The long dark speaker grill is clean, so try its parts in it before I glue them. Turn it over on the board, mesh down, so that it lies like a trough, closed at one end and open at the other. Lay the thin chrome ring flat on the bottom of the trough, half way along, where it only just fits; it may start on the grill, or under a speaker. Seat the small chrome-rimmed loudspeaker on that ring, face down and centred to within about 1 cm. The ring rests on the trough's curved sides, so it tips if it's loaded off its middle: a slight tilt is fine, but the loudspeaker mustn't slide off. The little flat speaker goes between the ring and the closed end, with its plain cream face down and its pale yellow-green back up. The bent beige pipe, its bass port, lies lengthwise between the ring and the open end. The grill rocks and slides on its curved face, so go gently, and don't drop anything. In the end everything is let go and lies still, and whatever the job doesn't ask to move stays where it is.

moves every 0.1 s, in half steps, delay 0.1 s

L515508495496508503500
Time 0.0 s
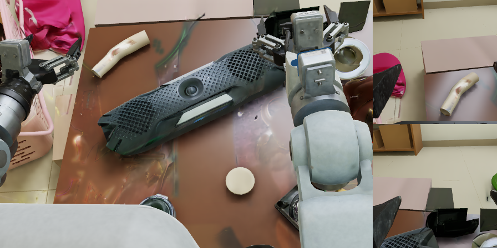C561 R514667388494526596600497506101e521665226 L408672394520528594598499480102e380665234

L532514489493514506500
L548518486490520510500e435488522
L558520482488526513500e423484530
L563522481489530515500
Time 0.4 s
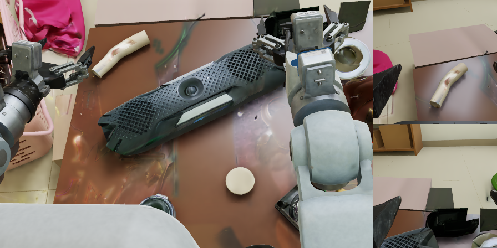C561 R514667388494526596600497506101e521665226 L415676391529535589595502469102e374664236

L567524480486530513500
L541516490491518508500
L539516490493518507500
L553528481488524513500
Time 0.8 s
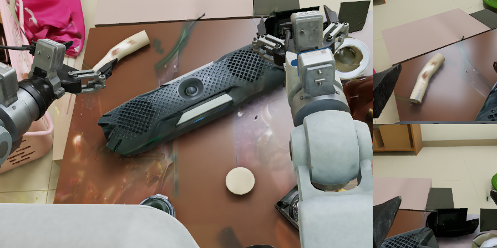C561 R514667388494526596600497506101e521665226 L427681388541544580588505452102e365662243

L536516488492516510500e463488540
L541516490491518508500e461486547
L554528483488526511500
L538516488491518508500
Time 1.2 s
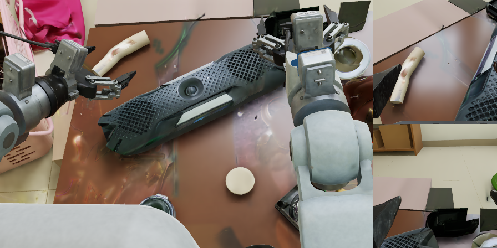C561 R514667388494526596600497506101e521665226 L437685384549553569579507439102e358659252

L538518488492518510500
L553526481488526513500
L537518490493518507500e435452581
L531522492494518511500
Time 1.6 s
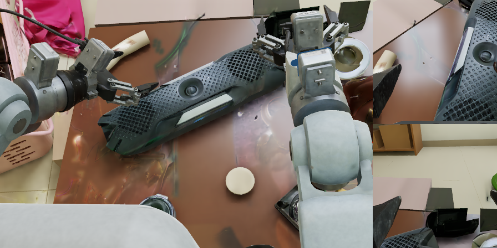C561 R514667388494526596600497506101e521665226 L446689381555561557569506428102e350654266

L557530478486526513500
L535518491492518512500e462438594
L524518497494516511500
L536522486492518510500
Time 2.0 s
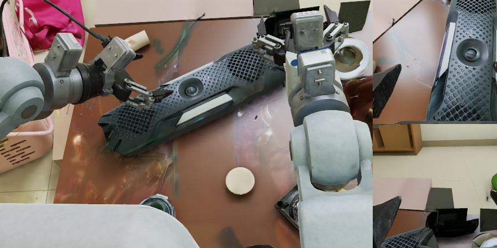C561 R514667388494526596600497506101e521665226 L455693378558568545557505418102e343643284

L533518491494516509500
L515514495495510507500
L512512498495508505500
L515512495495508505500
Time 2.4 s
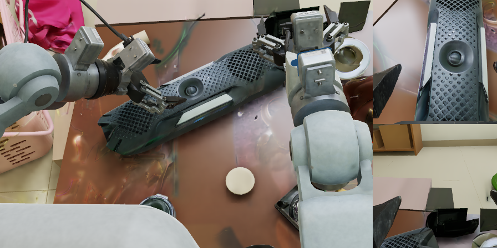C561 R514667388494526596600497506101e521665226 L461696376559573536549504413102e343637295

L516510497497508505500
L516508497498508502500
L512508498496506503500e503474532
L508504498e498470531
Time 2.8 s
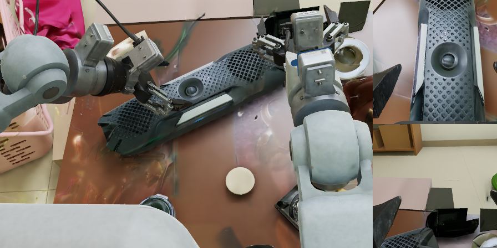C561 R514667388494526596600497506101e521665226 L465698374559575530544502410102e344634301

L504504501501504504500
L506508499499506504500
L510506498496506503500e506476529
L506502501e501478522
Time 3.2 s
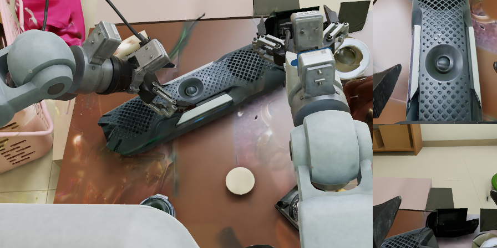C561 R514667388494526596600497506101e521665226 L467699373559576527540501409102e345630306

L497502505
L496504501
L496502501
hold
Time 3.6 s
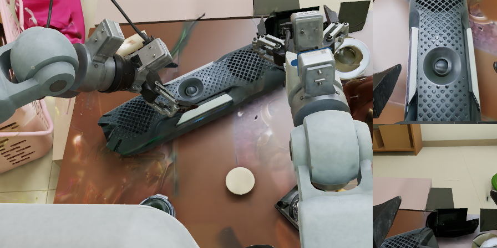C561 R514667388494526596600497506101e521665226 L467699373558577526540501408102e345628308

hold
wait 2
L514512507
L528522515
L534528515
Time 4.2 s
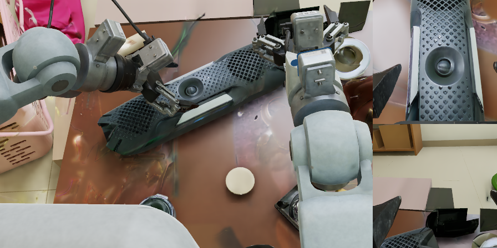C561 R514667388494526596600497506101e521665226 L469701375558577526540501408102e346628309

L526528515e525490530
L519526512e519482531
L512522510
L511518506
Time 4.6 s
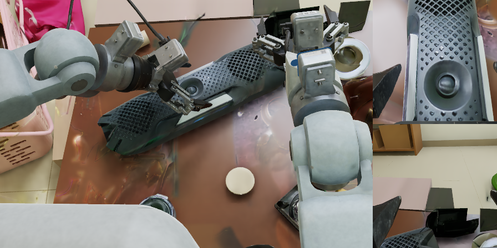C561 R514667388494526596600497506101e521665226 L474706378558577527540501408102e351628314

L511516504500498500500
L511514502e510482520
L510510498e507474523
L502510502
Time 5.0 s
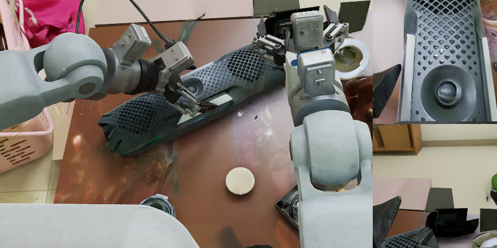C561 R514667388494526596600497506101e521665226 L475709378558577527541501409102e353627316

L504514499
L502512500
L500510498e503482516
L499512496e504478518
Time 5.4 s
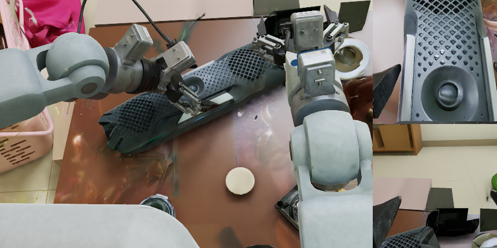C561 R514667388494526596600497506101e521665226 L476709379559576528541501409102e354625318

L497512495
L497512495
L497512495498500502485
L497512495498500502485e503492505
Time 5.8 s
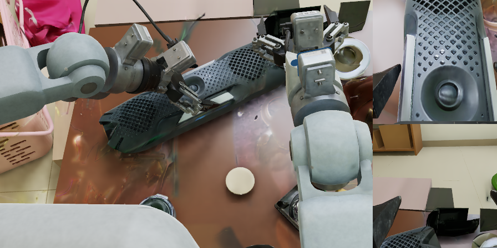C561 R514667388494526596600497506101e521665226 L476709379559576528541502409102e354622320

L497512495498500502486e503492505
L496512493
L496510493
L496510493
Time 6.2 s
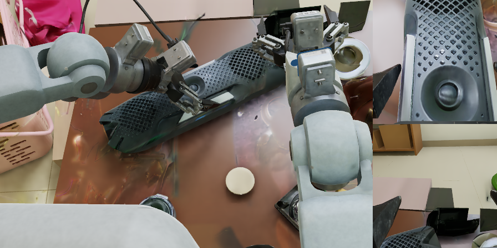C561 R514667388494526596600497506101e521665226 L476709379559576528541502409102e354621320

L496510493
L496510493
L496510493
L496510493
L496510493
L496510493
L496510493
L496510493
L496510493
L496510493
L496510493
L496510493
R493502495498498509500 L496496493
R486504493497496515500 L496480493
R483504487495496524494e527492490 L497466495494496493490
R480504484494494528494e536488488 L500454502493494485490
R476506483493492526492 L499458504490490480490e476478495
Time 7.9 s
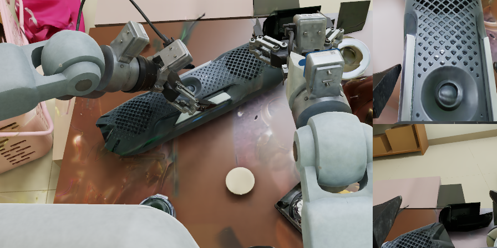C561 R511668386488527595599512509099e523664225 L475706378559576526543498410102e352620320

R474506483494494530495 L500466500485486477490e475484489
R476504483492494532493e522490487 L494476501485484477490
R476506483492494532494e538486488 L496478501484484471490
R478508482494494528492 L494482499482484471490
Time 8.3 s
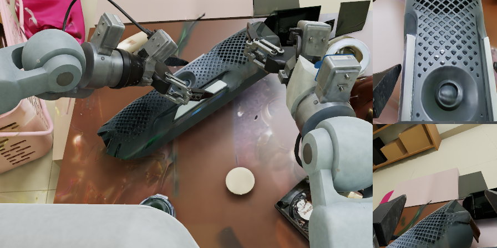C561 R506668383477528593593535513090e525663223 L474701378569568525550480416102e347619316

R474510481492492530494 L489484504482482473490
R478510482492492532493e522490489 L493480504482482471490
R478510484492494532495e537486490 L492482502482482471490
R478516480492494528493 L491484504482482473490
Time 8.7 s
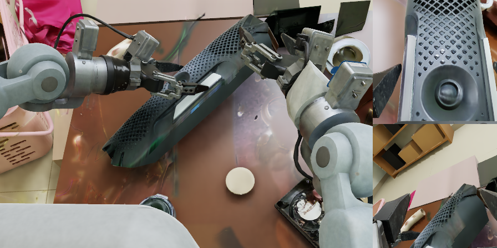C561 R500669379465525590581557516082e528661221 L472698378579556525553459426101e342622310

R474512481492494530494 L491484504482482473490
R476510483490494533492e523488493 L491482504482482471490
R478510482492494532495e538484494 L491482504482482471490
R478514480492492528493 L491482504482482473490
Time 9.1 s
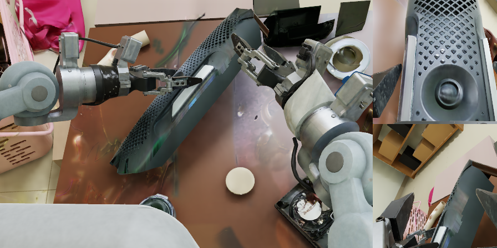C561 R495670376455520587564575516073e532660219 L469695378585544529552438440101e340625304

R474514481492492530495 L491480504482482473490
R476510483492494532492e518492498 L491480504482482471490
R476512483490494533494e528488498 L489482504482482471490e495526466
R474516481492492530492 L489484504482482473490e497526466
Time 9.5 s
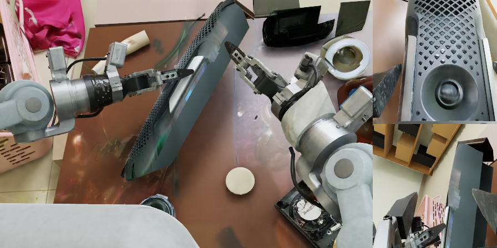C561 R490671372447513584544589514065e535658218 L467692378589531534544421457100e338629299

R474514481492492532495 L489482504482480473490
R474514481490492533493e519492502 L491480504482480471490
R474512483492494530495e532488506 L492480502482482471490
R474512483492492530492 L492480502484484473490
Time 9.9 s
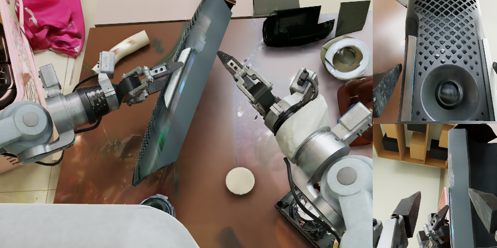C561 R484672369440503580520597511057e537657219 L464690379588519543532409474100e338634292

R474512481492492532494 L495478503484484473490
R486510491495496517500e524492509 L498484502490490482490
R486508493495496515495e535488511 L500484502492490483490
R483504489495494517495 L499480506490488482490
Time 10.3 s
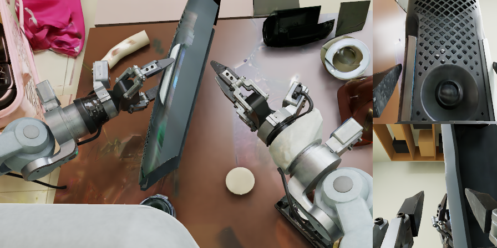C561 R480674366437495578502600507050e540656220 L462689379586510550520403486100e338636288

R481508488495496517500 L500484500488490482490
R491504496496498511500e522492510 L502484502496494489490
R491504496496498511500e532488516 L502484502496494491490
R490504492499496513500 L501482504493492487490
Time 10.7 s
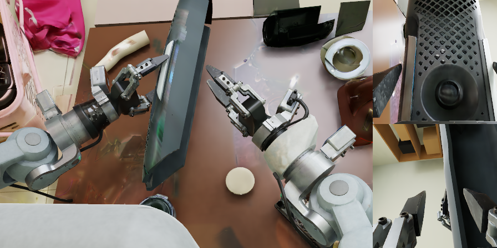C561 R478674364436490576490599504047e543655222 L461688379583506555511401495100e338639285

R485508489497496515500 L502482502492492483490e507516482
R493506497498498509500 L504484501496496489490e505514487
R493502497497498507500e526490515 L502488502496496493490
R495500497498498509500e532488518 L499486506496494493490
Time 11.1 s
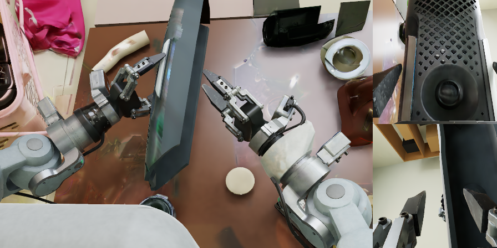C561 R476675363435487575482598503047e545655223 L461687379581503558505400499100e339640283

R495504495 L502488502499498494490
R498504498 L504488501
L505488503
L505490505
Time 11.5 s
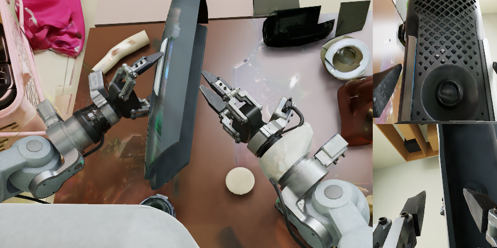C561 R475675362435485575480598502047e548654225 L460686378581502559503400501100e339641282

L505490505
L503490504
L500494502
L500494502
hold
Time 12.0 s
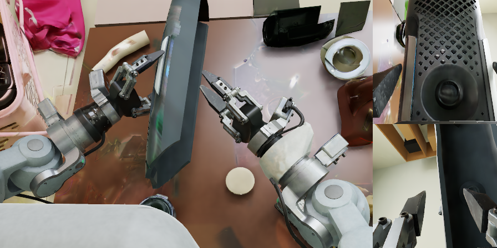C561 R475675362435485575480598502047e548654225 L461685379581502559502400500100e339641282

hold
hold
hold
R489496515
R479492529
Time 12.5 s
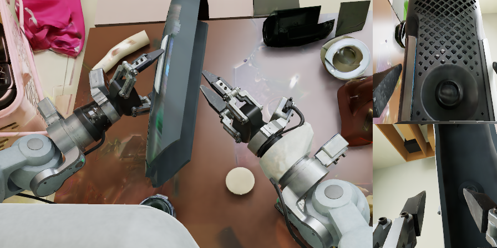C561 R475675363435486575480598501047e548654226 L461685379581501559502400500100e339641282

R471488537502502500500
R472490532
R475494526e505506532
R487498515e515498525
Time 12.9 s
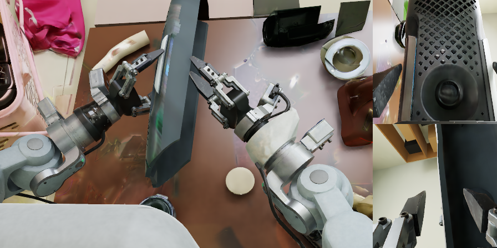C561 R470673369436485575480598502047e545657230 L461685379581501559502400500100e339641282

R488498511
R488498513
R489496515
R488498513
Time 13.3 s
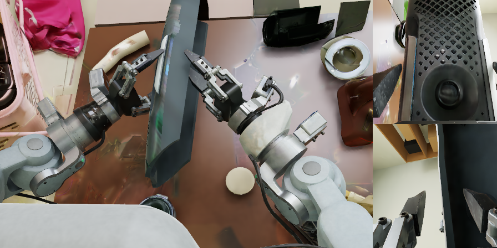C561 R468672372436485575480598503047e546657234 L461685379581501559502400500100e339641282

R488498511
R488498511e503502516
R490498510e504500518
R493500506
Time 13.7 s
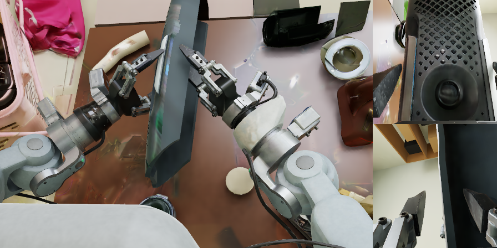C561 R466672375436485575480598502047e546658236 L461685379581501559502400500100e339641282

R496502503500500500460
R498502500500500500460
R498500500500500500466
R498500500500500500486
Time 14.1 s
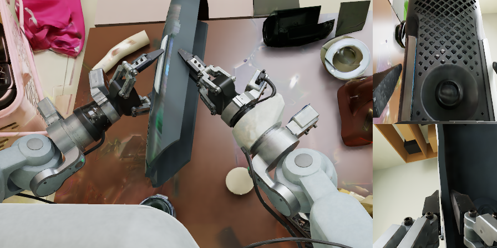C561 R465672375436485575480598503011e546658237 L461685379581502559502400500100e339641282

R498500498500500500494
R498500498500500500494
R498500500500500500494
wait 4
L502500500500500500514
hold
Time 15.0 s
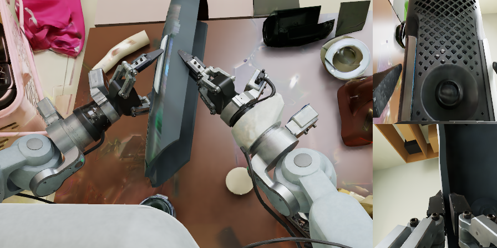C561 R465672375436485575480598503007e546658237 L461685379581502559502400500100e339641282

hold
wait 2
L487500488
L471500477
R500500498502498498494 L458502464
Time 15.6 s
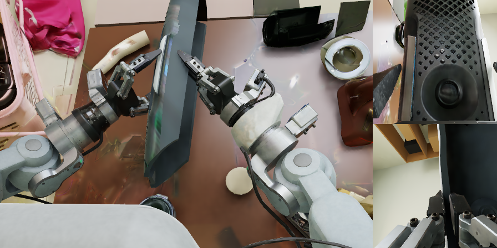C561 R465672375436485575480598503007e546658238 L459684378580501559502400500101e338640281

R500496498505496495494 L455508458499502504500
R499490496510490488494 L461516457500506512500
R499486494515486483494 L469516457504508518500
R498484492518484480494 L481518459502512522500
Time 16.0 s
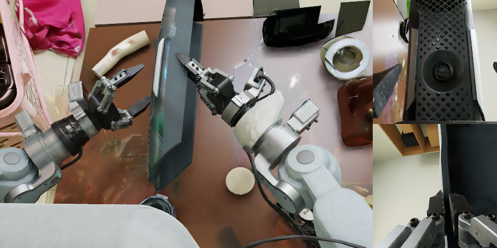C561 R464672374431486571487599506007e549657240 L452684371582503557506400498101e331633278

R496484491520482478494e549470539 L490520461503516526500
R498486490521480475494e552466544 L493516465506516529500
R498490490521480473494 L493516467506516529500
R496496491519480476494 L495514464506516527500e482472493
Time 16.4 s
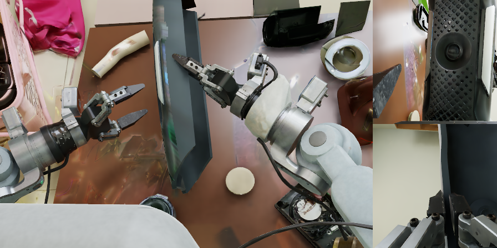C561 R463670371419491557504598521007e558651248 L450688362586519547526404491101e326625277

R496498491521480475494 L495514466506516527500e484474493
R498502490521480475494e538464547 L495514464506516527500
R498502490521480475494e538462547 L493514467506516529500
R498506490521480473494 L493516467506516529500
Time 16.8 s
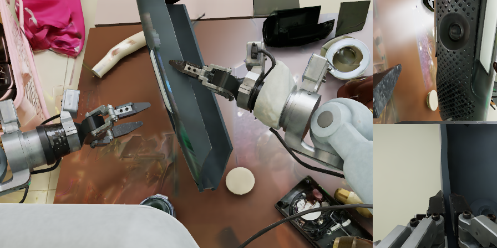C561 R462670369411498545516592535007e563646255 L450690356586533539541410484101e323621277

R496506491519480476494 L495514466508516527500
R498508492519480476494 L495514464508516527495
R498510492521480475494e521466543 L493514465506516529495
R498512492521480475494e521464543 L493514465506516529500
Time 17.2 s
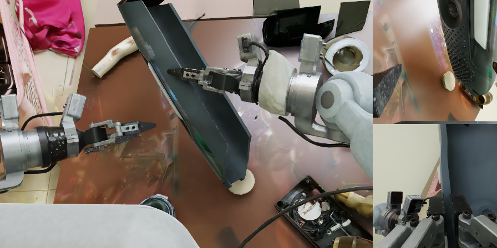C561 R460673366406510532526582551007e567641262 L450693348582548530556422473099e321616278

R498514490521480473494 L495512466506516527500
R496516491521480475494 L495514464506516527500
R496514491519480476494 L493514467508516529500
R496516493519480476494 L493514465508516529500
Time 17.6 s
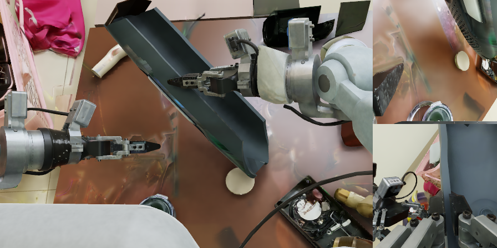C561 R459678363405525520532567567007e570635270 L449695341574563524567436462097e321614279

R498518490521480475494 L495512466506516527500
R496520491522480477494e509470535 L499512465505516525500
R496520489520480478494e507470535 L497510466508516527500
R496524489521480475494 L497512464508516527500
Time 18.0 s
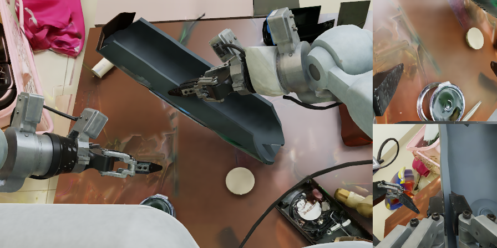C561 R459683361409540512532550581007e571631276 L448698334562576519573452451097e322615282

R495526487521478475494 L499510465508516527500
R493530487519478476494 L497512466506516527495
R492532489519480476494 L501510463505516525495
R492538489519480476494 L499512465506516527500e527506554
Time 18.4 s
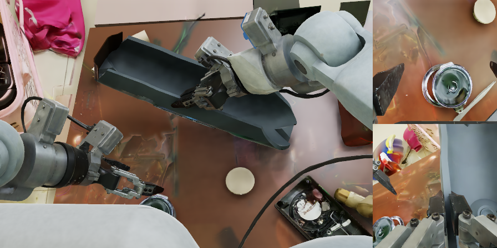C561 R459691359417556506527531591007e571628282 L448700327547586517575471440095e326619288

R492542489520480478494 L499512464506518527500e532502565
R492540491517484482494 L496512470507518525500
R494536493512488487494 L496512472504514522500
R495528497508492490494 L495510476504510518500e530498547
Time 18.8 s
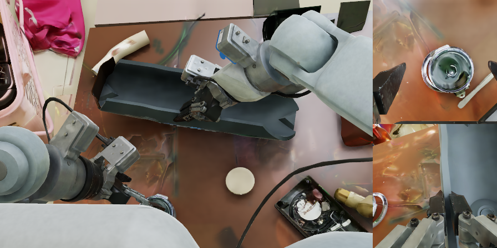C561 R458700356426567503518515597007e569627286 L448703321533593516571487431093e332621298

R498522500505496495494 L496508482503508514500e527486550
R498518502504498497494 L494506489502506512500
R500518502 L494506491502504510500
R500516500502498498494 L494506491502504510500e520484537
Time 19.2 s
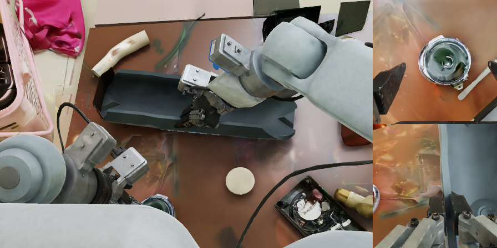C561 R457705356429570503516511598007e568628288 L448704317525595516568495427093e338621306

R500514500e498496509 L496506493502504508500e521474543
R498510502 L493506497504504507500
R501512504 L493506493502504508500
R502512502 L494506493501502506500e519476533
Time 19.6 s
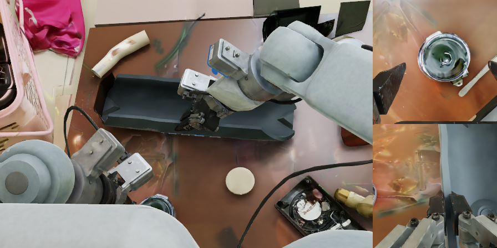C561 R457707356429570503515511598007e567628289 L448704315521596517566499425093e341618312

R504510501 L496504499e514474528
R504508499 L493504504
R504508499 L494504501
R504508499 L496502501
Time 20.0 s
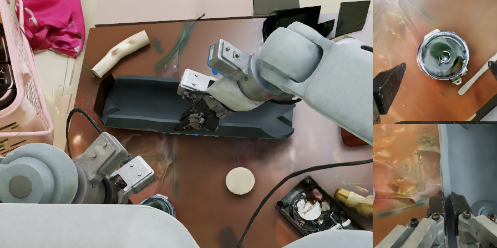C561 R456708356429570503515510598007e567628289 L448704315520597517565500424093e344616315

R504508499 L496504501
R504508499 L496502503
R504508499
R506508499
R506508499
R504508499
R504506499
R504506499
R506506499
R506506499500500498527
R504506499500500498527
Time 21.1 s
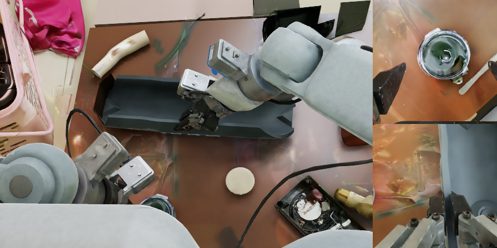C561 R457708356429570503515510598009e567628289 L447705315519597517565501424093e344616315

R500502500500500500520
R498494502500500502505
R498494500
R498496500
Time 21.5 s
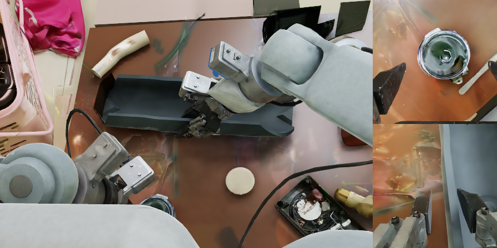C561 R457709356430571503515511598031e567628289 L447705315519597517565501424093e344616315

hold
R504484499
R510470500
R518454500500502502500 Le511472524
R522444498499502504500 Le512462530
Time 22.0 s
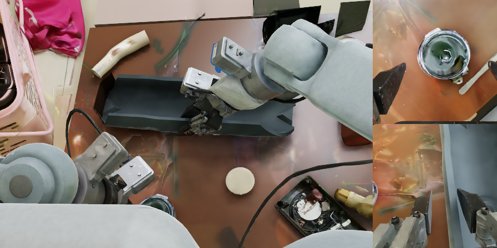C561 R459705356429570503515511598032e569627287 L447705315519597517566500424093e344615316

R529438492496502511507 L502504500
R533436491495504513507 L502510498
R529456494498504509505 L502510498e515476523
R526458488497506513510 L504516499500498500500e520474529
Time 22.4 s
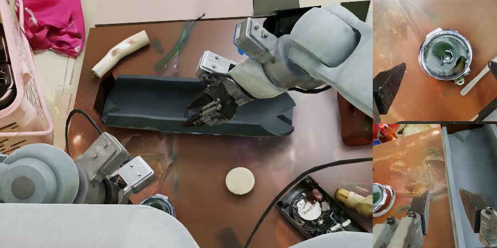C561 R465693354424565503517515597037e575622282 L447706315519597517565501424093e345612319

R529454484493506518510 L503520504
R534460489493506514507 L500522502
R519476494495504507500 L500514500
R515480493497502507507 L502514500498498500500e517480521
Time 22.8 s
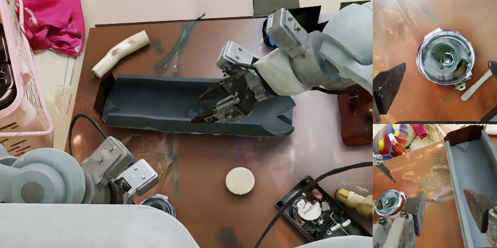C561 R470685352418558504519521596047e579618276 L447709316519597518566501425093e348611321

R514478491498502509507 L504516501e519478525
R517480494497504507505 L499516506
R513484493497502507500 L499514504502498500500
R509486494497502505500 L501512504
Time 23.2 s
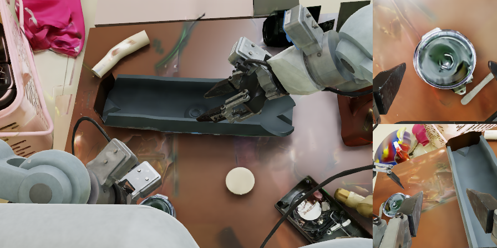C561 R473681351415553504520524595053e581616273 L448712316518597517567501425093e350610323

R507492496 L500508500e511484516
R507492496498502502500 L500508502e514480518
R507490496499502504500 L501508504
R509490496499500504500 L499510504
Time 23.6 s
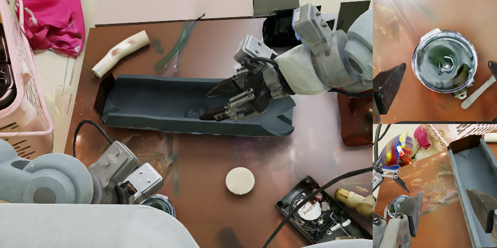C561 R475679350414551505521526594053e582615272 L448714316518597517567501426093e351610324

R507492496 L501506504
R506496501
hold
hold
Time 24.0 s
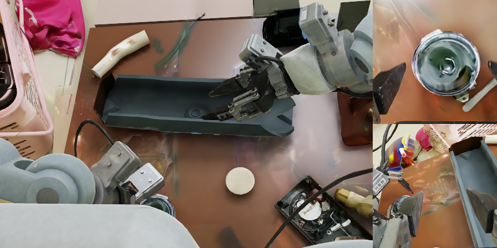C561 R476677349413550504520527594053e582614271 L449715316518597518567501426093e352610325

hold
hold
hold
hold
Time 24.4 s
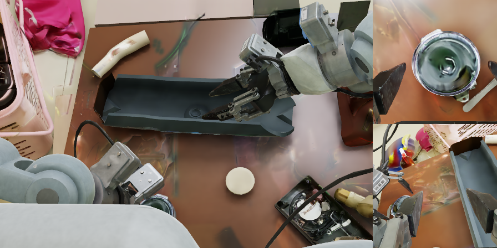C561 R476677349413550504520527594053e582614271 L448715316519597518567501426093e352609325

hold
hold
L500500500500500500463
L500500500500500500463
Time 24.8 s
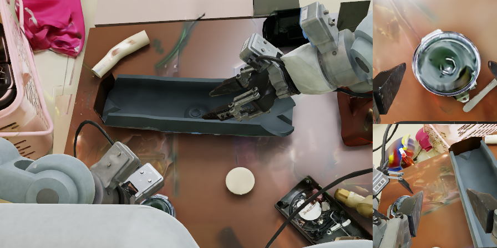C561 R476677350413550504520527594053e582614271 L448715316519597518567501426087e352609325

L500500500500500500474
L500500500500500500486
L500500500500500500486
L500500500500500500486
R498500500497502505500 L500484500498500498490
R498500500496504509500 L500468502
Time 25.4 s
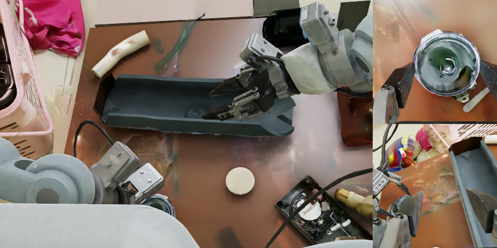C561 R476677350413549504520527594053e582614271 L448714316519597517567500426070e351608325

R498502498495506513500 L502458512498496490490
R496502499495506513500 L505456515495494485490
R496504499493506514500 L505460524492490479490
R494502499493506516500 L510462529488488474490
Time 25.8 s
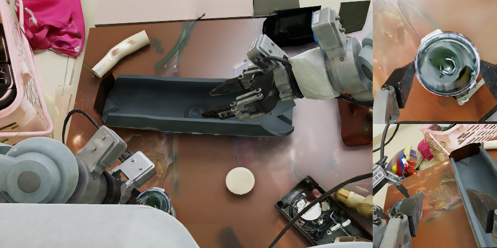C561 R476676350409540507521533592053e582616269 L450706318528595513569489429070e344603321

R496504499493506516500 L505468536488486472490
R496502499491506518500 L504472540488486472490
R496502499491506518500 L502474540488486470490e454474454
R496506499493506516500 L503474542488486470490e461478457
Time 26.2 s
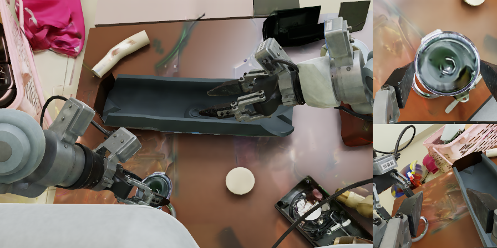C561 R475676350405530509521540589053e581619268 L452700323546589507570468436070e334598312

R496504501493506516500 L501478543488486472490
R496502501491506516500 L503476542488484472490
R496502499491506516500 L502478538486484472490
R496504499493506516500 L501478536486486470490
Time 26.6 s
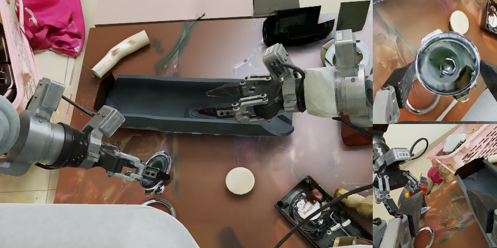C561 R475675351402519512519547586053e579622267 L454694330564577503566447447070e327596304

R494504499493506516500 L500478539486486470490
R496502501491506516500 L500480539484484471490
R496502499491506516500 L502480538486484470490
R496504499493506516500 L500480539486486472490
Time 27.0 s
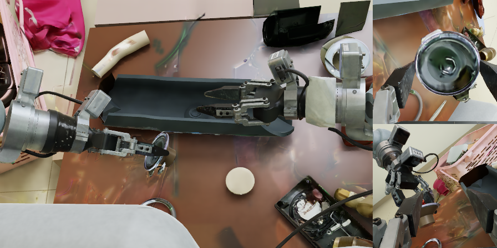C561 R474675351402506516517555582053e577627266 L457688337582557503554425462070e325597300

R494504499493506516500 L499480537486486472490
R496502501493508516500 L502478538486486470490
R496502499493506518500 L505480534484486471490
R495504497491506518500e481530488 L505480536486486470490e505532497
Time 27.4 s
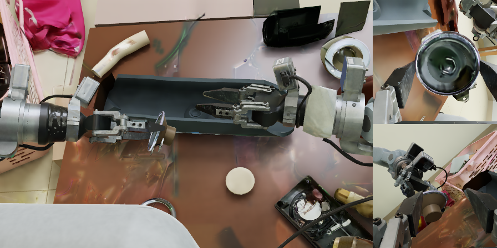C561 R474674351402495521513560579053e575631265 L458682345592538506538411476070e325601300

R494504499491506516500 L505480534486486470490e507536496
R496502499491506516500 L505482534484486471490
R496502501496504509500 L502492520490492484490
R498504498497504507500 L501494516493494487490
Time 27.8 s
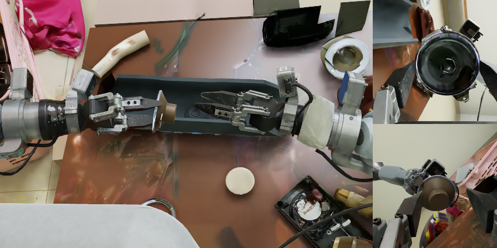C561 R473674351404487525510565575053e572635264 L459678350597522510523404487070e327606300

R498500500496504509500 L504482520492492481490
R495504497494502511500 L504486520492492481490
R496504499497502507500 L500496512494496491490
R496504499497502505500 L500496510494496493490
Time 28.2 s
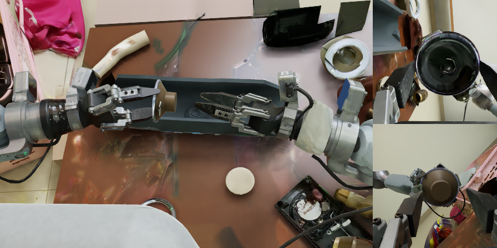C561 R473674352406481527508568573053e571637263 L459675353598511514512401493070e329609301

R496500501497502505500 L502490512496496489490
R496502499497502507500 L504492509496496489490
R496502499497502507500 L502494510494496491490
R495502497 L502494508496496491490
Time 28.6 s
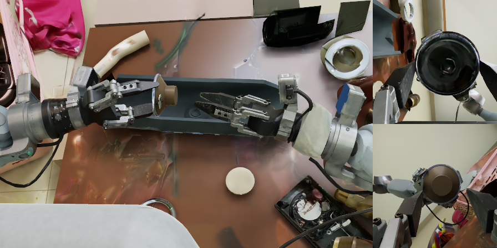C561 R473674352407478529507569572053e570638262 L460673356598505517505400497070e330611302

R498500498497502505500 L502494508496496491490
L501498504
R495502497
R495502497
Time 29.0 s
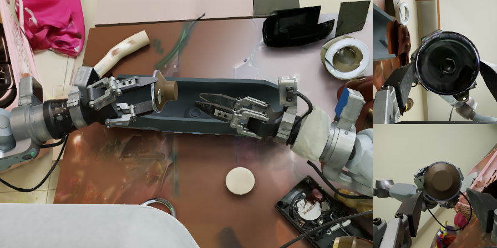C561 R473674352408477531506570571053e569639262 L460673357598501519501400499070e331613302

R496502499
R498500498
hold
hold
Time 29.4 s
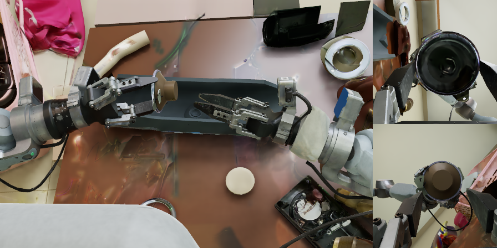C561 R472674352408476531505570571053e569640262 L460673357598500519501400499070e331613302

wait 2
R483494506
R470490512
R471488510
R475490507
R477494507
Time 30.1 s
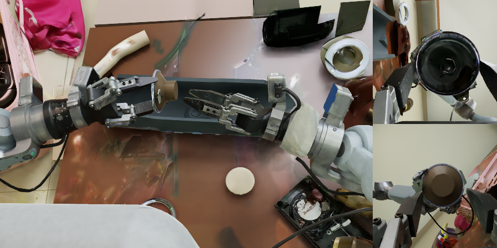C561 R468673354408477531506571571053e568641263 L460672357598500519501400499070e331613302

R476492505
R483494506
R485494505
R488496502
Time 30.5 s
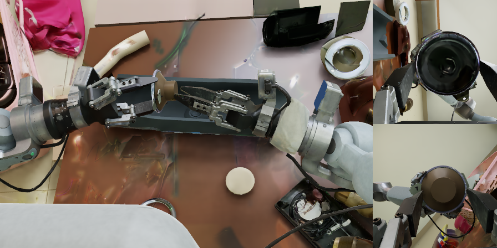C561 R465672355408476531506571571053e567641264 L460672357598500519501400499070e331613302

R488496500
R486496503
R484496503
R490498502502498500465
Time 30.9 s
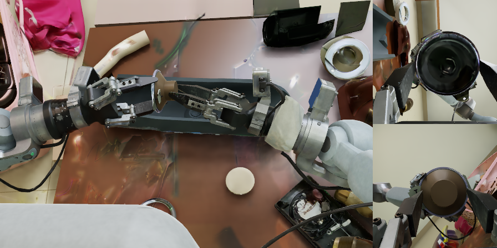C561 R463671356408476531506571571053e566642265 L460672357598500519501400499070e331613302

R494500499502498500465
R498500500500500500475
R500500500500500500487
R500500500500500500487
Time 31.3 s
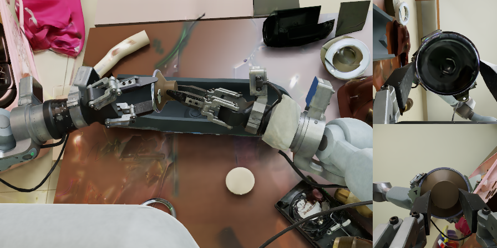C561 R462671356408476530505570571033e566642265 L460672357598500519500400499070e331613302

R498500500500500500487
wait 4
L500500500500500500518
L500500500500500500518
L500500500500500500514
L500500500500500500505
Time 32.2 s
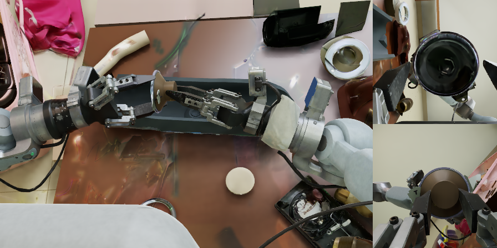C561 R461671356408477530505570571033e566642265 L460672357598500519500400499085e331613302

hold
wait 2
L483500497
L466500493
R506500501499502496490 L449506490501500504500
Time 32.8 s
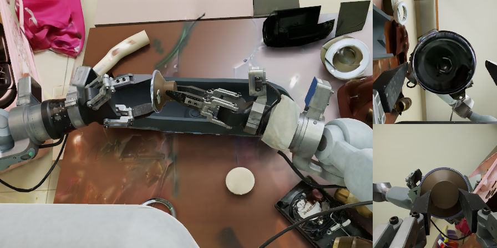C561 R461671356408476530505570571033e566642265 L458672357598500519500400499088e330612301

R508502500496502493490 L444510485502502508500
R518504498493504485490 L453514481505504513500
R522506496492506479490 L465516479506504519500
R529504494490508473490 L482522471509506525500
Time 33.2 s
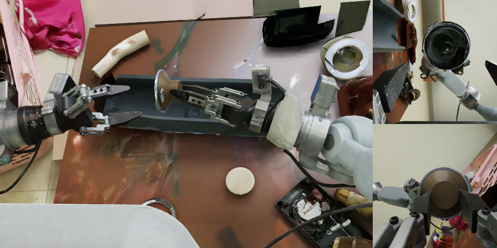C561 R464672356407485534513572568033e570637263 L449674353598506517507400497088e325607296

R531504492488510470490 L491524467510508531500
R533500491487510468490 L497524466511510532500
R531498492487508468490 L499522465513510534500
R531498492487508468490 L501524465513510534500e487484476
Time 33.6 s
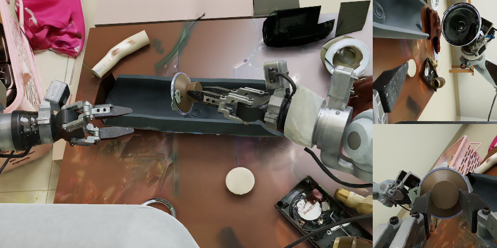C561 R472674356409511541536572560033e580624257 L446681347595528513530405489088e321601292

R531500494487510468490 L503522465513510532500e489490478
R531498494488510470490 L501524467513510532500
R531498494490510469490 L501524465511510532500
R534500495489510468490 L501522465511510532500
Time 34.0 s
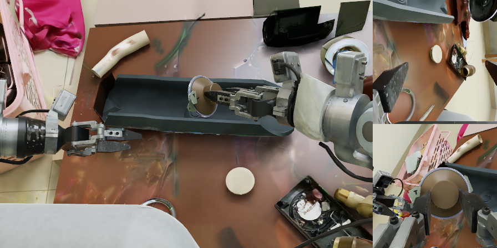C561 R481676356420539546560565548033e587610253 L446688339584553510554419477088e319598289

R531500494487508468490 L503524463513510532500
R532498495487508468490 L503524463513510532505
R534498497489510468490 L504524462511510532505
R534500495489510468490 L507522464511512532500
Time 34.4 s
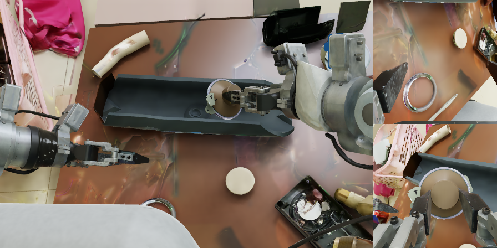C561 R487678355434559547575554538033e589603252 L445694333571570510569435468090e320598290

R534500495487510468490 L504524462513512532500
R534500497487510468490 L505524464513512532500
R533498499489510468490 L504524462511512532500
R530500498489508468490 L505524464511512532500e538540547
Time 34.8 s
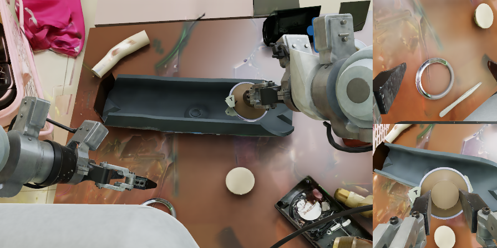C561 R496679354456578544589536526033e589602254 L445700327551585512580458458092e324601297

R530500498489508468490 L504526462511510532500e547548550
R516498501494504483490 L507514474506506517500
R512498500495504487490 L507512476505506515500
R524506497492508479490e496498540 L496520480509506523500
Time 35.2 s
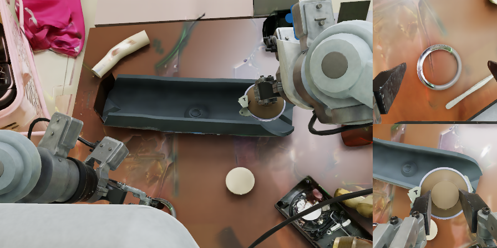C561 R502680354473587541596520519033e587606260 L445704321535592516584477451092e332608306

R518502498492506481490e495492544 L506516470506508519500
R512500500496502489490 L501510484502504510500
R510502500498502490490 L501510487502502508500
R514504497496504489490 L496512491502502512500
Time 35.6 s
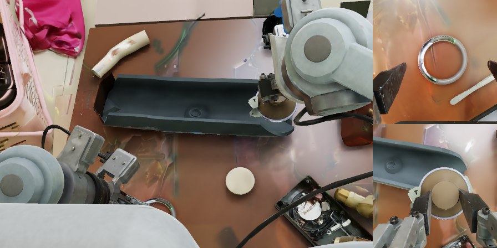C561 R506680353486592537599509514033e586606267 L445707318524595519584490447092e340613313

R510504498496502489490e496490529 L501512485502504512500
R512504500496502489490e498482531 L498512490504504511500
R510502500496502493490 L498508492502502508500
R508502500497502495490 L497508495502500508500
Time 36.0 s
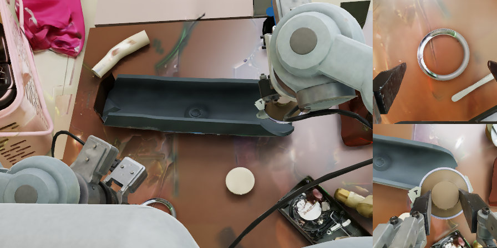C561 R507680353492593535599503513033e586605271 L445709315518596520583496445092e344616316

R512504500496504491490 L497510496504502509500
R508504500497502495490e497490517 L501508494
Re502486508 L498504498
R506502499 L496502503
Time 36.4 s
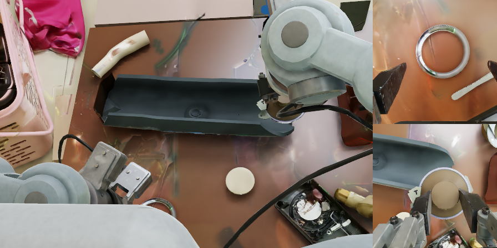C561 R508681353496594533599500512033e585604273 L446710314514597521583500444092e348618318

R504502499 L496502503
R504502499 L496502503
R504502499 L496502503
hold
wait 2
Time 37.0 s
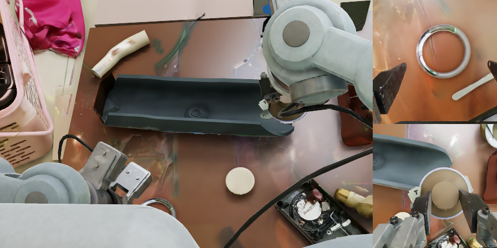C561 R509681353496594533599500511033e585604273 L445710314514597522583501444092e348618318

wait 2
L501518504
L503534505
L502530502
L504522501
L507520503
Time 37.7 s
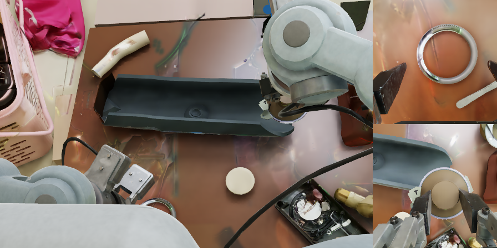C561 R509681353496594533599500511033e585604273 L445715315513597522583501444092e349620317

L507520503
L506518501
L506514501
L506514501
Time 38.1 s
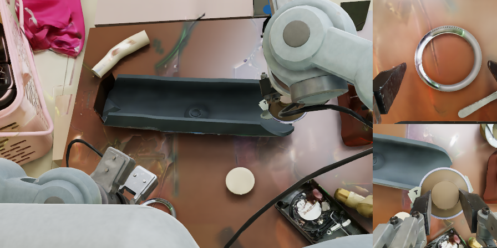C561 R509681353496594533599500511033e585604273 L446719316513597522583501444092e350621317

L506514501
L504512499
L504506499
L506502499e506494507
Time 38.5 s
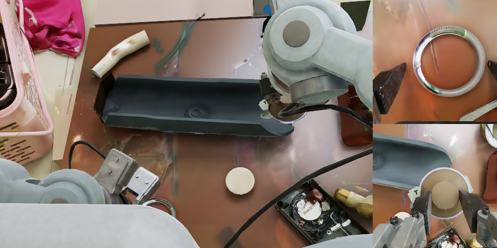C561 R509681353496594533599500511033e585604273 L446721317513597522583501444092e350622317

L506500499e506494507
L504500499
hold
hold
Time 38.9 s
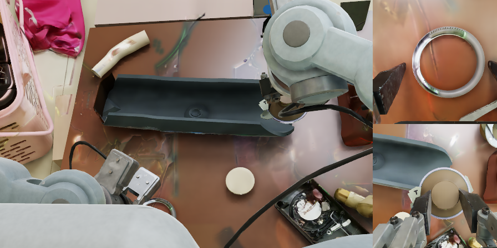C561 R509681353496594533599500511033e585604273 L446721317513597522583501444093e351621318

hold
L502500498500500498472
L502500498500500498472
L499504496498500500480
L496502493498500500486
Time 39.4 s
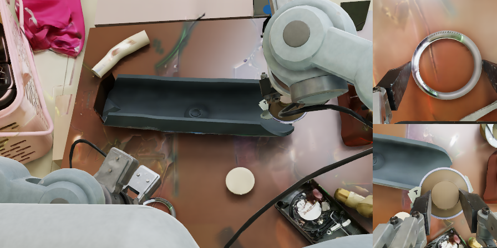C561 R509681353496594533599500511033e585604273 L447720317514596523583501444080e350621318

L496502493498500500486
L496502493498500500486
L497486496
L500470500500498500490
L508452527507494496490
L514444540509490496490
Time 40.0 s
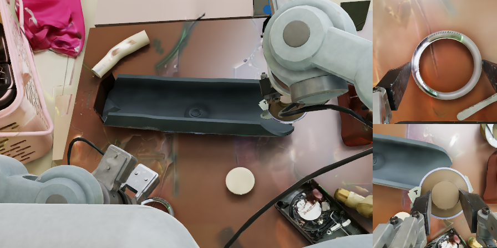C561 R509681353496594533599500511033e585604273 L447716318514596523584501445080e350620319

L517448554513488495490
L525454560515488493490
L522464555513490493490
L520468559515488495490
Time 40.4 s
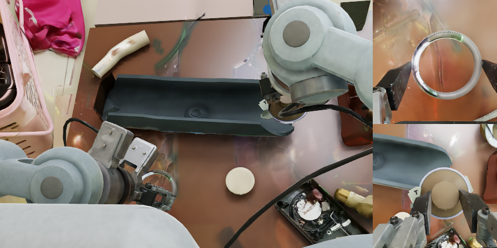C561 R509681353496594533599500511033e585604273 L450708328515594532588502452080e351618321

L520472565517486494490
L524472568517486492490
L521474571515486495490e522492520
L523474571515486495490e527492521
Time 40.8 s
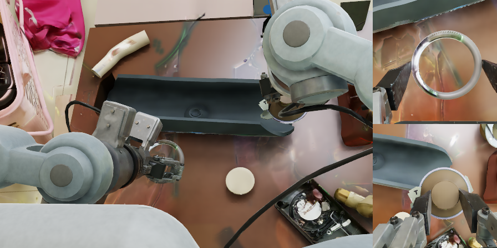C561 R509681353496594533599500511033e585604273 L454702341515589543592503461080e354618323

L521476571517486494490
L521480571517486494490
L520484569517484494490
L519486563515486495490
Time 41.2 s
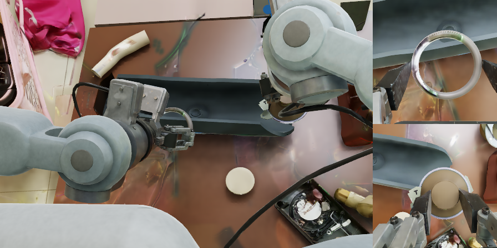C561 R509681353496594533599500511033e585604273 L459697357513582556596503473080e360618326

L512492538509492496490
L507494533507492496490
L509494533508492498490e519490514
L510494531508494498490e522488518
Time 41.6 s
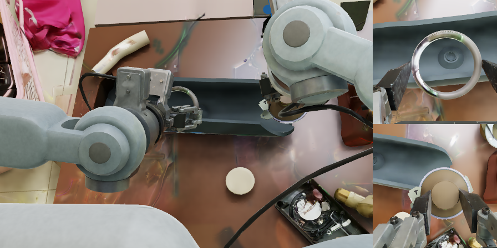C561 R509681353496594533599500511033e585604273 L461696364512578561598502478080e363619327

L508494527506496499490
L504496522506496499490
L504496518506496499490
L503498514
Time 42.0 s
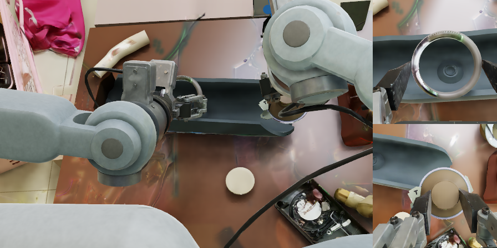C561 R509681353496594533599500511033e585604273 L463695369511575565598502481080e367618330

L503498514502496500490e511486512
L505496513504496497490e513484514
L506496517505498497490
L502498510
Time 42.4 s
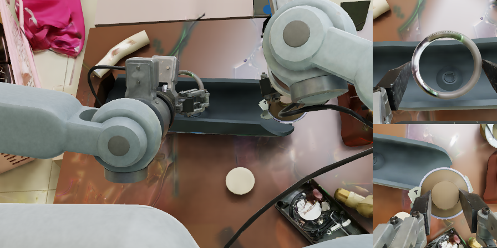C561 R509681353496594533599500511033e585604273 L464695371510574566599501484080e369617331

L501498504
hold
hold
L504510499
L508520498
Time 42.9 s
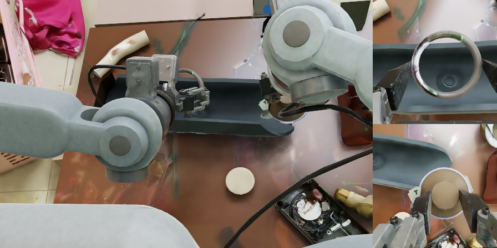C561 R509681353496594533599500511033e585604273 L464695372510573567599500484080e369617331

L507536494498498502490
L504542497
L499544496494498501490
L497542496488500502490
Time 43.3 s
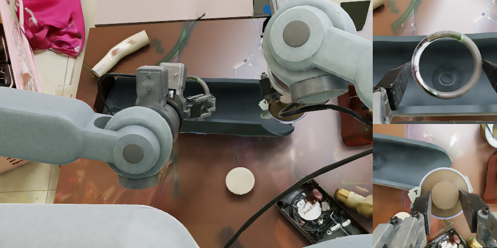C561 R509681353496594533599500511033e585604273 L465702371509574566599501485080e372620331

L500522498492500502490e505492505
L500514502486498501490e504484509
L500518500474500503490
L498512511470500504490
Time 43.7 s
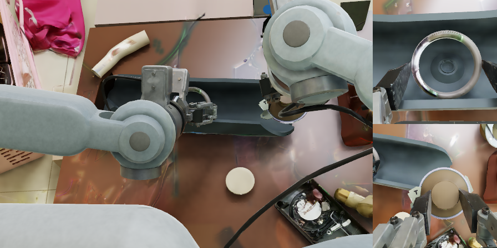C561 R509681353496594533599500511033e585604273 L465709369508582557599501485080e373619332

L499510513468498505490
L499508515473498506490
L502508512476498505490
L500506508484498501490
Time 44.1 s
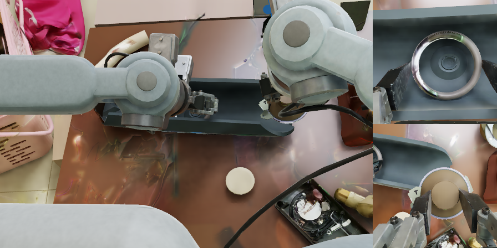C561 R509681353496594533599500511033e585604273 L465713370504594534599501484080e375616333

L500506510488500500490
L499510504484500503490
L499506506490498502490
L500504508
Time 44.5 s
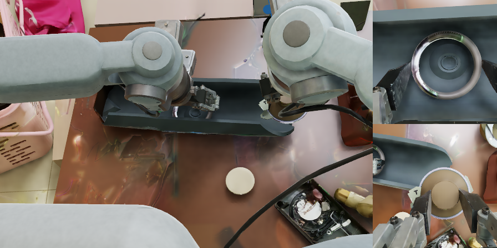C561 R509681353496594533599500511033e585604273 L465715370503597526599501484080e377616334

Le503488505
Le503488505
hold
hold
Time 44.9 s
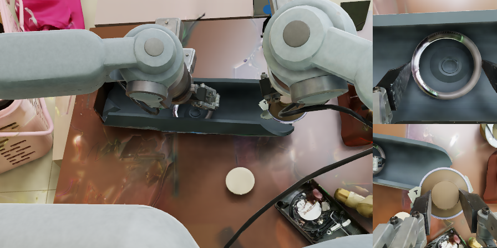C561 R509681353496594533599500511033e585604273 L465715371503597525599501485080e377615335

hold
L500498500500500500514
L500498500500500500513
L500498500500500500510
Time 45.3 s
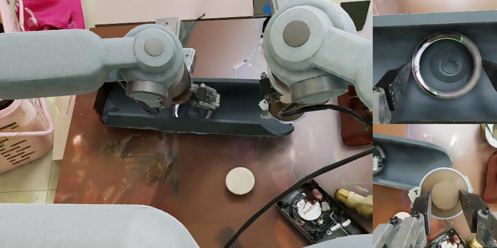C561 R509681353496594533599500511033e585604273 L465715371503597526599501485085e377614335

hold
hold
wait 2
L500482498
L500466500
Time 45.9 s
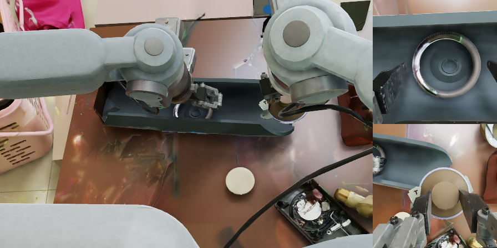C561 R509681353496594533599500511033e585604274 L465714371503597525599501485091e377614335

R492502502 L497448507
R484504503e497488523 L493440507500504500500
R466508505e488492539 L480442521502512500500
R455510507 L466448532504516497500
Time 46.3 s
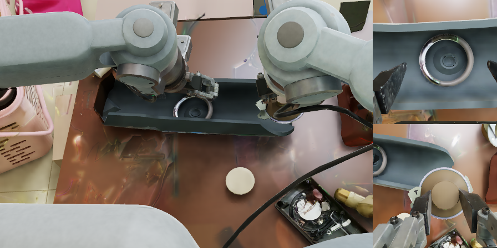C561 R506682354497594533599500511033e584604278 L464703372504597525598501480091e373608336

R446514505 L451466541504518497492
R446514507 L449480547504522499492e449458490
R452512506e476500552 L449490541502520500494e458460492
R454514505e476492552 L444494544502520500492
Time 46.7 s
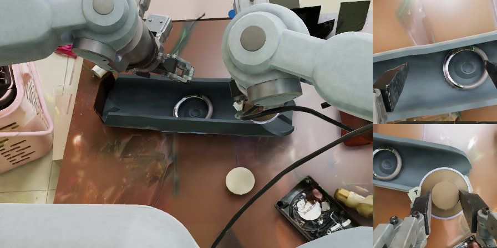C561 R496684355496594533599500511033e579607287 L455698380510596526594500466084e363601334

R455512507 L441500549504522499493
R452512506 L437502550504522499500
R451512508 L438504547502522500493e469456490
R451514508e466498552 L437506550502522500494e478448494
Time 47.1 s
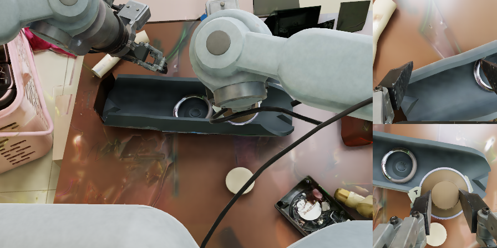C561 R487686357496594534599500511033e574607295 L446698387516595525587499451077e356596331

R452516506e466492552 L431506553505522503500
R455512507 L431512551502522502493
R452512506 L436514548502522500493e498454500
R456512505 L433512551502518502495
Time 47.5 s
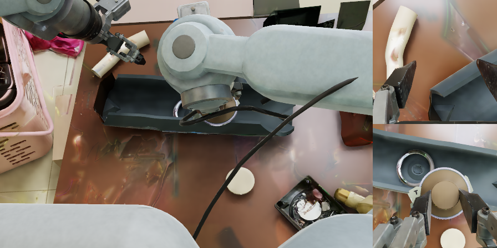C561 R476689359496594534599500511033e566608305 L434699398523595524575499434067e353587330

R472510502e475490530 L452508534502510502500
R478508502e479482529 L463508528502508502494
R477504507 L468508523500512500494e519466510
R476506503 L466508525502508502500e523460514
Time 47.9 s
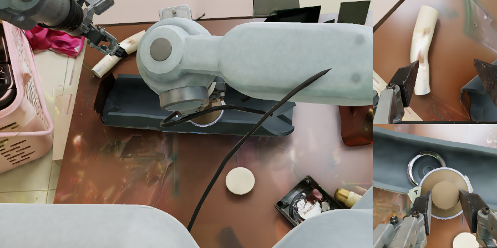C561 R471690360497594533599500511033e562607310 L428701402525594522569499427063e353583331

R482506502 L468506525503506504500
R486506501e484480522 L477508515500506502500
R489504498e488474521 L482504514500506500500
R492500502 L486504511e520476510
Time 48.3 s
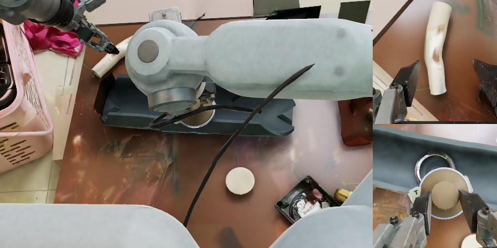C561 R468691360496594533599500511033e558606314 L423702406526594521564500423061e356578333

R490502500 L486504511502504502500e525472511
R488504500 L482504512503506504500
R488504500e485480517 L482506510
R491504498e487474517 L488504509500502500500
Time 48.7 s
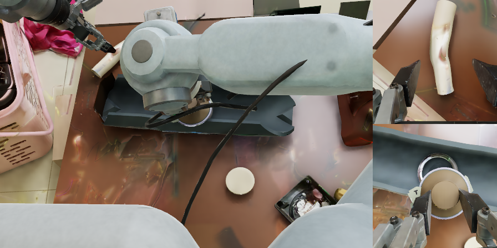C561 R466692360496594533599500511033e557604315 L421702408526594522562500422061e359575334

L495504503e513490505
L496504501e513490505
L496500501
R496500499
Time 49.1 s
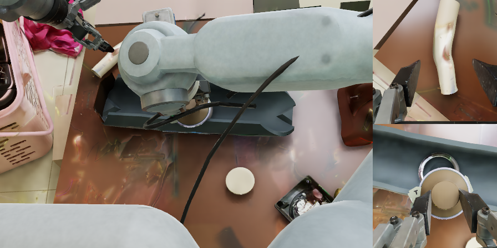C561 R466692360497594533599500511033e556601317 L421703409527594521562500421061e360574334

hold
hold
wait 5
R497504515
R496508531
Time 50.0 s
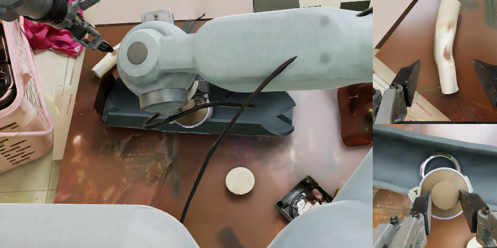C561 R465692361496594533599500512033e555602318 L420703409527594521562500421061e361574335

R498514539 L500502500
R498520539 Le516488507
R498528531 L505512503e523494512
R501536522e486508509 L506522507500504502500
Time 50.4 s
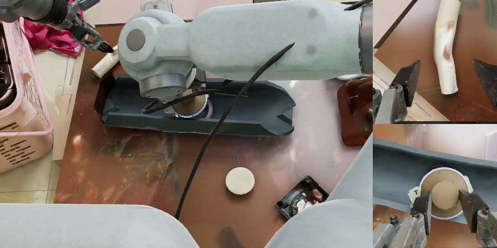C561 R464695368496594533599500512033e553602319 L420703409527594521562500421061e362573335

R502542510e487512505 L510536508
R503540504 L507544507
R504532497 L509536504
R502524498 L509528506
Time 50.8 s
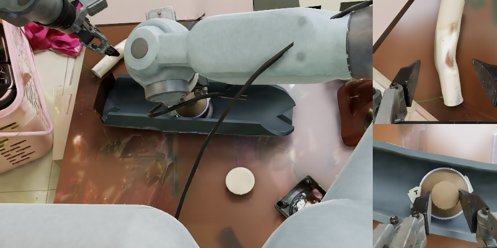C561 R464703370496594533599500511033e551605320 L422710410526594521561501421061e366577337

R502518502 L509522506
R500516500 L507520505500502500500
R502514500 L507516503
R500512500 L507516505
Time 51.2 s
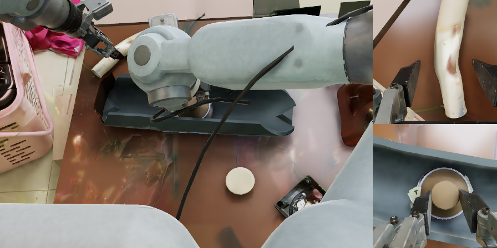C561 R464706370496594533599500511033e550606320 L423714412526594521560501420061e369581338

R502508500 L504512501
R500508500 L506512501
R500512500 L507512503
R502510498 L508512500
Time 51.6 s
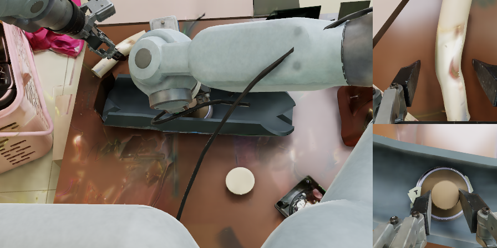C561 R464707370496594533599500511033e550607320 L423716412526594521560501420061e370583339

R503510495 L506506501
R503510493 L504502501
R503510493 L504500501
R503510493 L506500499
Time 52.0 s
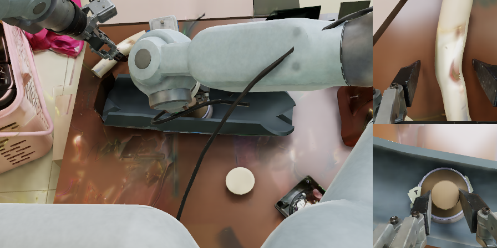C561 R464707371496594534599500511033e549607320 L424717412526594521560501420061e371584339

R505510493 L506500499
R505510493
R505510493
R503508493
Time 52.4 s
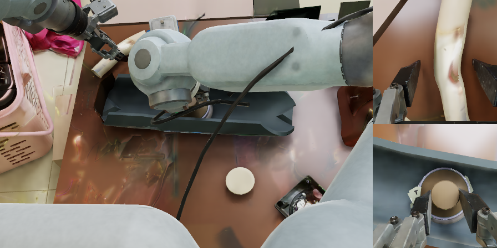C561 R464707371496594534599500511033e549607320 L424717412526594521560501420061e371584339

R503508493
R505510493
R505508493
R503508493
R503508493
R505506493
R505504493
R503504493
R503502493
R503502493500500498514 L500500500500500500460
R503502493500500498513 L500500500500500500460
R503502493498500498510 L500500500500500500469
L500500500500500500485
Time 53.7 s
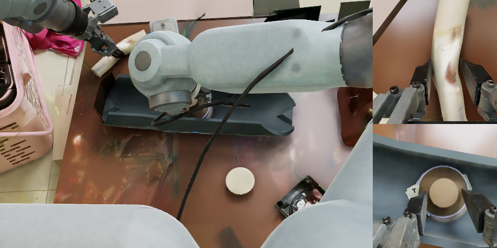C561 R464708370497594533599499511043e549607320 L424717412527594521560501420034e371583339

L500500500500500500485
L500500500500500500485
hold
R498482502 L502484498
R500464502 L505466497500502500490
R501454496502498502500 L518448488500506498490
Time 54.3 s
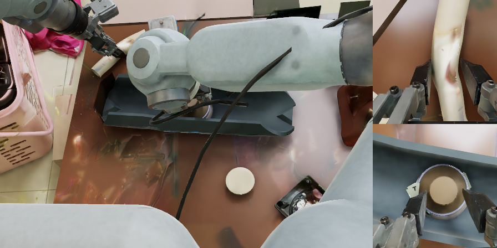C561 R464705370497594533599499511044e550606320 L425714412527594521559501420034e370581339

R508454490 L529440480500510498490
R510466481502496502500 L539446472500514500490
R510476480502494502500 L546454468500514500490
R512484477 L546460468500514498490
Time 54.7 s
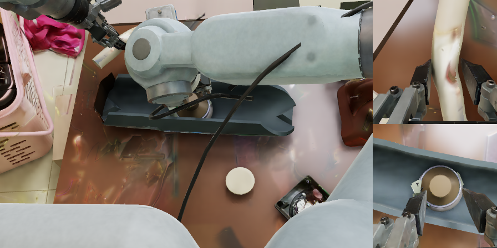C561 R466698367496594535599500513044e554603318 L431705408528594519554501416034e369573338

R513492475502494500506 L552464467502516498490
R517498472504492501506 L554468464502518500490
R517502466502492502500 L559468461500518498490
R511502475 L536480478500510498490
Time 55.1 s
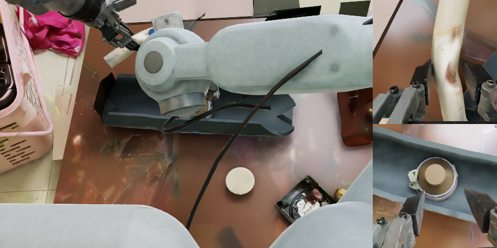C561 R468696363494593537598500518049e558601315 L442698401531594516544501410034e371568338

R510504478500496500500 L532484479500510500490e521478502
R513504473502496502500 L545482468500516500490e527476503
R517508466502494502500 L561476461500520500490
R509506476 L534486477500512500490
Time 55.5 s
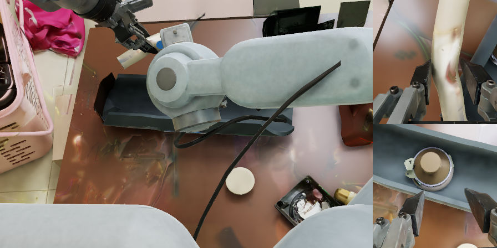C561 R471696358492592538598500522049e563601311 L452693394533593512533500406034e376563338

R511506475500496500506 L538488476500512498490
R515506472502494500506 L547488470500514500490
R517508466500494502500e526510468 L563484458500518498490
R510506478e518510478 L537490474500512498490
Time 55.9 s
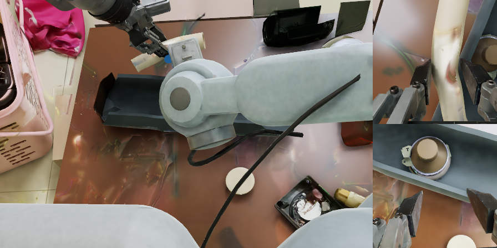C561 R474697353490591539597500525055e567601307 L462690388535593509524500403034e380561339

R510506478500498500500 L536494476500512500490
R513506475502494500500 L551494469502516500490
R517510464502494502500 L565492460502520498490e522510506
R511508475 L536496476500512500490e505512505
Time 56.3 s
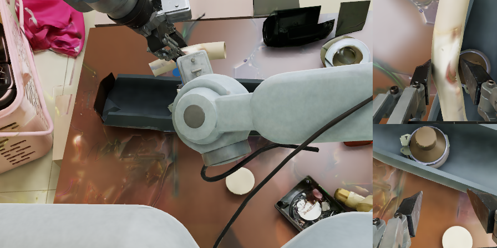C561 R476698349488590541596500528055e570601303 L471689382536593506513501401034e385561340

R509508474500496500506 L537502474498510498490
R515508474502494500506 L550504467500516498490
R517512466500494502500 L563504458500520498490
R517514464500494502500 L561510461500518500490
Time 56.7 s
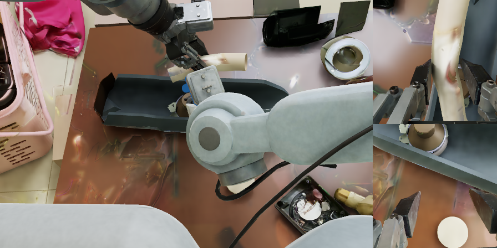C561 R478699345487590542595500531060e573601299 L480689376537593502504500400034e388563341

R517514464502494500500 L560516465502518500490e524538509
R517512464500494500500 L558518466502518498490e519544510
R519514461500494502506e524504456 L554530466497514496490
R523516461502492502506e527504452 L549540469500514498490
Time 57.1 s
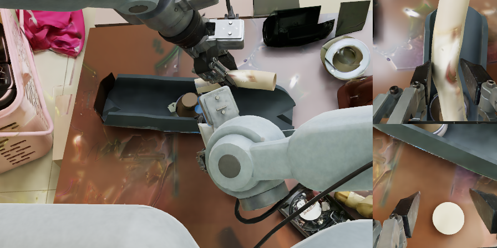C561 R481701339484589543593499536061e577600293 L492693368538592497491501400034e395569343

R515516464 L531534481500508500490
R514516469500496500500 L515538493500504500490e501554506
R514514470502494502500 L508546500e493564506
R515516466500494502500 L509546492498500498490
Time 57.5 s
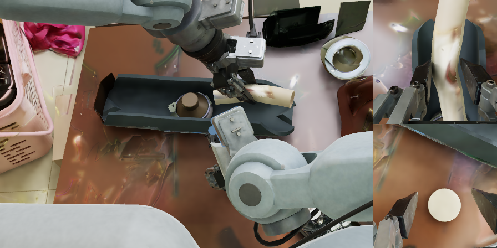C561 R484703333481588544592499540065e581601286 L498700364538592495484502401034e400576344

R510510480 L506524499
R507510484500500500505 L503520504
R507508486500498500505 L499524504e492536500
R509510482 L496526501e490540500
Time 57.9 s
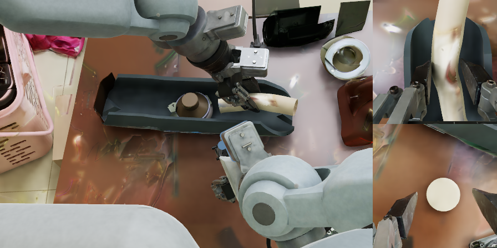C561 R486705330480587545591499542068e583600282 L499706364538592495484501401034e400582344

R507508486 L498518500
R505506487500498500500 L499516504
R504506491 L499512504
R506506491 L498512502
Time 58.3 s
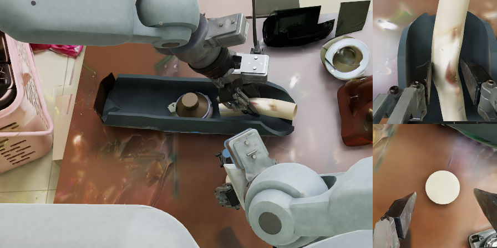C561 R487706327479587544590499544070e584600281 L499710363539592495484501401034e399588344

R506506491 L498514502e491528498
R506506489500498500500 L498518502e491532498
R502504491 L498510500
R503504493 L497504505
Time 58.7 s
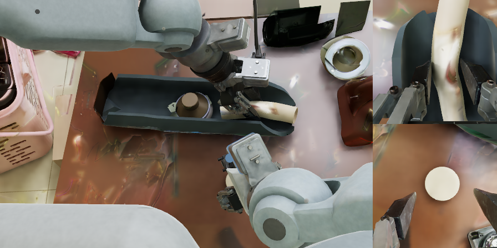C561 R488707326479587545589499545070e584599280 L499712363538592495484501401034e398591344

R502502498 L495500505
R502502498 L496502503
R504502497 L496502503
R504502497 L496500503
L496500503
hold
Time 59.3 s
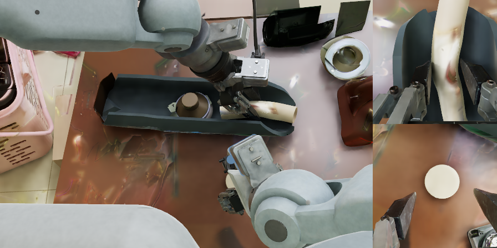C561 R488707326479587544589499545070e584599279 L499712364538592495484501401034e398591344

hold
hold
L500500500500500500514
L500500500500500500508
L500500500500500500505
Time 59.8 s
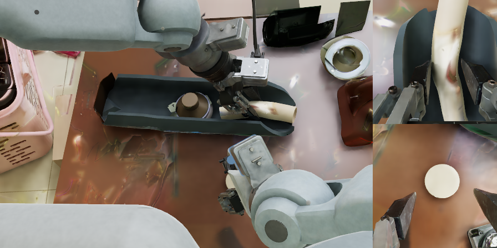C561 R488707326479587544589499545070e584599279 L499712364538592495484501401039e398591344

hold
hold
hold
L500484500
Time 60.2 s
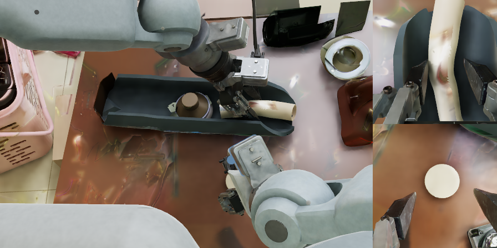C561 R488707326479587544589499545070e584599279 L499712364538592495484501401042e398591344

L500468500
L496450499
L491444496499498496500
L476442491496496489500e432480496
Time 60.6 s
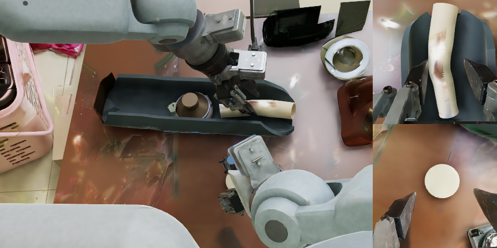C561 R488707326479587544589499545070e584599279 L497706364539592495485501401042e394588344

L460446486495494485500
L471468488498496490500
L471474479497496486506
L456468476494494481506
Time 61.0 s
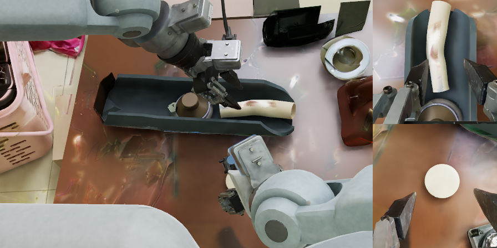C561 R488707326479587544589499545070e584599279 L491696361548587494489500401043e377585341

L441474484494492483505
L450472478494492481506
L444472475494492479505
L440476478494490479500
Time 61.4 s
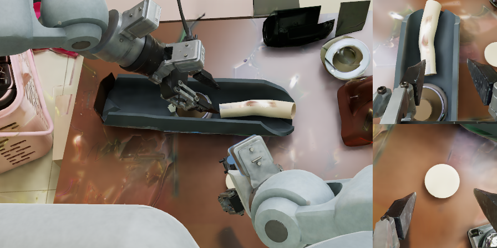C561 R488707326479587544589499545070e584599279 L480691359559581495495497400050e362584335

R498504502 L441478471492492481505
R497506505 L441476471492492479505
R495508505 L442476477494492479500
R493514507 L440478476494492481506
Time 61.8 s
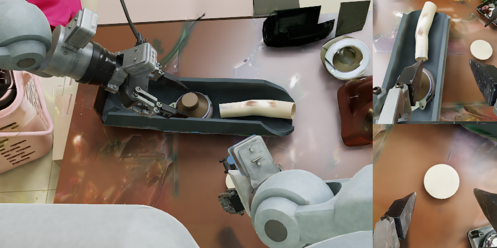C561 R488708326479587544589499545070e584600280 L467685356571570496501493400055e344585324

R492520512 L444476477494492481505e432516430
R494520511 L449480480494492483500e442518434
R496514509 L470486486496494489500
R496514509 L477488488496496491500
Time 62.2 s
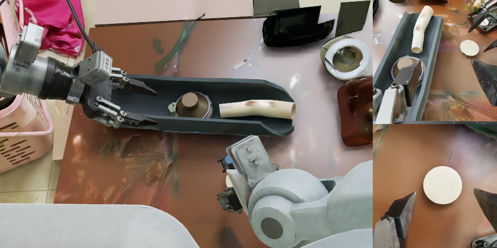C561 R487712328479587544589499545070e582602282 L455681352579561498506489401060e331588311

R494516509 L478484490498496490500
R494516509 L474490493496494493500
R493512507 L483490489496498493500
R495510507 L486492493498498492500
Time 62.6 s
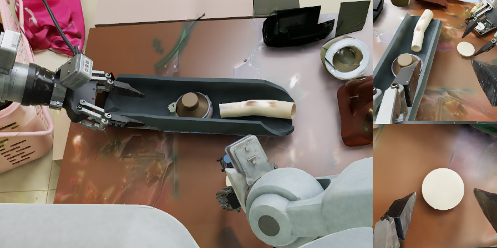C561 R486715330479587544589499545070e581604284 L450678351583556499508487401060e327588305

R497506505 L489496496
R497506505 L489498494497498496500
R495508503 L491494494
R495508503 L489494496497498496500
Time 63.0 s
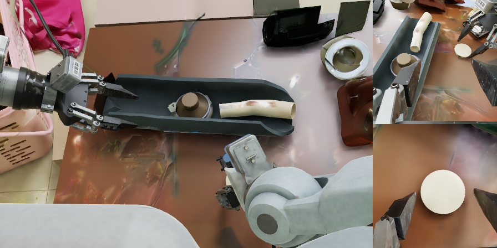C561 R486716331479587544589499545070e580604285 L448677350585553499508485401060e325588302

R495506505 L491494496499498494500
R497504505 L495498497
hold
hold
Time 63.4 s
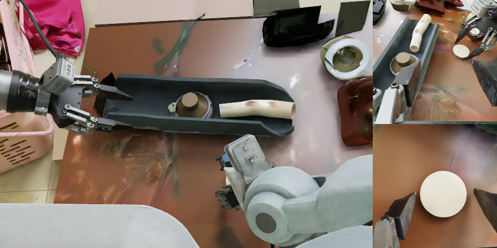C561 R486717331479587544589499545070e580605286 L446677349586551500509485402060e324588301

hold
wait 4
R500500500500500500467
R500500500500500500467
R500500500500500500477
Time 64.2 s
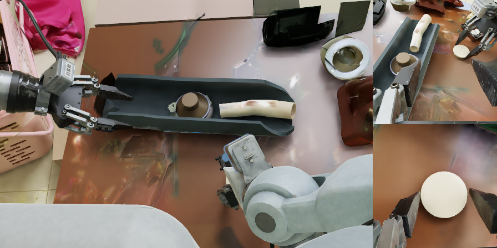C561 R486717331479587544589499545056e580605286 L446677349586551500509484402060e324588301

R500500500500500500486
R500500500500500500486
R500500500500500500486
R498484500500500502490 L502498500499498496500
R498468500 L502498502496496493500
R493454506498502509490 L500502502496494489500
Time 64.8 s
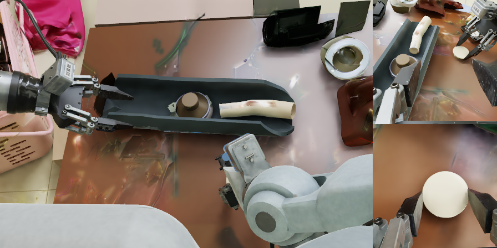C561 R485716331478587544589500545052e580604285 L447676349587549500509484402060e324589300

R488452511495502517490 L500500502497492484500
R486454519495504524490 L500500500495492485500
R484460522492506528490 L500500502494492483500
R483462524490506533490 L501498504494490483500
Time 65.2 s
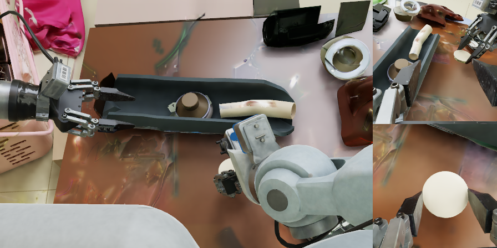C561 R481706333464585539589519542052e584598279 L447675349593538504513479403060e324592300

R488466529490506533490 L500502502494492483500
R488468529490506533490 L502500502494492483500
R488470529490506533490 L502502502494492483500
R488470529490506533490e506502478 L502498502494492483500
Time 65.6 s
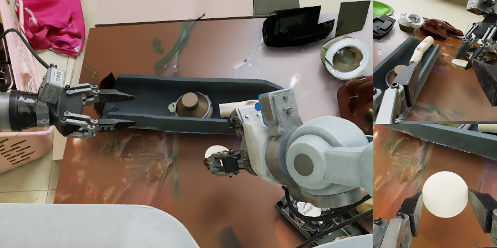C561 R477700336446577534583542537052e587595275 L447675350596527508515473405060e324595300

R488470529490506533490e503508483 L502500502494492483500
R487474525490506533490 L502500502496492482500
R489474525490506531490 L502502502494492483500
R487474525488506531490 L502500502494492483500e502534489
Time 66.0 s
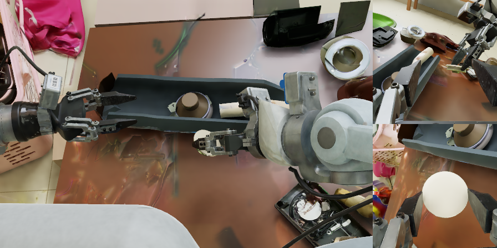C561 R472693341429564531571564530052e587596272 L448675350598515513517468407060e325600300

R483474524488506533490 L502500502497492484500e501538487
R484474524488506533490 L503500504494490483500
R484476524488504533490 L502498502494492483500
R484474524488504533490 L502500500494492483500
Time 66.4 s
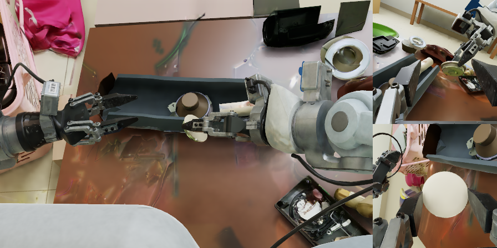C561 R468686346416546529553582521052e586599274 L449674351598503518518462409060e326606299

R484476524488506533490 L503500504496492482500e507542484
R484476522488506533490 L504502501496492482500e506546480
R482476520488504533490 L501500504494490483500
R493488514493502518490e492526502 L500500500496494491500
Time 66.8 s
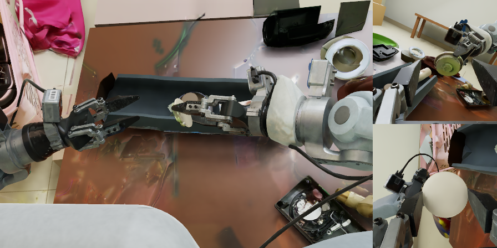C561 R464679350408526529530595512052e584604278 L449674351597491524518457412060e328614297

R494490511495502515490e492524500 L500500500498496492500
R490482512494504520490 L501496504498494488500e503534477
R488486513492504520490 L502500502498496488500e505538473
R493492507496502511490 L498500502499496494500
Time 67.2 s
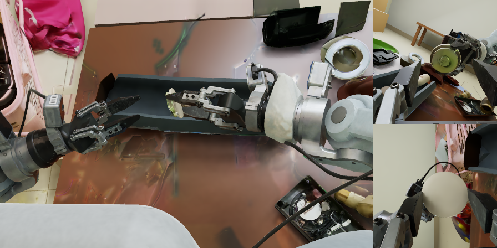C561 R462676353406514530516598507052e582609280 L449674351595485527517453413060e329619295

R495496505498500509490 L499500504499496496500
R493490507496500511490 L500498502499496494500
R493490507494502511490 L502498500498498492500e503526477
R495490507496502511490 L500498502499498494500e502528471
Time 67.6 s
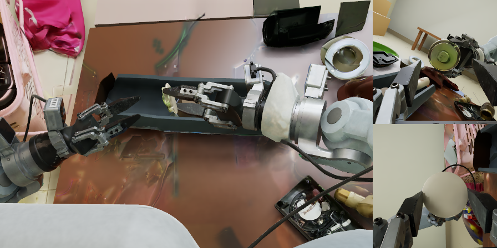C561 R460674354405507531508600503052e580611281 L449674351594481529517451414060e330622292

R493492506496500511490 L497500505499496494500
R493492506496502509490 L498498502499496494500
R498496502
hold
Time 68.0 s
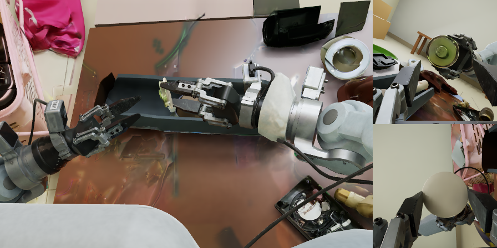C561 R459673355405501532501600500052e579613282 L449674351592478531517450415060e331626289

hold
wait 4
L519498504
L533496510
L530494506
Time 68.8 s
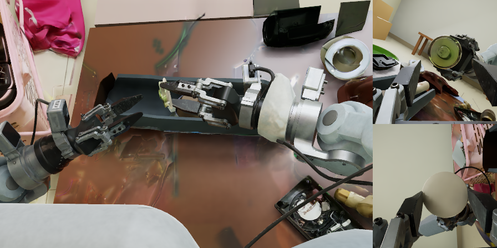C561 R459672355405501532501600500052e579613282 L451674352592478532518450415060e331627289

L524494505e508520488
L523496503e507522482
L520494506
L515496505
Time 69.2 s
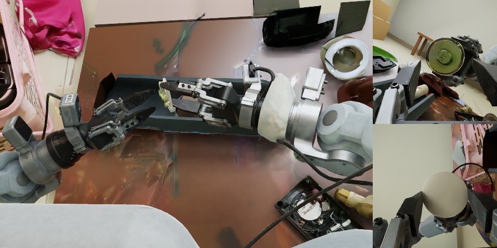C561 R459672355405501532501600500052e579613282 L457673354592478532517450415060e333631289

L515496503
L515496503e506516489
L517494503e507518484
L513494503
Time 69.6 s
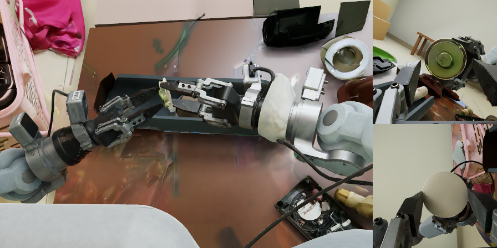C561 R459672355405501532501600500052e579613282 L459672355592478532517450415060e334632288

L507496503500502500468
L504498499500502500468
L500500502500500500478
L502498500500500500485
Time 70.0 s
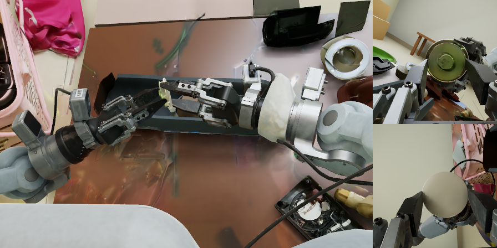C561 R459672355405501532501600501052e579613282 L460672355592478531517449415043e335634287

L502498500500500500485
L502498500500500500485
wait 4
R498500500500500500518
R498500500500498500518
R498500500500498500514
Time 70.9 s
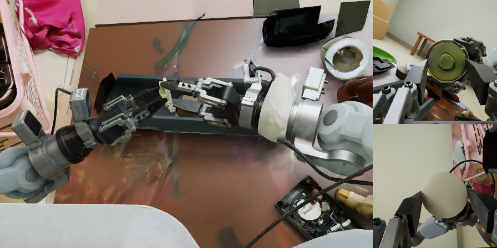C561 R459672355405501532501600500060e579613282 L461672355592478532517449416043e335634287

hold
hold
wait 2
R517500494
R536500486
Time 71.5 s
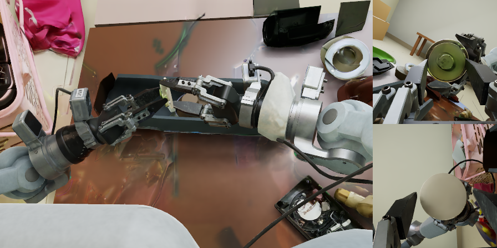C561 R459672355405501531501600501068e579613282 L461672355592478532517449415043e335633287

R554504485 L496504503499498504490
R558504484 L495506503495498507490
R552506485 L491506506491494514490e478484480
R547508488 L491508508488492519490e471474477
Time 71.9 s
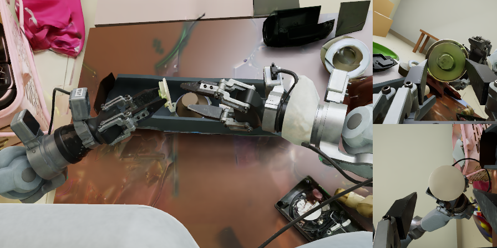C561 R469672352405500531501600501068e582610278 L460674356593483534521448417043e333631287

R535508493500502500505 L488506511484490524490
R528508498500502500505 L488508511483490528490
R522508498500500500506 L488504511483488528490
R522508499 L491506508483488528490
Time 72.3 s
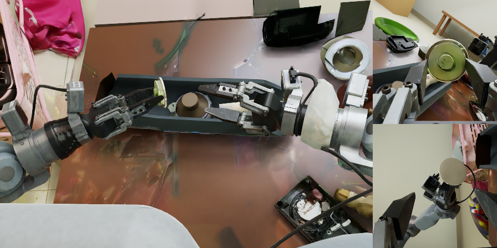C561 R475672351405500531500600501072e583609276 L456678360590507542538444426043e327624284

R524510499 L493504506481490528490
R524508499 L491504508482490530490
R524508499500502498505 L490504510484490530490
R522508499500502498505 L490502512483490528490
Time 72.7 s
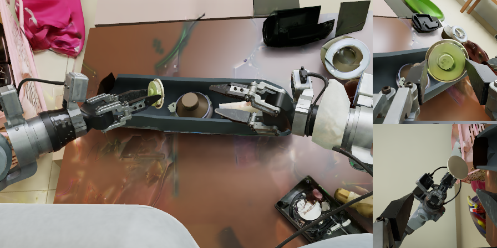C561 R479673351405500531500600502075e583608275 L453682362582534547558446439043e323616283

R522508499498500500506 L489504515483488528490
R522508499 L489504515483488528490e507504513
R522510499500500498505 L492504512483490528490e514514520
R522508498 L495502513483488528490
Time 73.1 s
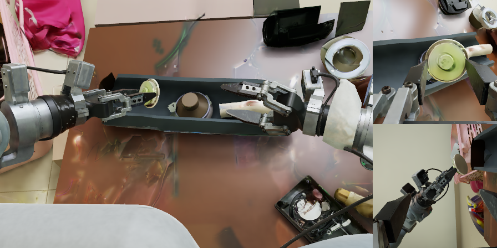C561 R483674351405500531500600501082e584608274 L449686365566558547575454452043e324615286

R524508499500502500505 L493504516483488528490
R524508499 L495504515483490528490
R524510497498500498505e501490506 L491506516484490530490
R524508499e502488508 L490508519484488530490
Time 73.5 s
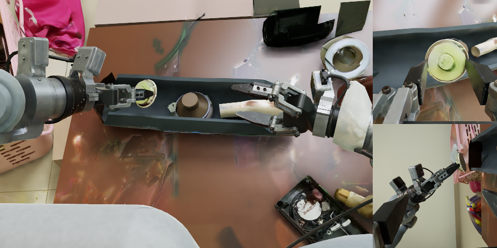C561 R487676351405500531500600501087e584607274 L446690367547578543588467465043e330619295

R523504503 L488510521484488530490
R523506501 L488512521484488530490
R524506499500500500505 L486514521484488530490
R524508499500502500505 L485516517484488530490e559480576
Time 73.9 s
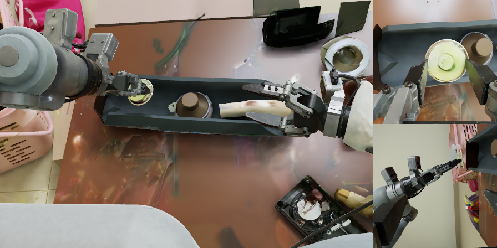C561 R491676351405500531500600501090e584606275 L443693370524591535596484477043e341622308

R522508499500502498506 L487526517487490525490e551472567
R522508499 L488536519490492520490
R522506499500500500505 L488552509491494514490
R520506500 L493554504495496507490e518492519
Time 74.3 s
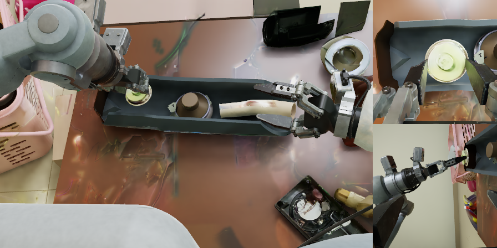C561 R495677351405500531500600501096e584606275 L441699373506596527599498484043e351620319

R516508499e500494510 L494548499e510484516
R510506498e498492511 L496536501
R509502502 L498530502
R507502503 L500526498
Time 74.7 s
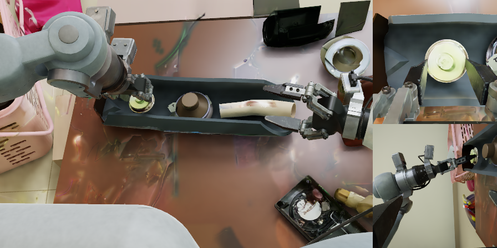C561 R498678350405500531501600501099e584605276 L440708374504596526599500485043e353618322

R504502501 L499524496e506490511
R504502499 L502520498e507486513
R504502499 L500512500
R504502499 L500512500
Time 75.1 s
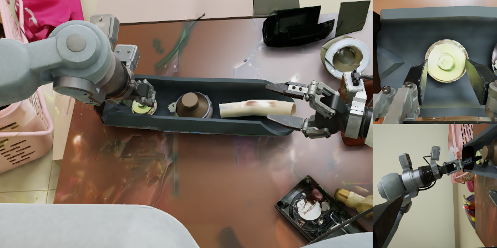C561 R499678351405500532500600501099e584605276 L440712373504597526599500485043e354618322

R504502499 L502514500
R504502499 L502516498
L501512496
L501506496e504492507
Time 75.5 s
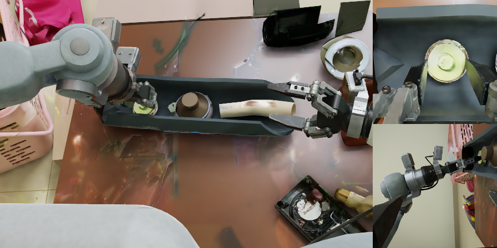C561 R500678351405500532501600501099e584605276 L440714374504597526599500485043e354618323

Re500494508 L502504498e504490507
Re500494508 L500500500
hold
hold
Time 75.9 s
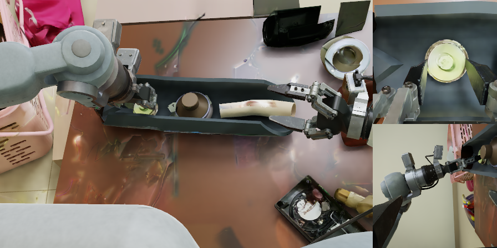C561 R500679351405500531501600501099e584605277 L440715374504597526599500485043e354617323

hold
hold
hold
hold
L500500500498500500514
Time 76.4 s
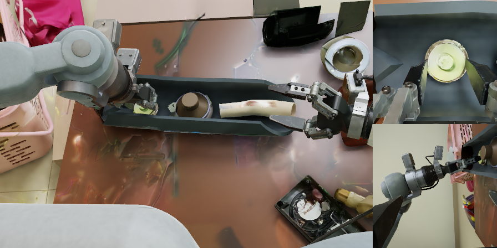C561 R500679351405500531501600501099e584605277 L440715373504597526599500485043e354617323

L500500500498500500506
hold
hold
hold
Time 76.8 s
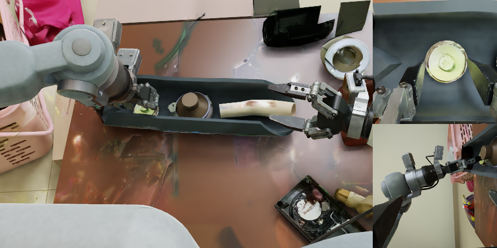C561 R500679351405500531501600501099e584605277 L440715373504597525599500485050e355617323

hold
L500480500
L500462500
L500440500
L494432499
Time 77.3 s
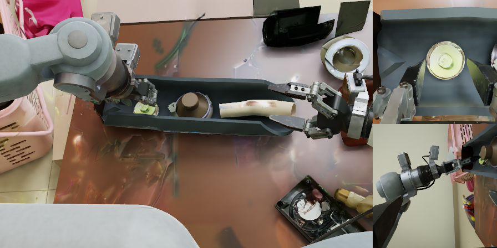C561 R500678351405500531501600501099e584605277 L439708373503597524599501485049e353614324

L484420499502502500511
L471414496502502500511
L456406495502500500528e450430486
L445404493502500500523e445422479
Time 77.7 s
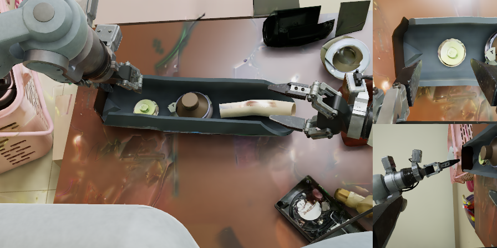C561 R500678351405500531501600501099e584605277 L435694372503597525599501485062e348607322

L442414496502500500535
L449426492500500500525
L466448493500500500515
L479464498e479454488
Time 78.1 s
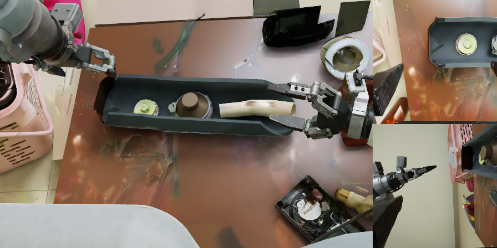C561 R500678351405500531501600501099e584605277 L424677371503597525599501486099e338595318

L489484496e489464494
L492494500
L499502494
L499502496
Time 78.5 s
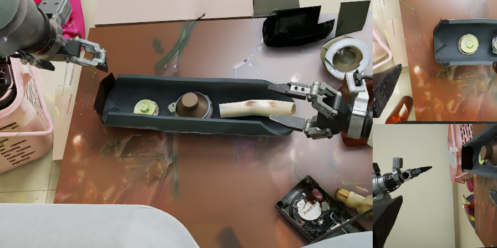C561 R500678351405500531501600501099e584605277 L422674371503597525599501485101e336590317

hold
hold
hold
hold
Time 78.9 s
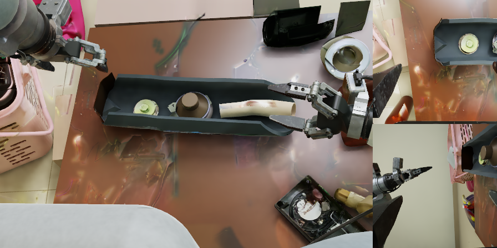C561 R500678351405500531501600501099e584605277 L422674371503597525599501485101e336590317

hold
hold
hold
hold
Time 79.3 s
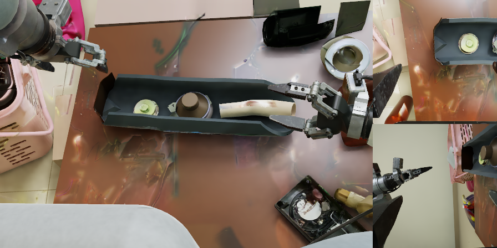C561 R500678351405500531501600501099e584605277 L422674371503597525599501485101e336590317

hold
hold
hold
hold
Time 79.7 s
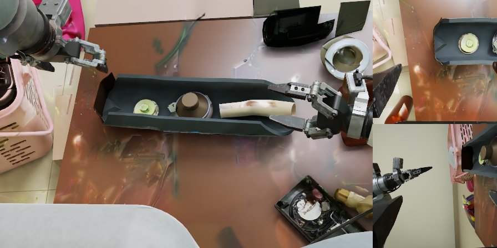C561 R500678351405500531501600501099e584605277 L422674371503597525599501485101e336590317

done
